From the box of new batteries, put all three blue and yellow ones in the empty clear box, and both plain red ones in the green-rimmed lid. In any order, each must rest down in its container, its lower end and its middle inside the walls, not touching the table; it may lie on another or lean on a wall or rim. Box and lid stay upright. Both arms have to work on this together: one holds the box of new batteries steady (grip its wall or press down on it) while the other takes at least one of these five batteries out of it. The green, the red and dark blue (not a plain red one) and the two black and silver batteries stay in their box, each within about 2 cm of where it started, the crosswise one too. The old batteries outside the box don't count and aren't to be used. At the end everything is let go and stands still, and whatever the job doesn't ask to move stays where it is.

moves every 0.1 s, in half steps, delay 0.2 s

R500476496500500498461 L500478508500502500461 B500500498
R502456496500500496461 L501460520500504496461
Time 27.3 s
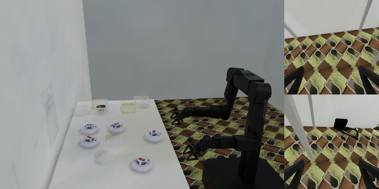C520 R565756783415552506500487599099e682734793 L574759645417554486493514599099e692734646

R499410490498498500475 L496418534502506500474
R497384486496498500500 L489390545502510502494
R489358487498500504500 L483370555504512504500
R486352491498500504500 L481364559504512506500
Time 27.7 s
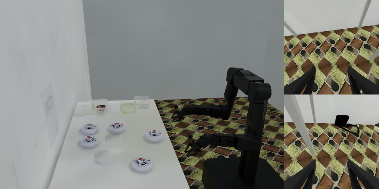C520 R567750781419559505498489599058e681734793 L576751648420559487494514599058e691734646

R490356491498498502500 L485368559504510506500
R492362494498498502500 L488374561504512504500
R494362496498500504500 L488374561504512504500
R494364496498500502500 L489374557504510504500
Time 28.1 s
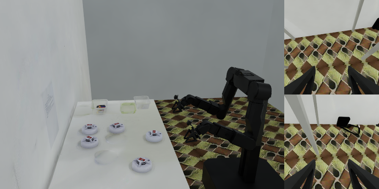C520 R567726777422563503497491600059e672732792 L574729656421560493500511599058e682733647

R496364494498500502500 L489374559504512504500
R494362494500500502500 L489376559504512504500
R497366490498500500500 L491378556504510502500
R498370504516496499500 L491378558504512502500
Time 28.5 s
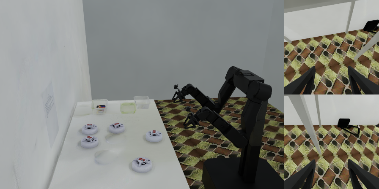C520 R566702774425566499497498600059e656723796 L573706665422562499505508600058e667728647

R496374502514498495500e388184670 L489378559504512502500
R491374489510498493500e413222583 L495388520478510499500e348180245
R470374490508500496500e437286525 L487388525484508493500e369198351
R453380488506500500500 L478386539486508493500e393244440
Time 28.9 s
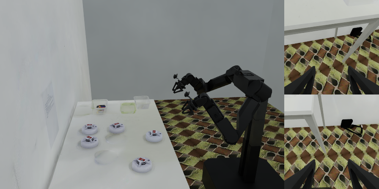C520 R566680772428569496495500600059e635681830 L570684679421561512513498599058e645707632

R439414485500502492500 L456388538486506501500
R427422476499502490500e456416456 L444412539496502498500
R421414476496504494500 L435442555500504492500e451424551
R419412480498506496500 L429428562500506496500
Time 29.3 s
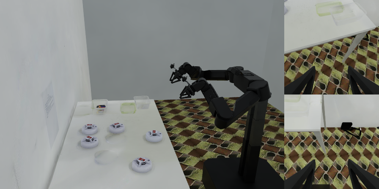C520 R558658767430572496492498600059e624651829 L566661686423563514519502598058e625664618

R441448487496506494500 L436432543
R464470496496506496500e491446479 L450460529500500496500e478440533
R480488501e502450494 L463474520e489442517
R483480511504504500500 L468470508496498502500
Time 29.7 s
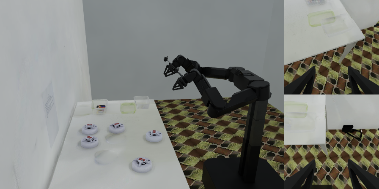C520 R546645762432573494492501600059e618639821 L555649698427566519524500597058e617652628

R485482509 L475482515
R490496507 L485498515e497464510
R494498504e508464500 L487492511e500454504
R498496500e510456501 L486482499494498502500
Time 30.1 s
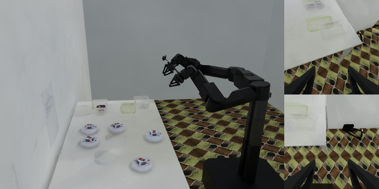C520 R543642762433574495493500600059e618633820 L550645701428566520525498597058e616644631

R497488514506504502500 L484490497
R497492516 L484500499
R499504514 L487496509498502498500e502462504
R497498510e512466505 L489490513e504452506
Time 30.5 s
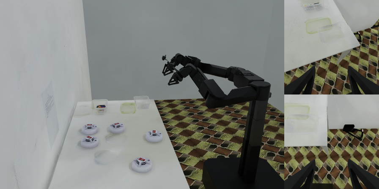C520 R543642761433574494492500600059e619628820 L548642701427566519524499597058e616638632

R497500510e514460505 L490484497494498504500
R499488510 L490498493
R500492500 L494508496
R500504498 L494508498
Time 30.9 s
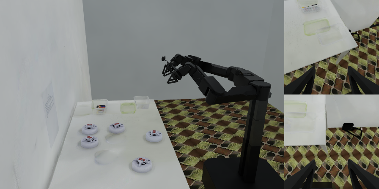C520 R543643762434575496493499600059e620625820 L547640704428566521526499596058e616633632

L496508498
R500504498 L496508498
L498506500
L498504500
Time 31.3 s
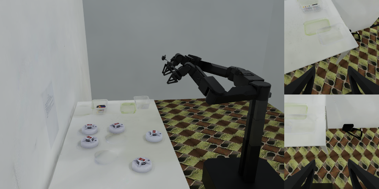C520 R543642762433574495493500600059e620624820 L546640703428567520526499597058e616633632

hold
hold
hold
hold
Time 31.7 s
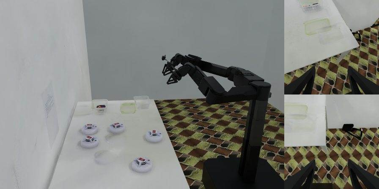C520 R543642762433574495493500600059e620624820 L546641703428567520525499597058e616633632

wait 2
B505502501
B509504501
B514506501
B518507501
B519508501
B520508501
B520509502
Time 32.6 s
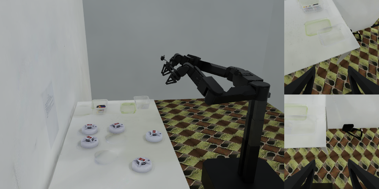C520 R540642761433574495493500600059e618623819 L544641702428567520526499597058e613633632

B520509502
B519509501
B519509501
B519508501
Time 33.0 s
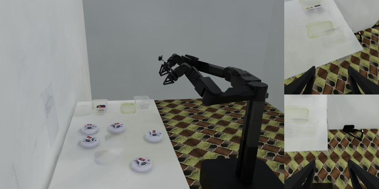C520 R535642759433574495493500600059e613623817 L539641700428567519525499597058e609633629

B519508501
B520508501
B520508501
B520509501
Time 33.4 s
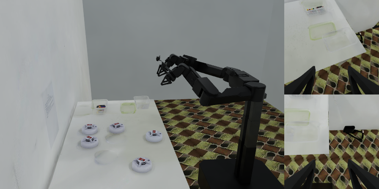C520 R531642756433574495493500600059e608623814 L535641697428567519525499597058e605633627

B519509502
B519509502
B519509501
B519508501
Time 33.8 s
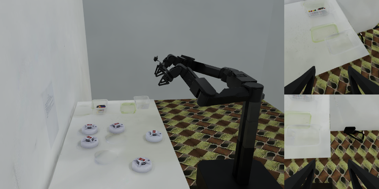C520 R526642754433574495492500600059e604623812 L530641695428567519525499597058e600633625

B520508501
B520508501
B520508501
B520509501
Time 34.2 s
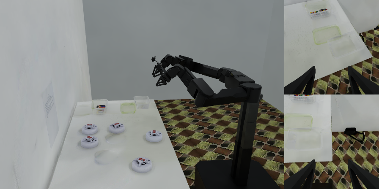C520 R522642751433574495492500600059e599623810 L526641692428567519525499597058e596633622

B519509502
B519509502
B519509501
B519508501
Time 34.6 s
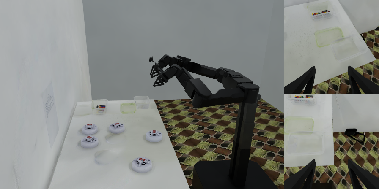C520 R517642749433574495492500600059e594623807 L521641690428567519525499597058e592633620

B520508501
B520508501
B520508501
B520509501
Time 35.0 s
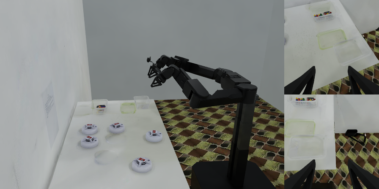C520 R512642746433574495492500600059e590623805 L517641687428567519524499597058e587633617

B519509501
B519509502
B519509502
B519508501
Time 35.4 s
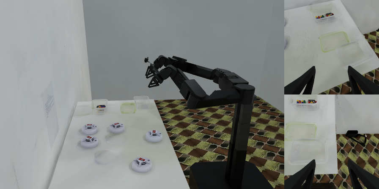C520 R508642744433574494492500600059e585623803 L512641685428567519524499597058e583633615

B519508501
B520508501
B520508501
B520509501
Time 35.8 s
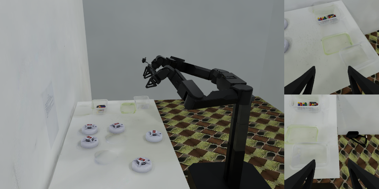C520 R503642741433574494491500600059e580623800 L508641682428567518524499597058e579633613

B520509502
B519509502
B519509502
B519508501
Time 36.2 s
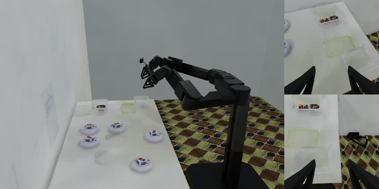C520 R499642738433574494491500600059e575623798 L503641680428567518524499597058e574633610

B519508501
B520508501
B520508501
B520508501
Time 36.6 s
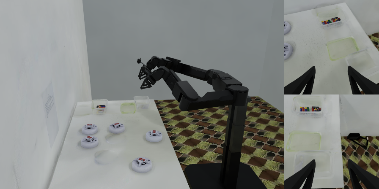C520 R494642736433574494491500600059e571623795 L499641677428567518524499597058e570633608

B520509501
B519509501
B519509501
B519508501
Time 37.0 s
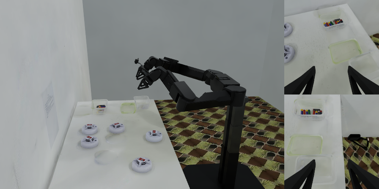C520 R489642733433574494491500600059e566623793 L494641675428567518523499597058e566633605

B519508502
B519508501
B520508501
B520509501
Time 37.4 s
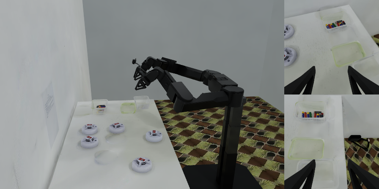C520 R485642731433574494490500600059e561623791 L490641672428567518523499597058e561633603

B520509501
B520509502
B519509502
B519508501
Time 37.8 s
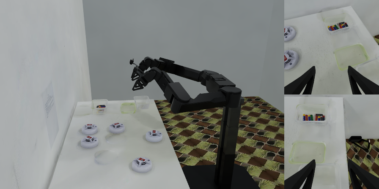C520 R480642728433574494490500600059e557623788 L486641669428567518523499597058e557633601

B519508501
B519508501
B520508501
B520509501
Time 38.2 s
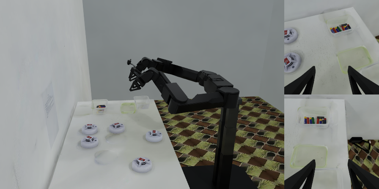C520 R476642725434574493490500600059e552623786 L481641667428567517523499597058e553633598

B520509501
B520509501
B519508502
B519508502
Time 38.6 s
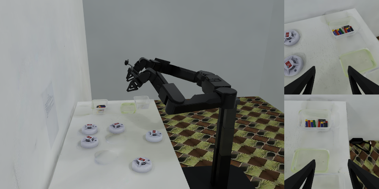C520 R471642723434574493490500599059e547623783 L477641664428567517523499597058e549633596

B519508501
B519508501
B520509501
B520509501
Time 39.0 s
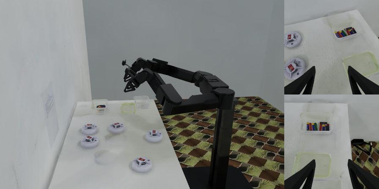C520 R467642720434574493490500599059e543623781 L472641662428567517522499597058e544633593

B520509501
B520509502
B519508502
B519508501
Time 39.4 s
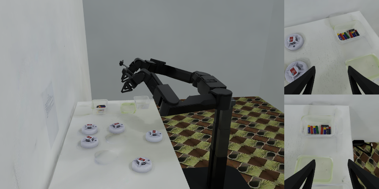C520 R462642718434574493490500599059e538623778 L468641659428567517522499597058e540633591

B519508501
B519508501
B519508501
B520509501
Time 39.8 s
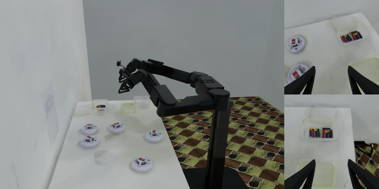C520 R458642715434574493489500599059e533623776 L464641656428567517522499598058e536633588

B520509501
B520509502
B520509502
B519508501
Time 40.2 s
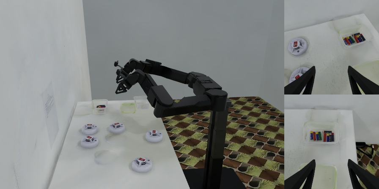C520 R453642712434574493489500599059e529623773 L459641654428567517522499598058e532633586

B519508501
B519508501
B519508501
B520508501
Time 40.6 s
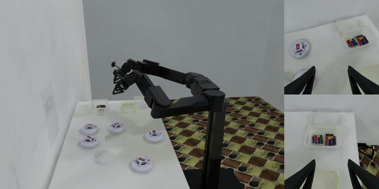C520 R449642710434574493489500599059e524623771 L455641651428567517522499598058e527633583

B520509501
B520509501
B520509502
B519508502
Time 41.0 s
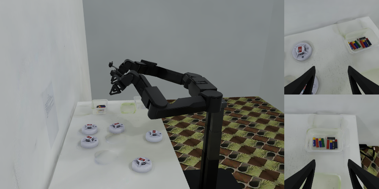C520 R444642707434574493489500599059e520623768 L450641648427567516521499598058e523633581

B519508502
B519508501
B519508501
B520509501
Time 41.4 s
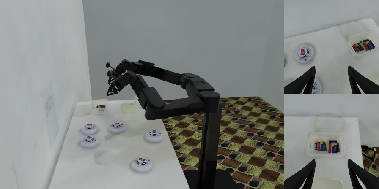C520 R440642704434574492488500599059e515623766 L446641646427567516521499598058e519633578

B520509501
B515507501
B510505501
B506503500
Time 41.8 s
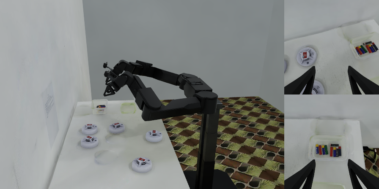C520 R435642702434574492488500599059e511623763 L442641643427567516521499598058e515633576

hold
hold
hold
hold
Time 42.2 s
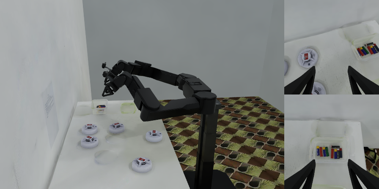C520 R434642701434574492488500599059e509623762 L440641642427567516521499598058e513633575

R498512502501502492471 L492514519500508502460
R496526502502502484471 L484528539502518502460
R490536501502502478483 L480546556504522498461
R488540497502500476500e492476477 L479556566504524496481
R488540497503502474500e495472473 L479550568504524498500
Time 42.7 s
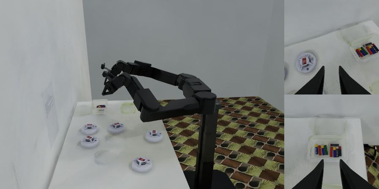C520 R433645702438579493490500599028e508623762 L438643646427565521528501596017e512635576

R489514507505504488500 L486528541504514498505
R488510501501502488500 L486532541504514498505
R492528497500500480500 L481534552504520500505
R486536499502504478500e492474465 L479552566504522498505
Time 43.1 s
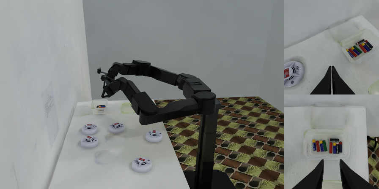C520 R432652702451587495490500600028e507620758 L434650656430564531542501591001e510641581

R492526497502502484500e497468472 L487540547504514496505
R487516507507502489500 L486538541502514496505
R488518501502502482500 L481538550502520500505
R488536499502504476500 L477550562504522498505
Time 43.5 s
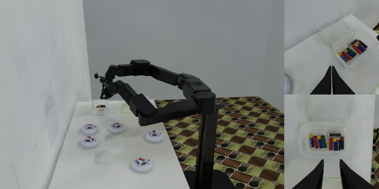C520 R431659703463593496491501600028e506618753 L430656665434562542554501584001e507645586

R486544499503504472500e481486446 L478562560502520496505
R488552501503504468500e480488440 L475564546500512496505
R483534512508506481500 L479554530500506496505
R480520502501504486500 L488550523
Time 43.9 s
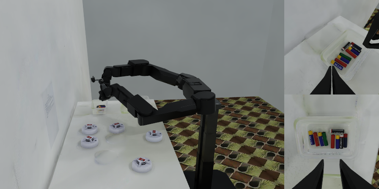C520 R429666702481598496491502600028e503616747 L426663676439560552566501575001e506648592

R486534499502502484500e487502454 L488544519
R486544495501504486500e485502450 L492542519
R490532501507502493500 L496532518e498522520
R492520499 L501520512e499518512
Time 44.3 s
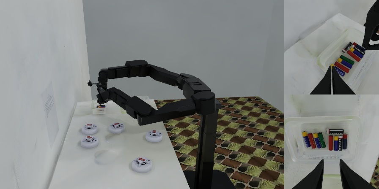C520 R427670703492600498493502600028e501616739 L423670679441560554567500574001e504650596

R492522497 L505512511
R495528493e495498475 L505504511
R495528489e495496473 L505502511
R494518497506498501500 L505502511
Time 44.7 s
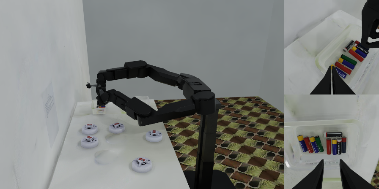C520 R425674703494600498494502600028e499616735 L422673680441561553567501574001e504652598

R491508493 L503502508
R495510493 L502502502
R497506492
R501508492
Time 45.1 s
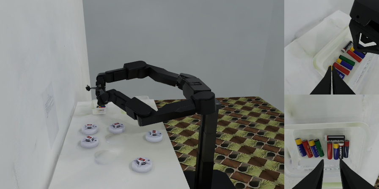C520 R424677703494600499494501600028e499617732 L422673681441561554568500574001e504652599

R501510492
R501510492
R503510492
R503506494
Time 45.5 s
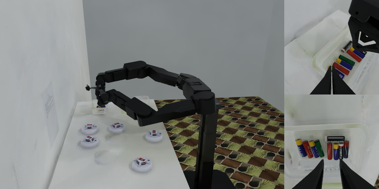C520 R424677703494600499494501600028e499617732 L423673681442561554568500574001e504652599

R500502496
hold
hold
hold
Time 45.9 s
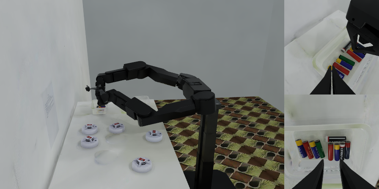C520 R424678702494600499494501600028e498617731 L423673681442561554568500574001e504652599

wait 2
R500508500 L504506498
R500514500 L510514497
R502520500 L514520499
R502520498 L511520493
R502520498 L501518486
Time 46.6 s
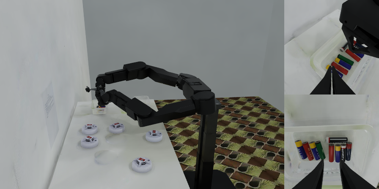C520 R424680702494600499494501600028e498618731 L424675682442561554568500573001e504654599

R502518498500502498500 L497518486
R502512498 L499514488
R500510496 L499508490
R501510494 L497504490
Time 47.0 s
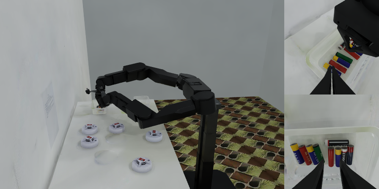C520 R423683702495600499494500600028e497620731 L425677682442560555568499573001e505656598

R500512496 L497502488
R500514498 L497502488
R500514496 L497502490
R500510496 L497502492
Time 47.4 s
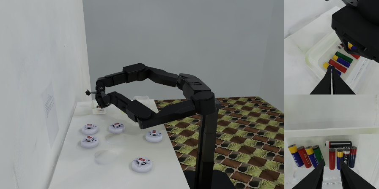C520 R424685701495600499494500600028e497621730 L425678682442561555568499573001e505656598

R500504496 L498502496
hold
R500498496
R500498496
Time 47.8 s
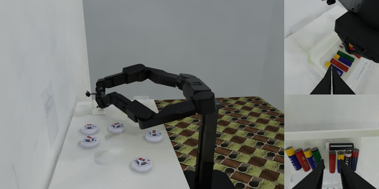C520 R424687701495600500494500600028e497622730 L425678681442561554568499573001e505656597

R500498496
R500498496
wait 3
R500498500500500500489 L500502498
R500498500500500500489 L500506498
R500506500500500500494 L500506500
R500512500 L500506500
R502512500 L500506500
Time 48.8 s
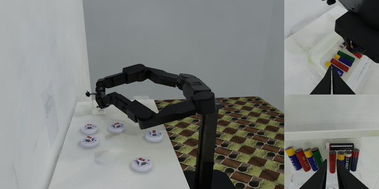C520 R424687701495600500494500600017e497622730 L425678681441560554568500574001e505656597

R504516500 L500506500
R502518500 L500506500
R502518502 L502506502
R502520502 L502506502
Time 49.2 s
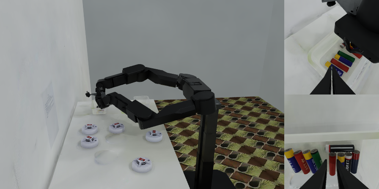C520 R423689701494600500495500600017e496623730 L425678681441560554568500574001e505656597

R502518502 L502506502
R502516500 L502504502
R502512500 L502504502
R502508500 L502504502
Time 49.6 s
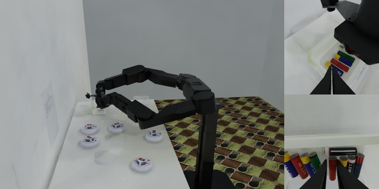C520 R423691701495600500495500600017e496624730 L425678681441560554568500574001e505656597

R502506500 L502504502
R502506500 L502504502
R502506500
R502506500
R502506500
R502506500
R502506500
R502506502
R502500502
R502494502
R502494502500500500491
R500496502500500502491
R500496502500500500495
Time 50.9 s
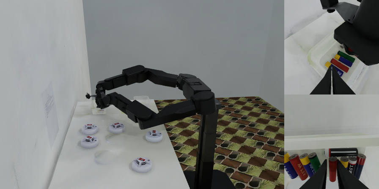C520 R423691701495600499495500600015e496625730 L425678681441560554568500574002e505656597

R502496502
R500496504
R500484504500500500505
R500472504
R494448503
R488428503
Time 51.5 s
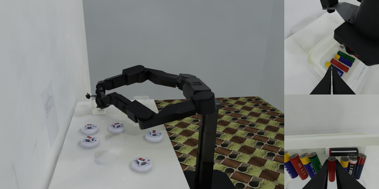C520 R424691701495600499495500600013e496624730 L425678681441560554568500574002e505656597

R488390501501502506500
R494366501501504508500
R526402505499502508500
R554454506499500508500
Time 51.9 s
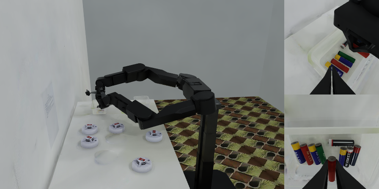C520 R425681700498600499494501600013e497620730 L425678681441560554568500573002e505656597

R582494506
R562500506
R559490498500494500500
R562478500
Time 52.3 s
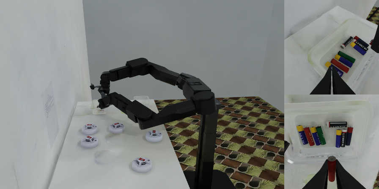C520 R434675702496600500496500600013e502612739 L425678681441560554568500573002e505656597

R578482506
R556484506
R558488502
R564488501
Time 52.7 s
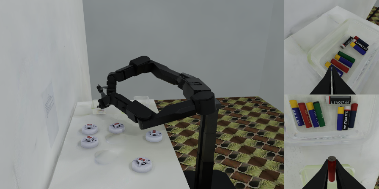C520 R446676702496600501496499600013e506610747 L425678681441560554568500573002e505656597

R578486506
R554484504
R550492501
R550498503
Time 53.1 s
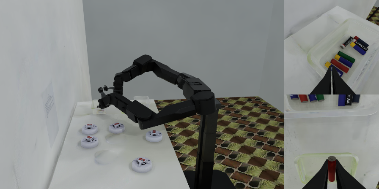C520 R458677702496600501496499600013e509609754 L425678681441560554568500573002e505656597

R554500506
R544498504e513516533
R534498503e507518527
R520500502
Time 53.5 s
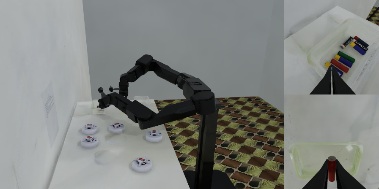C520 R466678702495600501495499600013e512610758 L425678681441560554568500573002e505656597

R512508505
R505506507
R507512507
R505510507
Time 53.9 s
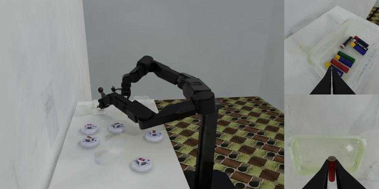C520 R470679702495600500494500600013e512612760 L425678681441560554568500573002e505656597

R505508507
R505508507
R505506507
R503502506
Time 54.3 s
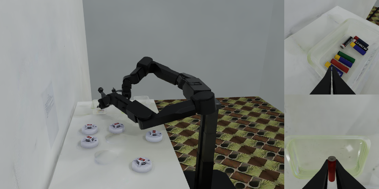C520 R471682702494600500494499600013e511614761 L425678681441560554568500573002e505656597

R501496506e503508510
R501492506
R499494506
R499492506
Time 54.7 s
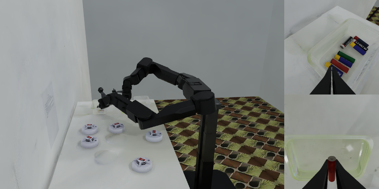C520 R471684702495600500494500600013e511616761 L425678681441560554568500573002e505656597

R499492506
R499492506
R500494502
hold
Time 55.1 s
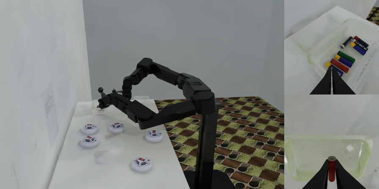C520 R471684702495600500495500600013e511616762 L425678681441560554568500573002e505656597

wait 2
R508512503500504500500 L498492502
R516528504500508500500 L496482504
R514534501 L494470503
R512542499 L490460503
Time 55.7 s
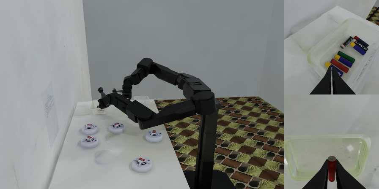C520 R471684703493600500497500600013e511617762 L425678681441560554568500573002e505656597

R504530500 L490438503
R504526500 L490416503
R504518500e495524506 L497400492503500506500
R504512502e497520506 L506388484505500509500
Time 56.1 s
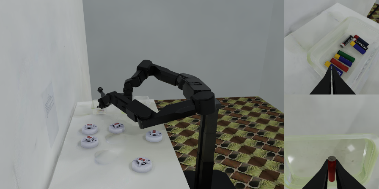C520 R473689703494600500498500600013e510621763 L425678680444564553568499574002e505655597

R502508500498500498514 L516392465505502509500
R502506500500500498507 L516400443505500509500
R502506502 L515402431505498509500e516478437
R502506502 L512418461505500509500e512482461
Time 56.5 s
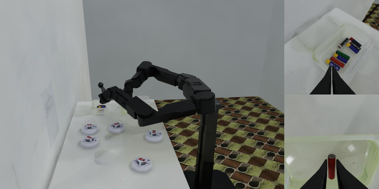C520 R473690703494600500498500600019e509623763 L427668676445564553568499573002e505651594

R502494502 L515418471505502511500
R502482502 L522420460503502508500
R498468502 L523406438503500510500
R494472501 L509414453505498511500
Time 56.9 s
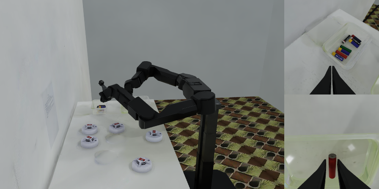C520 R474690703496600500498500600020e509623763 L431662667445564553568498573002e508650585

R492452501 L509420473505500511500
R496436502 L514430479503502508500
R490428501 L515428475503502508500
R464444502 L504432478503500510500
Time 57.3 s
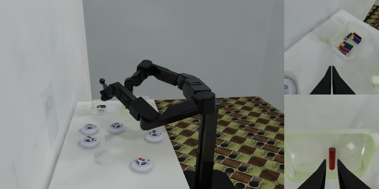C520 R474684703497600500497500600020e510620763 L433656659444564552567498574002e510648578

R441462508500500502500 L501442492503500510500
R427464510502502502500 L502450502503500508500e500488500
R419468508e496462463 L502450500503500508500
R413482507501500506500e488470457 L502454504505502509500
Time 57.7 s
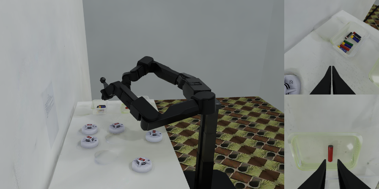C520 R469676704497600499495501600020e513613762 L435653656444564552567498574002e512647575

R412490511 L503458506503502506500
R436490511 L502466504501502506500
R437492509502502502500 L502472504
R429498507 L502486500
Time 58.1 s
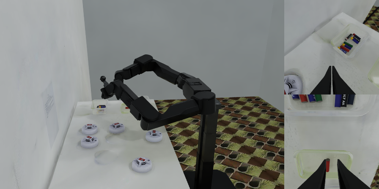C520 R455673705495600498493502600020e511609757 L434650655442563553567499574002e512647575

R412502511504502502500e472498443 L500496500
R437504509e481494454
R443502510
R441502504500500500500
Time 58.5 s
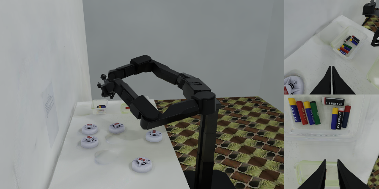C520 R443672706495600499490501599020e507610750 L435648656442561553567500574002e512646575

R439508502
R449512503
R457504506504502502500
R471500505
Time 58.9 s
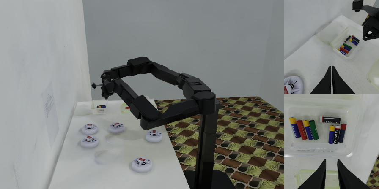C520 R433673707496600497489502599020e504612744 L435648656442561553568500574002e512646575

R480506500
R484512496
R485516492
R485516492
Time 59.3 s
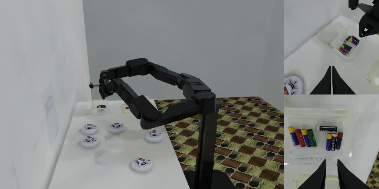C520 R429674708495600498489502599020e502613741 L435648656442561553568500574002e512646575

R485512492
R485512494
R485508494
R488504495
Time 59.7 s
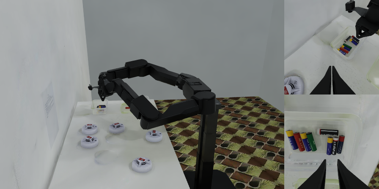C520 R428677707496600498489502599020e501615739 L435648656442561553568500574002e512646575

R492500495
R494500495
R494500495
R494500497
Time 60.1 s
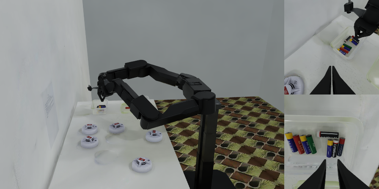C520 R427678707496600498489502599020e500616738 L435648656442561553568500574002e512646575

hold
hold
hold
hold
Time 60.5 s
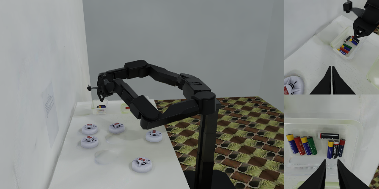C520 R426678706495600499490501599020e500616736 L435648656442561553568500574002e512646575

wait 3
R500506498500502500500
R498514498500504500500
R498520496500506500500
R498522496
R498518496498504500500
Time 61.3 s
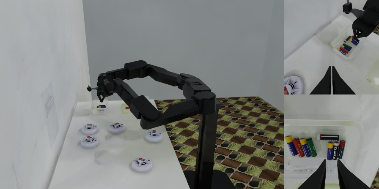C520 R425680706494600499491500600020e499617736 L435648656442561553568500574002e512646575

R498516496498506500500
R500508496
R501508494498502498500
R499508494498504500500
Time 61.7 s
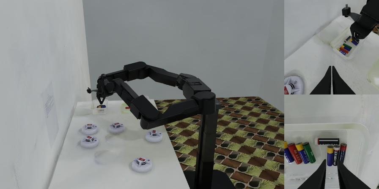C520 R425683706494600500494500600020e498619735 L435648656442561553568500574002e512646575

R498510496
R501512494498504498500
R501512494
R501510492496504500500
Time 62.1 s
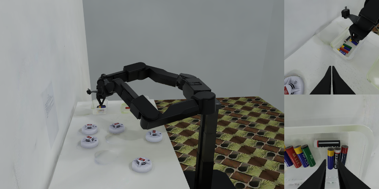C520 R424685706494600501496499600020e498620734 L435648656442561553568500574002e512646575

R503506494
R502502496
R502498496
R502498496
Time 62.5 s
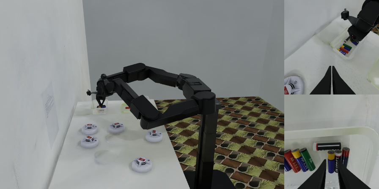C520 R424687706494600501498499600020e497621734 L435648656442561553568500574002e512646575

R502498496
R502498496
hold
hold
hold
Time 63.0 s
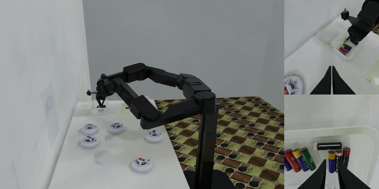C520 R424687705494600500499500600020e497621734 L435648656442561553568500574002e512646575

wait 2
R500500496
R501502494
R500506496
R500512496
R502514496
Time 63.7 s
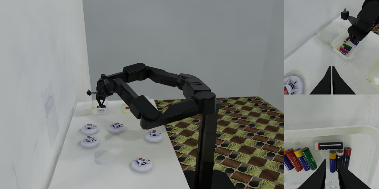C520 R424687705494600499499501600020e497621734 L435648656442561553568500574002e512646575

R502512498
R500508496
R500510496
R503512492
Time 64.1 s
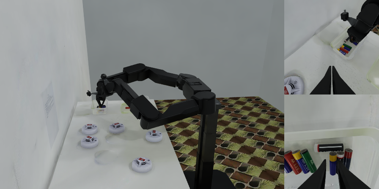C520 R424688705494600499499501600020e497622734 L435648656442561553568500574002e512646575

R503512490
R503514490
R503516490
R505518488
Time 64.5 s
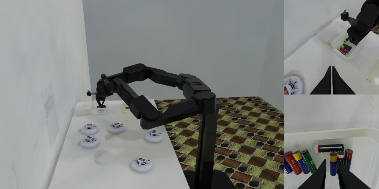C520 R424689705494600499500501600020e497622734 L435648656442561553568500574002e512646575

R505518490
R505518492
R505516494
R505516494
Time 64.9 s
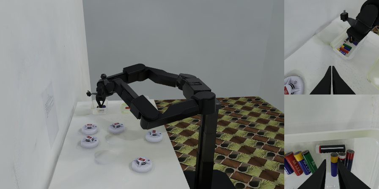C520 R424689704493600499500501600020e497623734 L435648656442561553568500574002e512646575

R501506494
R501500494
R501500494
hold
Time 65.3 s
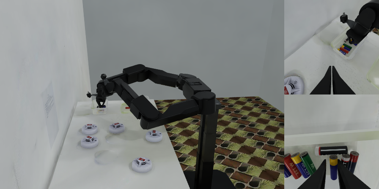C520 R424691704494600499499501600020e497623733 L435648656442561553568500574002e512646575

hold
hold
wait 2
R500500500502500500489
R500500500502500500489
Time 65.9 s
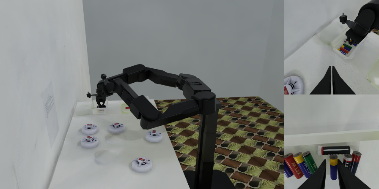C520 R424691703494600499499501600020e497623733 L435648656442561553568500574002e512646575

R500500500500500500495
hold
hold
hold
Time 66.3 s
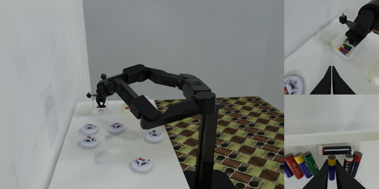C520 R424691703494600499499501600012e497623732 L435648656442561553568500574002e512646575

R500488502500500500505
R500476502
R496460502
R488442501
R484410500
R484390502
R515410508501500506500
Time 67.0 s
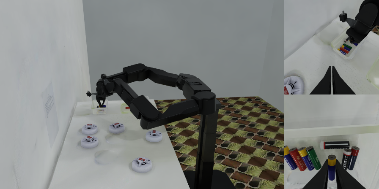C520 R425686702497600499498501600012e497621732 L435648656442561553568500574002e512646575

R545442513501498506500
R565474513500492500500
R571494516500492498500
R578496508500492500500
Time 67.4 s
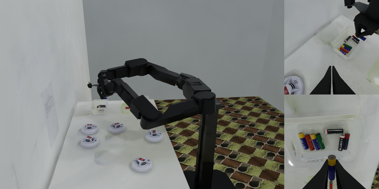C520 R429672703494600500498500600012e501612735 L435648655442561553567500574002e512646575

R582494507498490500500
R582492507498490500500
R582494509498492500500
R582492505498490500500
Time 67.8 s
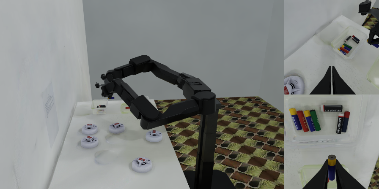C520 R443672705495600500495499600012e507608747 L435648655442561553567500574002e512646575

R580490506498490502500
R580490506498492502500
R580490506498492500500
R580490505498490502500
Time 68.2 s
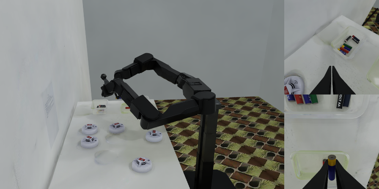C520 R457673707495600501492499600012e513606757 L435648655442561553567500574002e512646575

R580490506498492502500
R582490509498492502500
R580490506498490502500
R582490507498490502500e533512546
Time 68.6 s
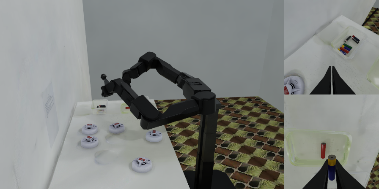C520 R472673708496600501488499599012e518605765 L435648655442561553567500574002e512646575

R580492506498492502500e529516545
R572498506496492504500
R564504507498492500500
R554502506498494500500
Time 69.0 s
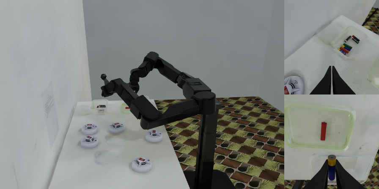C520 R486671709495600500484499599012e524606771 L435648655442561553567500574002e512646575

R542498504
R534498506498496502500
R522498504
R514502503
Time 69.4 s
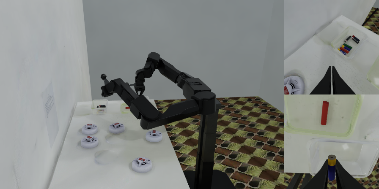C520 R495673710496600500481499598012e526608775 L435648655442561553567500574002e512646575

R510506503
R512510503
R514514503
R514516503e497526512
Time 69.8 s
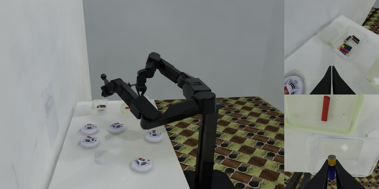C520 R497674710494600500480499598012e526609776 L435648655442561553567500574002e512646575

R512512503e499524514
R508508505
R504500504
R502498504
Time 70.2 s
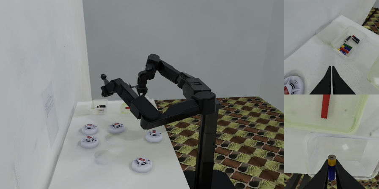C520 R499676710495600500480499598012e525612776 L435648655442561553567500574002e512646575

R502498502
R502498502
R502498502
hold
hold
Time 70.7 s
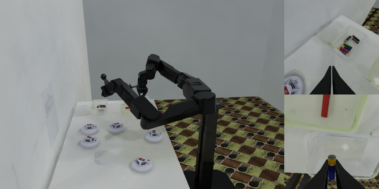C520 R499676711495600499480500598012e525612777 L435648655442561553567500574002e512646575

hold
hold
R492512497
R487524493
R491538493
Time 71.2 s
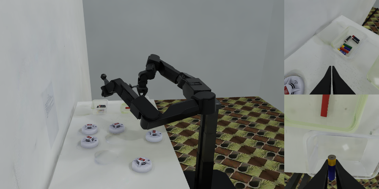C520 R499677711495600499481500598012e525613777 L435648655442561553567500574002e512646575

R494540495
R496540496
R496536496
R498528496
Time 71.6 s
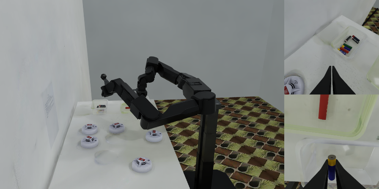C520 R498684711495600498481500598012e523617777 L435648655442561553567500574002e512646575

R498520496e486526497
R499514494e488524499
R505518492
R503508494
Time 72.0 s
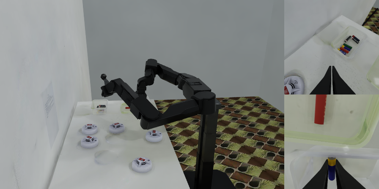C520 R497689711494600499481500598012e521622777 L435648655442561553567500574002e512646575

R500502496
R498498496500498500514
R498498496500498500507
R498498496
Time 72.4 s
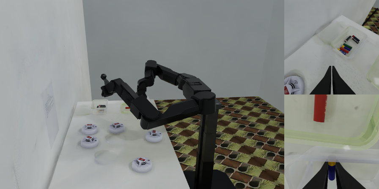C520 R498691710495600499481500598014e520624777 L435648655442561553567500574002e512646575

R498498496
hold
hold
hold
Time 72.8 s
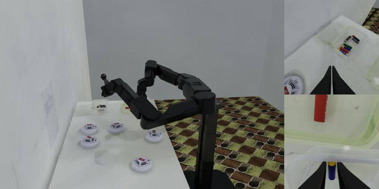C520 R498691710495600499481501598020e520623777 L435648655442561553567500574002e512646575

R498482498
R498466498
R494436499
R494420499
R467418492500500504506
R439426487500500502506
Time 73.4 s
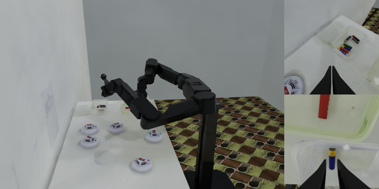C520 R499684710496600499480500598020e521619776 L435648655442561553567500574002e512646575

R419458487500504502505
R413482489500506504500
R420500492e478478463
R421504490500504496500e476478457
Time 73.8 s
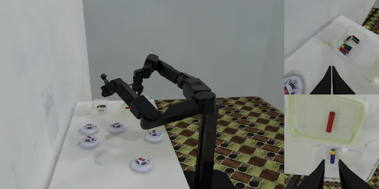C520 R489672707494600498476500597025e522611773 L435648655442561553568500574002e512646575

R420500494502504496500
R414490493500506502500
R416496493500506502500
R418500491
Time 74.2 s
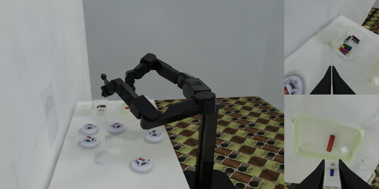C520 R475672703495600498474501597025e517608765 L435648655442561553568500574002e512646575

R420508494502504498500e471494449
R418508493e471492447
R418502495500506498500
R418498493498506500500
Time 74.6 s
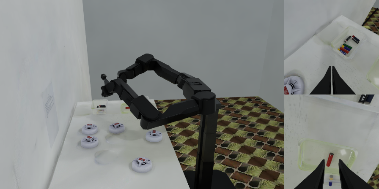C520 R460672700494600498473500596025e512608757 L435648655442561553568500574002e512646575

R420508496500506498500
R418508495
R416504495502506500500
R424508498500506500500e473510435
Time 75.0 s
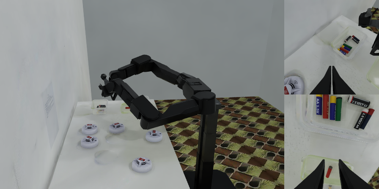C520 R446671696495600497471501596025e507609747 L435648655442561553568500574002e512646575

R436514501500508500500e478512443
R447514504502508500500
R455514503
R465514504
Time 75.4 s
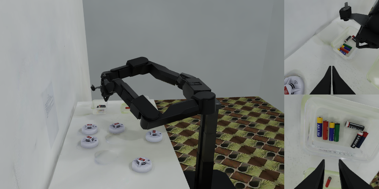C520 R434672693495600497471501596025e502611736 L435648655442561553568500574002e512646575

R477508508
R483512506
R487514507
R488520503
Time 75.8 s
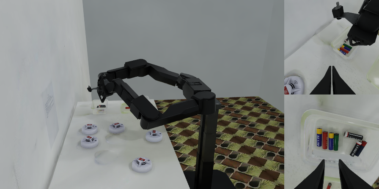C520 R429674692494600497472501596025e500613731 L435648655442561553568500574002e512646575

R488520501
R488518503
R488516503
R491512507
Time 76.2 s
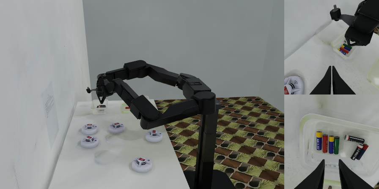C520 R427676691495600497472501596025e499615729 L435648655442561553568500574002e512646575

R493508507
R495506508
R495506508
R495506508
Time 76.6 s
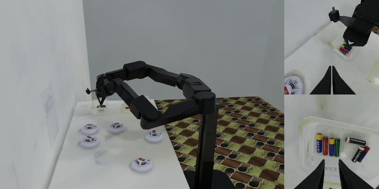C520 R426677691495600497472501596025e498616728 L435648655442561553568500574002e512646575

R495506508
R497504506
hold
hold
hold
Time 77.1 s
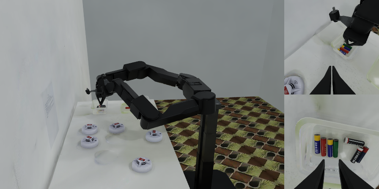C520 R426678692495600498473501596025e498616727 L435648655442561553568500574002e512646575

R498508496
R499514492
R499520488500502502500
R501522488
R503520488500502500500
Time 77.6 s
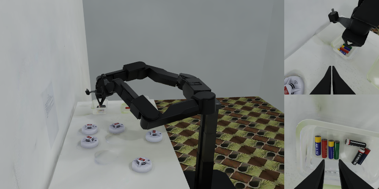C520 R425679691494600498474500597025e497617727 L435648655442561553568500574002e512646575

R504520484
R506514485
R505512488498500500500
R503510492
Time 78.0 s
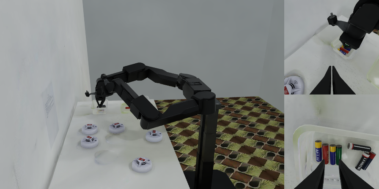C520 R425683689493600498476500597025e497619726 L435648655442561553568500574002e512646575

R505512490
R507516487498500500500
R506514485
R510512481
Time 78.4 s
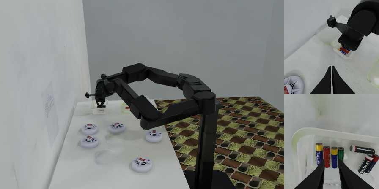C520 R424685689491600498478500598025e496620725 L435648655442561553568500574002e512646575

R508508483
R509504487
R507500491
R507500491
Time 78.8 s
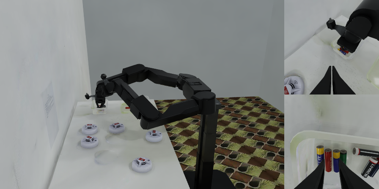C520 R424687688491600498478500598025e496621724 L435648655442561553568500574002e512646575

R507500493
R507500491
R505498492
R502498496
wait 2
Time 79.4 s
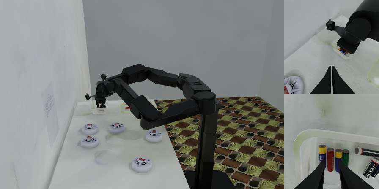C520 R425687687491600498477500597025e496621724 L435648655442561553568500574002e512646575

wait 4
R500500498
R500500498500502500489
R502500498500502500489
R502500496500500500493
hold
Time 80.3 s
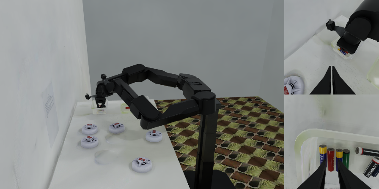C520 R425687687492600498478500598017e496621724 L435648655442561553568500574002e512646575

hold
hold
R498504500
R498512500
R500512500
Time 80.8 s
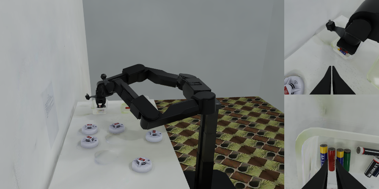C520 R425687686492600498478500597014e496621724 L435648655442561553568500574002e512646575

R500516504
R499516506
R499518506
R499520506
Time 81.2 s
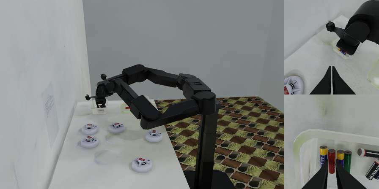C520 R425689686491600498478500597014e496622724 L435648655442561553568500574002e512646575

R499520506
R499514506
R499506508
R497502508
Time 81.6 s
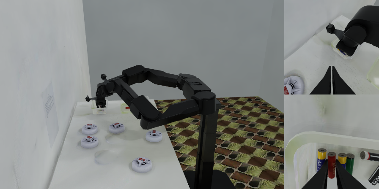C520 R425691686491600497478501597014e495623724 L435648655442561553568500574002e512646575

R497504506
R497502506
R499502506
R500504504
R500502504
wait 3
R500498502
R500496502
R500496502500500500495
R500496500500500500495
R500496502
R500496502
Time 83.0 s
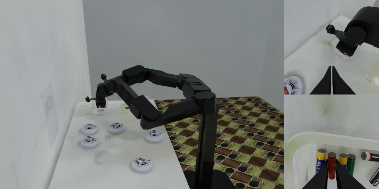C520 R425691686492600497477501597013e495623724 L435648655442561553568500574002e512646575

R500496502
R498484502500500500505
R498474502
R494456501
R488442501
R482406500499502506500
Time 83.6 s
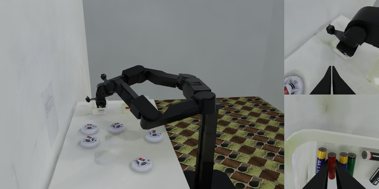C520 R426691686494600498477501597012e495623724 L435648655442561553568500574002e512646575

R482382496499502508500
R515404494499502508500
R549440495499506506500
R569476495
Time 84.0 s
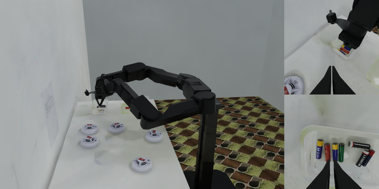C520 R424677689493600498480500598007e497617725 L435648655442561553568500574002e512646575

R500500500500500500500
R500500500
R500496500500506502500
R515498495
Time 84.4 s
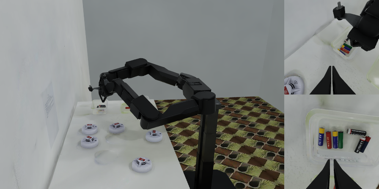C520 R430673690491600498483500599007e500611730 L435648656442561553568500574002e512646575

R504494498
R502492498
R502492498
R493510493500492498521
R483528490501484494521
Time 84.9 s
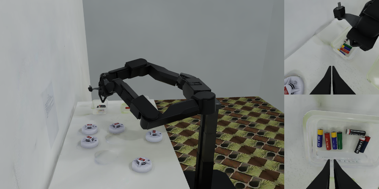C520 R430674690491600499484500599007e500612730 L435648656442561553568500574002e512646575

R482524496500494496512
R483530492502498498500
R485526486502492498500
R487518489
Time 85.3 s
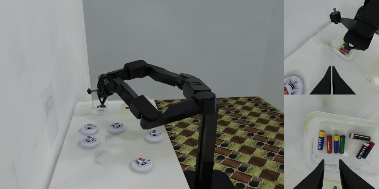C520 R429677689495600497476502597026e499615728 L435648656442561553568500574002e512646575

R493520491
R493518493
R493514493
R497518490
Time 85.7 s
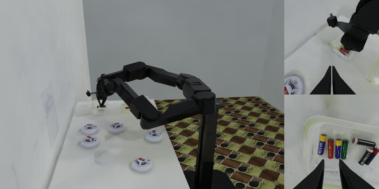C520 R428681688496600497474502596026e497617726 L435648656442561553568500574002e512646575

R495516489
R497516490
R497518490
R497518490
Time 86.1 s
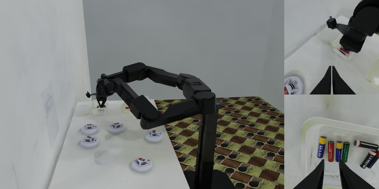C520 R427683687496600497474502596026e497619726 L435648656442561553568500574002e512646575

R497518490
R497514490
R497508494
R495502493
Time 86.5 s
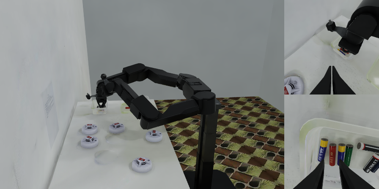C520 R427686687496600497473502596026e496620725 L435648656442561553568500574002e512646575

R494502495
R497502494
R497502494
R499504494
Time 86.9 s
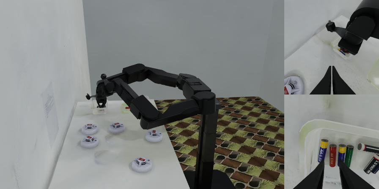C520 R427686686496600497473502596026e496620725 L435648656442561553568500574002e512646575

hold
hold
hold
hold
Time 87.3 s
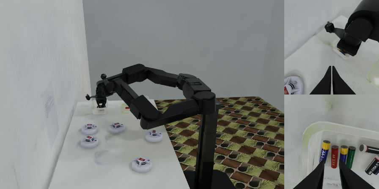C520 R427686686496600498473501596026e496621724 L435648656442561553568500574002e512646575

hold
R497498508
R495498512
R492500517
R495500514
R497502512
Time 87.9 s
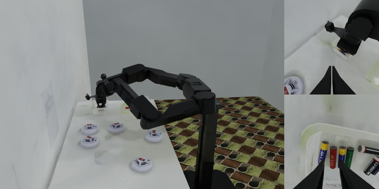C520 R426686686495600498473501596026e496621724 L435648656442561553568500574002e512646575

R500502502
R502500498
R503502494
R505502488
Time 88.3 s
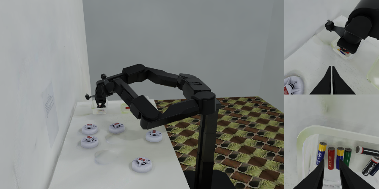C520 R425686687495600498473501596026e496621724 L435648656442561553568500574002e512646575

R505502488
R505502490
R505502492
R505502494
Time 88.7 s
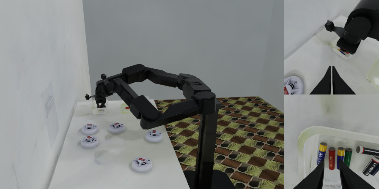C520 R426686686495600498474500597026e496621723 L435648656442561553568500574002e512646575

R505500494
R505500494
R505500494
R503500494
R502500496
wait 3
R502500498500500500489
R502500500500500500489
R500500500500500500494
hold
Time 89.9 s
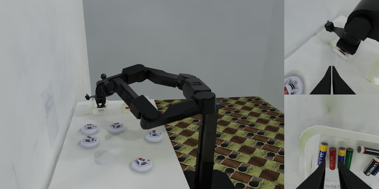C520 R426687686495600498474500597019e496621723 L435648656442561553568500574002e512646575

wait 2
R500504502
R500510502
R500514502
R502518502
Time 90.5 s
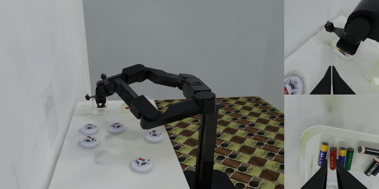C520 R426687686495600498474500597015e496621723 L435648656442561553568500574002e512646575

R500518502
R500514502
R502514502
R502512502
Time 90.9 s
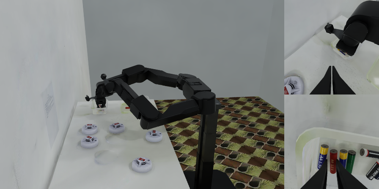C520 R426689686495600498474501597015e495622723 L435648656442561553568500574002e512646575

R504512502
R504512502
R504512502
R504512502
R504512500
R502506502
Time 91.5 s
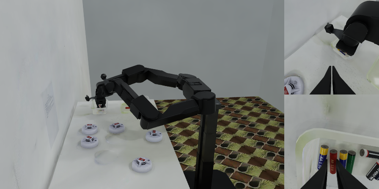C520 R426689686495600498474501597015e495622723 L435648656442561553568500574002e512646575

R498490502
R498490500
R498490500
R498492500
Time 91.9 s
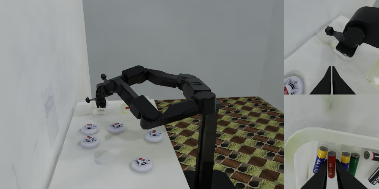C520 R426691686496600498474501597015e495624723 L435648656442561553568500574002e512646575

R498496500
R498496500
R498496500
R498496500
R498496500
R498496502
R498496502
R498496502
R498496502
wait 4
R500500500500500500493
R500500500500500500493
hold
hold
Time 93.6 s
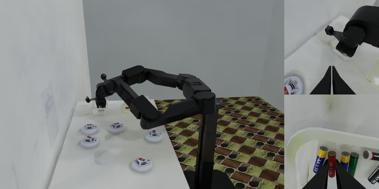C520 R426691686496600498474501597013e495623723 L435648656442561553568500574002e512646575

hold
R500490500500500500505
R500478500
R496460500
R492450499
R488426501
R488408497
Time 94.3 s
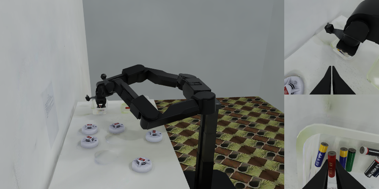C520 R426687686496600498473500596013e496621723 L435648656442561553568500574002e512646575

R519424496500504504500
R550456501500508504500
R568488503498500498500
R574508508498500496500
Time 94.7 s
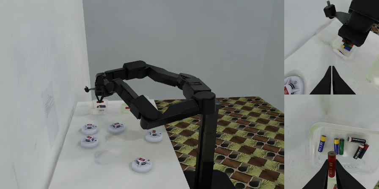C520 R427672687494600499478499598013e499613724 L435648656442561553568500574002e512646575

R578512506500504498500
R584508505500502496500
R584506505498502498500
R582508507498504498500
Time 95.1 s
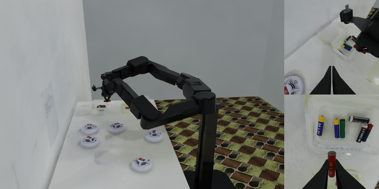C520 R440672689494600500484499599013e503608735 L435648655442561553568500574002e512646575

R584510509498502496500
R582508507500502498500
R584508507498504498500e515516552
R582506507498504500500e511524551
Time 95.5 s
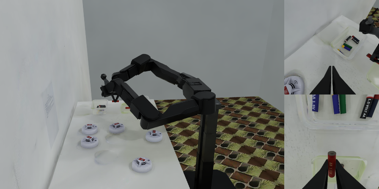C520 R454673692495600500490499600013e507606744 L435648655442561553568500574002e512646575

R570518505498502500500
R562536507500500496500
R552534504499500494500
R544526505
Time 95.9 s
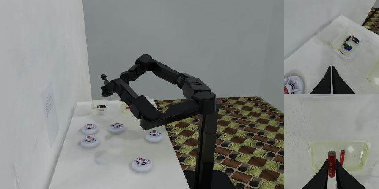C520 R466673694492600501496499600013e509608752 L435648655442561553568500574002e512646575

R534522506498502496500
R524518503e495528513
R516520500e491530511
R510526501
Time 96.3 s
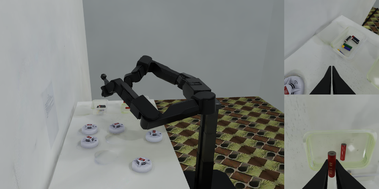C520 R473676694493600500498499600013e509611755 L435648655442561553568500574002e512646575

R510526505
R508522505
R508522505
R508522503
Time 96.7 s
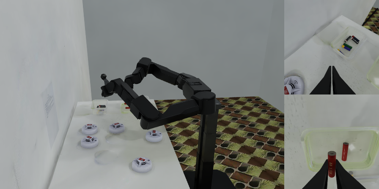C520 R474679694494600500498500600012e508614756 L435648655442561553568500574002e512646575

R508518503
R506512503
R504508502
R504508504
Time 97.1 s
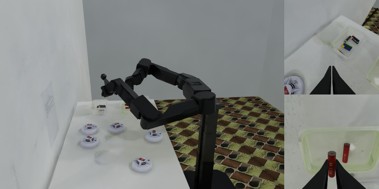C520 R475681694495600500498500600012e507616756 L435648655442561553568500574002e512646575

R504508504
R504506502
hold
hold
hold
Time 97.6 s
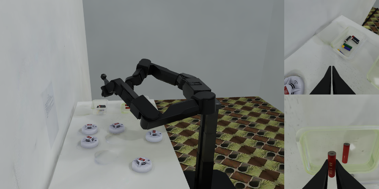C520 R475682695495600500498500600013e507617757 L435648655442561553568500574002e512646575

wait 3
R493516505500496500500
R489530509500494500500
R495536512
R497532510
R497524506
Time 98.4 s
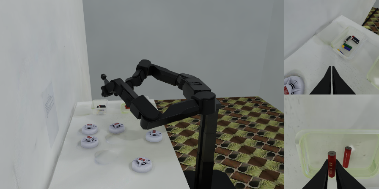C520 R474685695494600499494501600013e507619757 L435648655442561553568500574002e512646575

R498522504
R498514504
R498506504
R496500504502502500514
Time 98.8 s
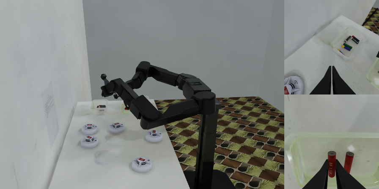C520 R474690695495600499494501600012e506622758 L435648655442561553568500574002e512646575

R496498504502502500507
R496498502
R496498502e500504502
Re500506502
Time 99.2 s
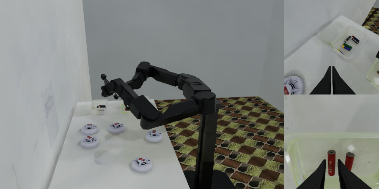C520 R474690695495600499494500600021e506623758 L435648655442561553568500574002e512646575

hold
hold
R502480498
R500462498
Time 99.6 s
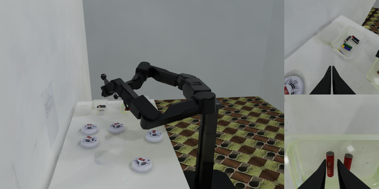C520 R474690696494600500494499600020e506623758 L435648655442561553568500574002e512646575

R496428500
R490398499
R460416500499498506500
R434448501500494504500
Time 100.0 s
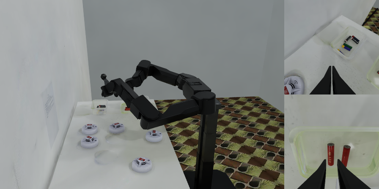C520 R475683696497600500494500600020e507619758 L435648655442561553568500574002e512646575

R425472504502496502500
R421480504504498504500e494472463
R417482501504496504500e491474457
R415486503504496504500
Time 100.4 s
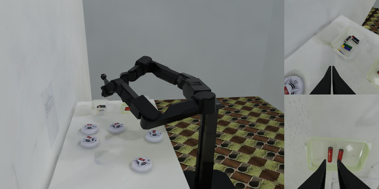C520 R465674695497600498488502599020e509611755 L435648655442561553568500574002e512646575

R435490505
R437494507502500502500
R431502503504492500500e483496454
R417506503504496500500e476500441
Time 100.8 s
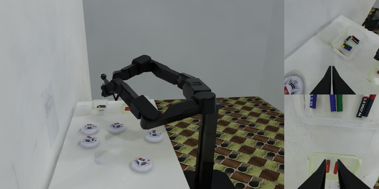C520 R452671695495600497483502599020e507609749 L435648655442561553568500574002e512646575

R441502506
R441502506502500502500
R445510504504494500500
R443514502506498501500
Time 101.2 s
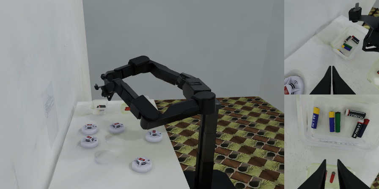C520 R440671694495600497478502597020e504609741 L435648655442561553568500574002e512646575

R454510501
R459504504504500502500
R475504507
R483510504e495500475
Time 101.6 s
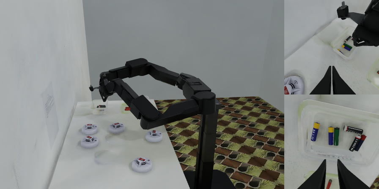C520 R431673693495600497474502596020e501612735 L435648655442561553568500574002e512646575

R488514499e495502475
R488512495
R489508493
R488514495
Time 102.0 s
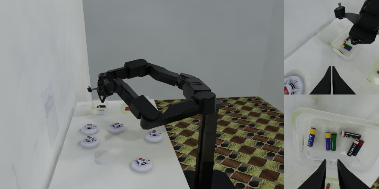C520 R428675694495600497474501597020e500613731 L435648655442561553568500574002e512646575

R488516495
R488512495
R492506497
R496502500
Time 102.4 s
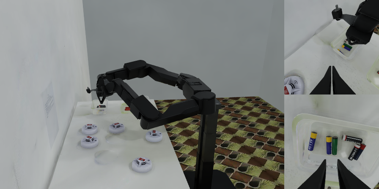C520 R427677693495600497474502597020e499615729 L435648655442561553568500574002e512646575

hold
hold
hold
hold
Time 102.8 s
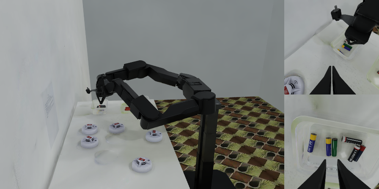C520 R426677693495600498474501597020e498615729 L435648655442561553568500574002e512646575

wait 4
R500508498
R498516496
R499522494
R499520494
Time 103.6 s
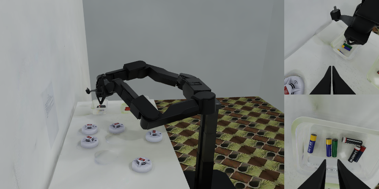C520 R426678693494600498474500597020e498616728 L435648655442561553568500574002e512646575

R498518496
R498516496
R498510498
R498510498
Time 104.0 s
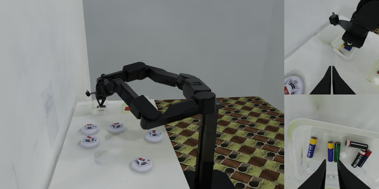C520 R426682692495600498474500596020e497618727 L435648655442561553568500574002e512646575

R498510498
R498510498
R500514496
R498514496
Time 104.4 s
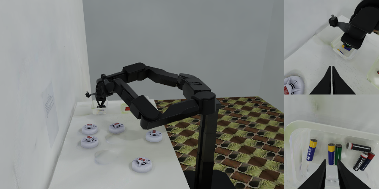C520 R425684691495600498474500597020e497619726 L435648655442561553568500574002e512646575

R498512498
R498506500
hold
hold
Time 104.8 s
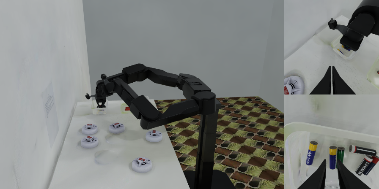C520 R425687690495600498474500597020e496621726 L435648655442561553568500574002e512646575

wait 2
R500504498
R500510498
R502510498
R504512498
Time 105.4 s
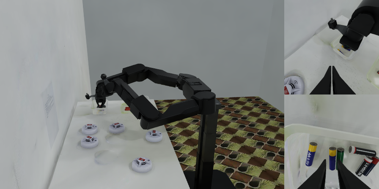C520 R425687690494600498474500597020e496621726 L435648655442561553568500574002e512646575

R502510498
R504510496
R505510494
R505508494
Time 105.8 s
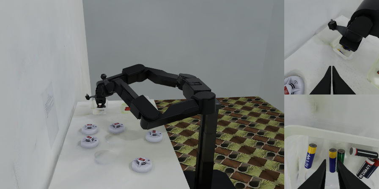C520 R425688690494600498474500597020e496622726 L435648655442561553568500574002e512646575

R505510492
R507510493
R507510493
R505508494
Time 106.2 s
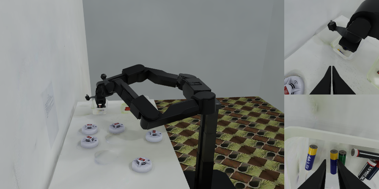C520 R425689690494600498474500597020e496622725 L435648655442561553568500574002e512646575

R505510494
R505510494
R506506497
R504504496
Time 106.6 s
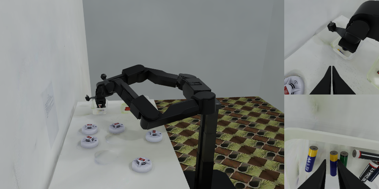C520 R425690689494600498475500597020e496622725 L435648655442561553568500574002e512646575

R504502498
R504502498
R504502498
R504502498
R504502498
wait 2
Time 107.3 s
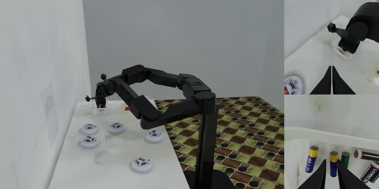C520 R425691689494600498474500597020e495623725 L435648655442561553568500574002e512646575

hold
hold
R500500502500502498489
R500500502500502498489
R498500502500502500495
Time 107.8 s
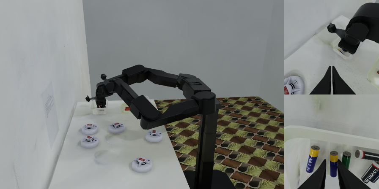C520 R425691689494600499474500597017e495623725 L435648655442561553568500574002e512646575

R498500500
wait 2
R498490500500500500505
R498478500
R494456499
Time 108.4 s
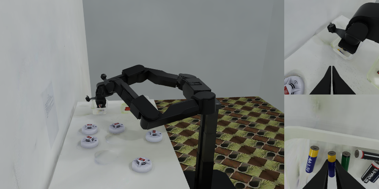C520 R425691689495600499474500597012e495623725 L435648655442561553568500574002e512646575

R488440497
R484402496
R486376499497502506500
R515402510497502508500
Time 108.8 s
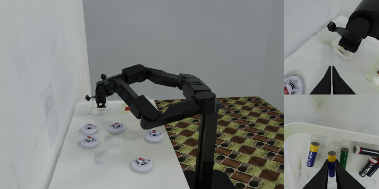C520 R426686689498600500474500596012e496621724 L435648655442561553568500574002e512646575

R544442519497504508500
R574476524
R578488526
R578488520
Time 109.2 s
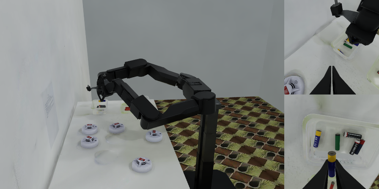C520 R430672692494600500478499597012e500611729 L435648655442561553567500574002e512646575

R580486521
R553488514
R553490516498498500500
R562490521
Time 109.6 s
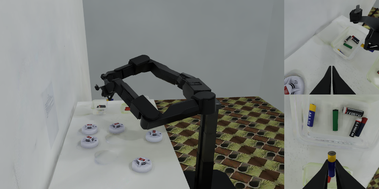C520 R443672696495600500477499597012e506607743 L435648655442561553568500574002e512646575

R577486530
R550486519
R553490516
R564492521498500500500
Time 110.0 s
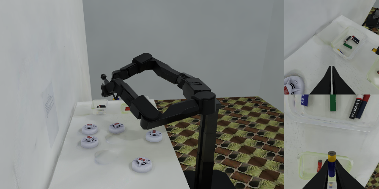C520 R453672701495600500478499597012e510605751 L435648655442561553568500574002e512646575

R579488530
R550488521e529502545
R553492516e526504541
R561490516498500504500
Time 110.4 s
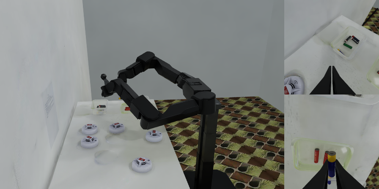C520 R464672705496600500479500598012e515604759 L435648655442561553568500574002e512646575

R580494526
R551486513
R551482511
R560486518
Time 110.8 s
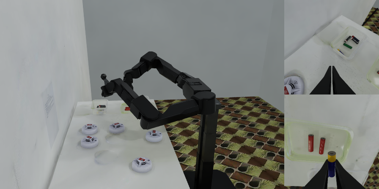C520 R475673709497600500480499598012e520605767 L435648656442561553568500574002e512646575

R578486526498498504500
R551488515
R547490509e527510531
R547490511e527512533
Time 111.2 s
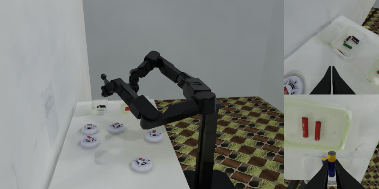C520 R485673713496600500481499598012e526605773 L435648656442561553568500574002e512646575

R549494515496498502500
R543496515
R533492510
R523490506
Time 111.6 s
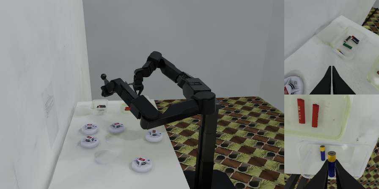C520 R493673716496600500481499598012e530607778 L435648656442561553568500574002e512646575

R516494504
R512500503
R514504503
R514506503
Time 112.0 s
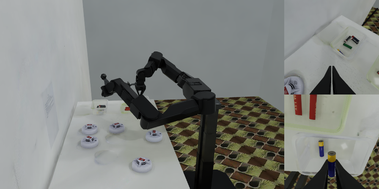C520 R496674717496600500480499598012e532608780 L435648656442561553568500574002e512646575

R514510501
R514512501
R512506501
R508500501
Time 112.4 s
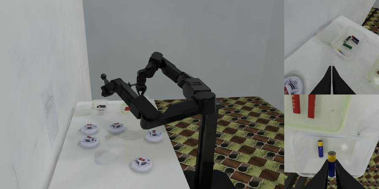C520 R497676718495600500480499598012e532608781 L435648656442561553568500574002e512646575

R506496501
R506496501
R506496501
R506496501
R506498501
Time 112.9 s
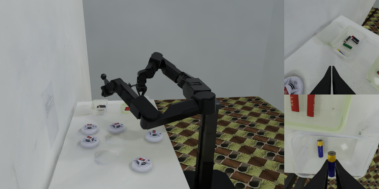C520 R498676718496600500480499598012e532609781 L435647656442561553568500574002e512646575

hold
hold
hold
hold
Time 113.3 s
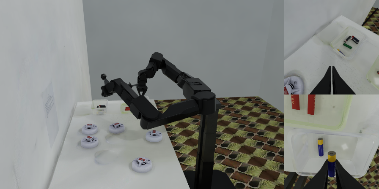C520 R499676718496600499480500598012e532610782 L435647656442561553568500574002e512646575

R500518500
R500538500
R504556498
R506558499500502498500
R504542498e478544502
R506530497e483540504
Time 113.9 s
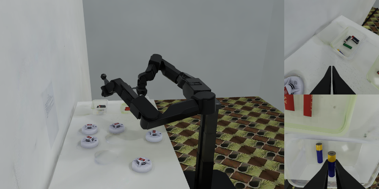C520 R498683717494600499481500598012e530614782 L435647656442561553568500574002e512646575

R500524498
R502520500
R498512502
R498506500
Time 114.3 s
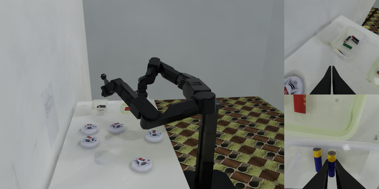C520 R499689717496600498481501598012e527620782 L435647656442561553568500574002e512646575

R496502500502498502514
R496502500502498502507
R498502500
hold
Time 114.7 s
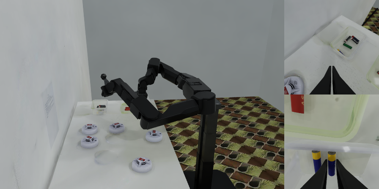C520 R499690717495600498481501598018e527620782 L435647656442561553568500574002e512646575

hold
hold
hold
R502484500
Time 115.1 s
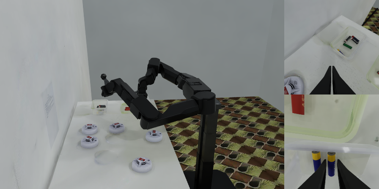C520 R499690717494600499481500598020e527620782 L435647656442561553568500574002e512646575

R502466500
R496434500
R492408499
R457414483495504506500
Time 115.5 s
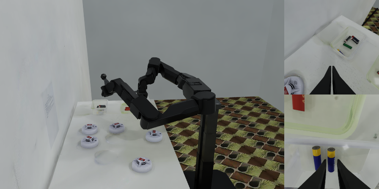C520 R500687717497600499481500598020e528618782 L435647656442561553568500574002e512646575

R425430470494506503500
R411458463492508501500
R413476465492510503500
R419488468492510501500
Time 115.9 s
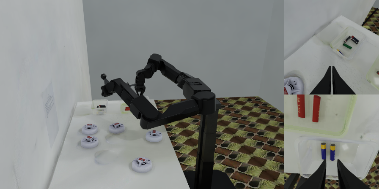C520 R493674714496600498480501598020e529612779 L435647656442561553568500573002e511646576

R448496479494506499500
R446494478494506499500
R436492473492506501500
R421494466492508499500
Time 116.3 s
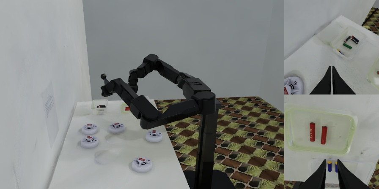C520 R481673709494600495483504598020e522611773 L435647656442561553568500574002e512646575

R448492477494508499500
R446492478494508501500
R437492471492506501500
R421494466492508499500
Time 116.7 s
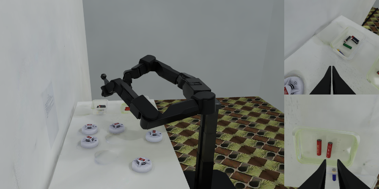C520 R471673704494599492485507599020e517612767 L435647656442561553568500574002e512646575

R446494476494506499500
R444490480494508501500
R434492475492508501500
R421494466492508499500
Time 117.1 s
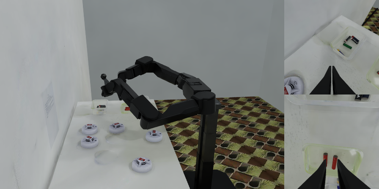C520 R460673700494599489487510599020e511613761 L435647656442561553568500574002e512646575

R446494476494506499500
R446492480494508501500
R434490475492508501500
R421492466492508501500
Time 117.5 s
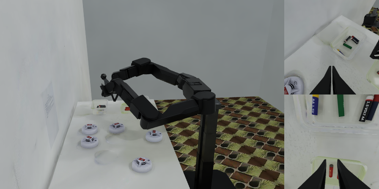C520 R450673694493599485489514598020e507615753 L435647656442561553568500574002e512646575

R446494478494506501500
R451496487494508501500
R449500487494508501500
R446504480496508500500
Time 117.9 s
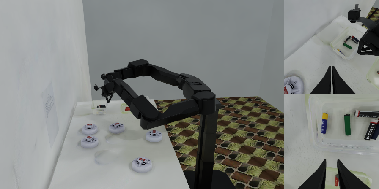C520 R439673689493598482491517598020e502616744 L435647656442561553568500574002e512646575

R456504479496506500500
R461498488496506502500
R474496497496506502500
R482500498
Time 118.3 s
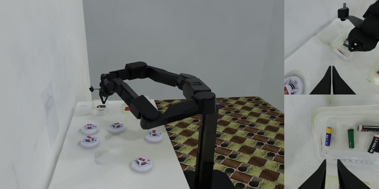C520 R432675686493598480493519598020e499619738 L435647656442561553568500574002e512646575

R485504494
R485508490
R485508490
R485506492
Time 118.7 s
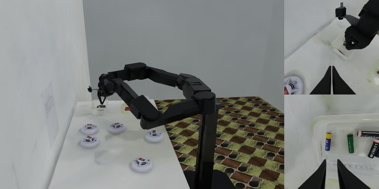C520 R429676685493598479494520598020e498620736 L435647656442561553568500574002e512646575

R485504494
R486504497
R490500497
R492496497
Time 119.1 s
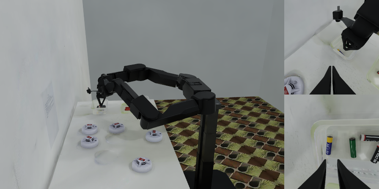C520 R427678684493598479494520598019e497621733 L435647656442561553568500574002e512646575

R494494497
R494492497
R494494497
R494494497
R494494497
R496496498
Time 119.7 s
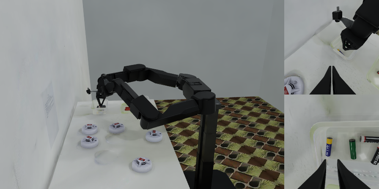C520 R427678684493598479495521598020e497622733 L435647656442561553568500574002e512646575

hold
hold
hold
R498506496
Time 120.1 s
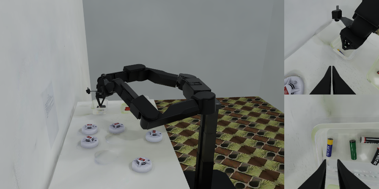C520 R426678684492597479495521598019e497622732 L435647656442561553568500574002e512646575

R499512494
R499520492
R499524492500502498500
R497524494
R497522494
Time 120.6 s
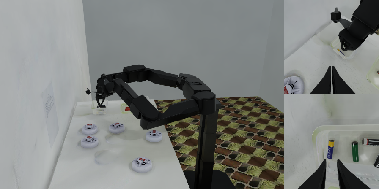C520 R426680683492597479495521598019e496623732 L435647656442561553568500574002e512646575

R498514498
R500512498500502500500
R498512496
R501514494
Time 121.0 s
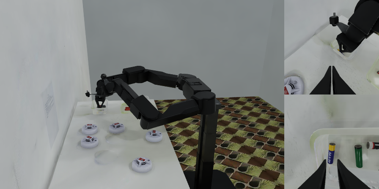C520 R425683682492597479496521598019e496625730 L435647656442561553568500574002e512646575

R501518492500502498500
R501518494
R500516496
R502510496
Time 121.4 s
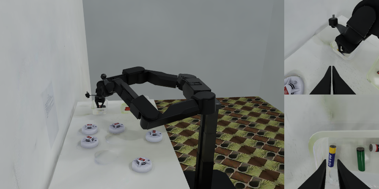C520 R425685681491597479497521598019e495626729 L435647656442561553568500574002e512646575

R500506498
hold
hold
hold
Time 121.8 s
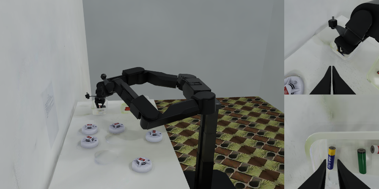C520 R425686681491597479497521598019e495627729 L435647656442561553568500574002e512646575

hold
hold
hold
hold
hold
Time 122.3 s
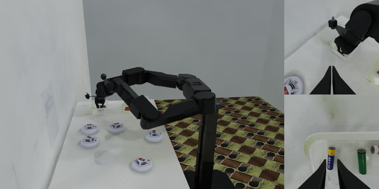C520 R425687681492597479498521598019e495627729 L435647656442561553568500574002e512646575

hold
R500500498
R500502496
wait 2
R500506500
R500512500
R502512500
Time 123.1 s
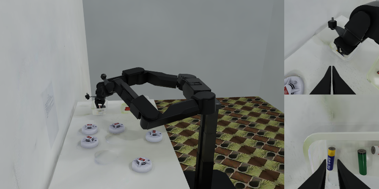C520 R425687680491597479497521598019e495627728 L435647656442561553568500574002e512646575

R502510500
R500508500
R500508500
R502510500
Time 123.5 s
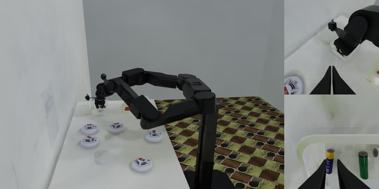C520 R425689680491597479498521598019e495628728 L435647656442561553568500574002e512646575

R502506500
hold
hold
hold
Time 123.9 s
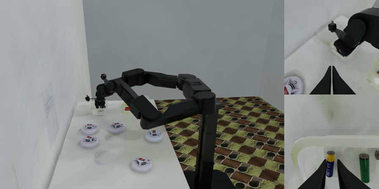C520 R425691680492597479498521598019e494629728 L435647656442561553568500574002e512646575

R500498500500500500489
R500498500500500500489
R500498500500500500495
hold
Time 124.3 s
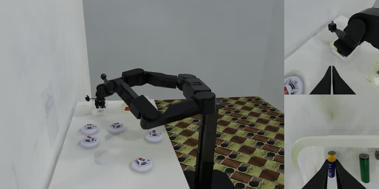C520 R425691680492597479498521598013e494629728 L435647656442561553568500574002e512646575

hold
R500498500500500500505
R500486500
R500474500
R494454501
R486430501
R490398503
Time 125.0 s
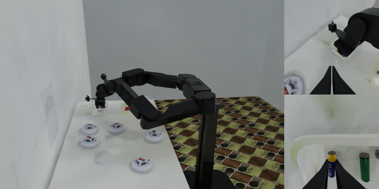C520 R425690680493598479498521598012e495628728 L435647656442561553568500574002e512646575

R499382510501502506500
R525418527503500506500
R548464539506498505500
R569498552508492499500
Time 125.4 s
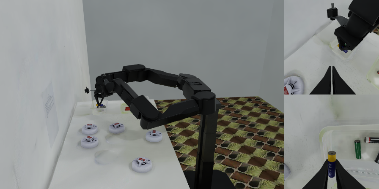C520 R426673680492597479498521598012e497621729 L435647656442561553568500574002e512646575

R550506538506494499500
R551498530506494501500
R559490534506494503500
R570490546506492501500
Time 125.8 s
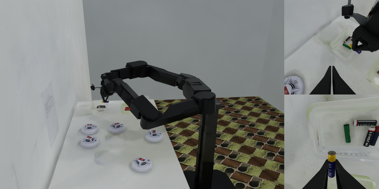C520 R435672687492598482496518598012e501617741 L435647655442561553568500574002e512646575

R548494537
R551498532504496500500
R560500537504496500500
R571496548506494501500
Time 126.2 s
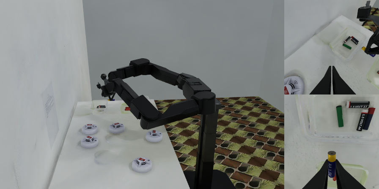C520 R445671693492599485493515599013e505615751 L435647656442561553568500574002e512646575

R548494537
R551496532504494500500
R560500537506494501500
R571498550506496501500
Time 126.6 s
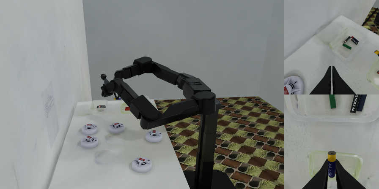C520 R456671698492599487491512599013e511613760 L435647656442561553568500574002e512646575

R548496537
R549498533504496502500
R558500538506496501500
R571498548506496501500
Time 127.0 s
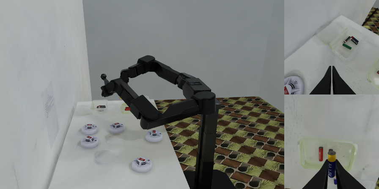C520 R466671705493599490488509599013e517612767 L435647656442561553568500574002e512646575

R549498535
R551500534506496503500
R560500539506494501500
R571498548506494501500
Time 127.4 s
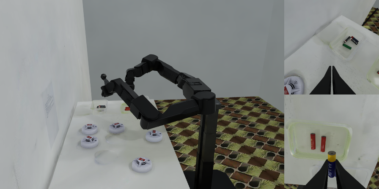C520 R476671711492599492486507599013e523612774 L435647656442561553568500574002e512646575

R549498535
R547502529504496502500e542486525
R549502531506496501500e544484525
R553498536
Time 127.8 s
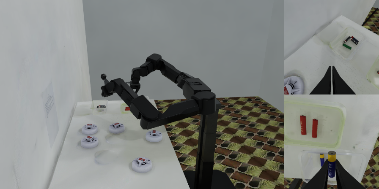C520 R486672717492600495483504598013e530611781 L435647656442561553568500574002e512646575

R541504528504498500500
R534504524
R522500516
R515506514
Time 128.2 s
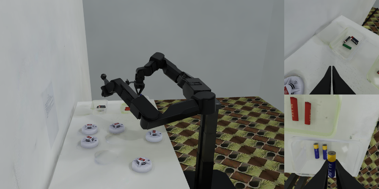C520 R494672721492600498481501598013e536610784 L435647656442561553568500574002e512646575

R511512511e514496505
R513516513e513498507
R515512512
R511512509
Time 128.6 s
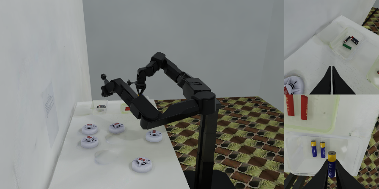C520 R496673723492600498481500598013e538610786 L435647656442561553568500574002e512646575

R513516509
R513516509
R511512509
R507508509
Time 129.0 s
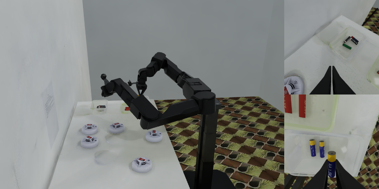C520 R497675723491600498480500598013e539610786 L435647656442561553568500574002e512646575

R507508507
R505508509
R507508507
R506506505
R504504502
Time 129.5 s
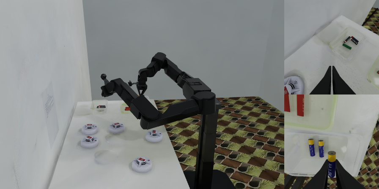C520 R498675724491600498481500598013e539611787 L435647656442561553568500574002e512646575

hold
hold
hold
hold
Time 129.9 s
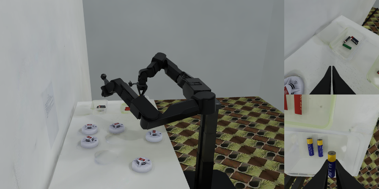C520 R498676725492600498481500598013e540611787 L435647656442561553568500574002e512646575

R500518502
R498538502
R502554504
R502554504
R502540504
R502528502e491526505
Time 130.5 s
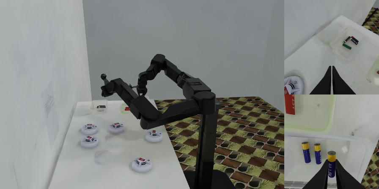C520 R498684725491600498481500598013e538614787 L435647656442561553568500574002e512646575

R500518502e493524505
R502518496
R496504498
R496498498
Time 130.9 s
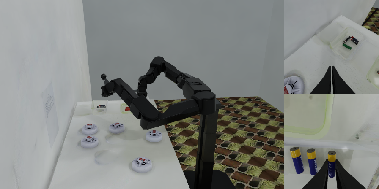C520 R499690726493600499481500598013e536619788 L435647656442561553568500574002e512646575

R496498498500498502514
R496498498500498502507
hold
R498496498
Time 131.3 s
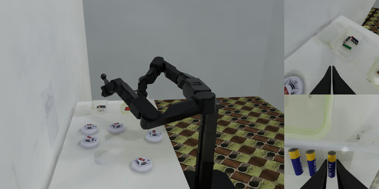C520 R498691726492600498481500598019e535619788 L435647656442561553568500574002e512646575

hold
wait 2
R498480498
R498464498
R494436497
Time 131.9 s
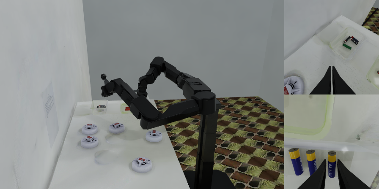C520 R499691726493600498481500598020e536619788 L435647656442561553568500574002e512646575

R492414497
R488396499499502506500
R488388499
R482404498497502506500
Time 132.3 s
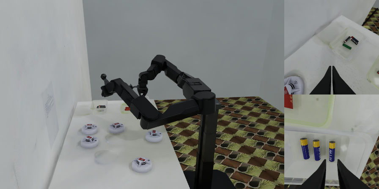C520 R500680726494600499480500598020e539615788 L435647656442561553568500574002e512646575

R485426494
R490462497e511464487
R490478495e507470489
R492490501
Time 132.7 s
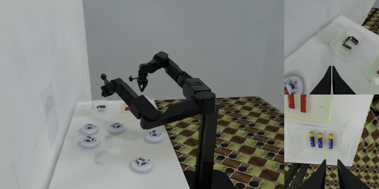C520 R500665726493600498480501598020e544609789 L435647656442561553568500574002e512646575

R492494499
R492496499
R492496499
R496496500
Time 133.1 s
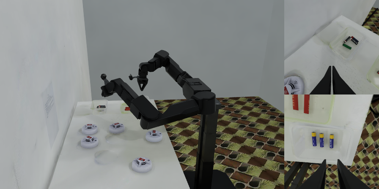C520 R499663725492600498480500598020e545606788 L435647656442561553568500574002e512646575

hold
hold
hold
hold
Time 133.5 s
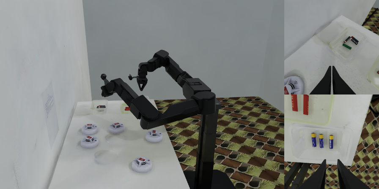C520 R499663726492600498480500598020e545606787 L435647656442561553568500574002e512646575

hold
hold
hold
hold
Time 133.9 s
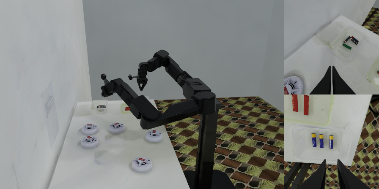C520 R498663725492600498480500598020e545606787 L435647656442561553568500574002e512646575

hold
hold
hold
hold
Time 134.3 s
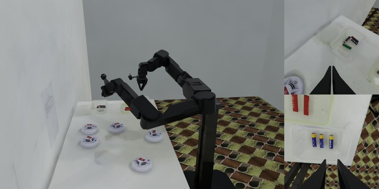C520 R498663725492600498480500598020e545606787 L435647656442561553568500574002e512646575

hold
hold
hold
hold
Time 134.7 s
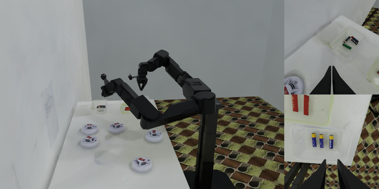C520 R498663725492600498480500598020e545606787 L435647656442561553568500574002e512646575

hold
hold
hold
hold
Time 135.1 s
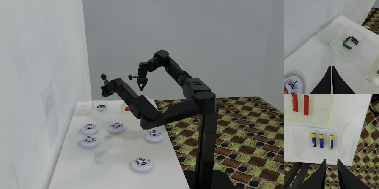C520 R498663725492600498480500598020e545606787 L435647656442561553568500574002e512646575

done
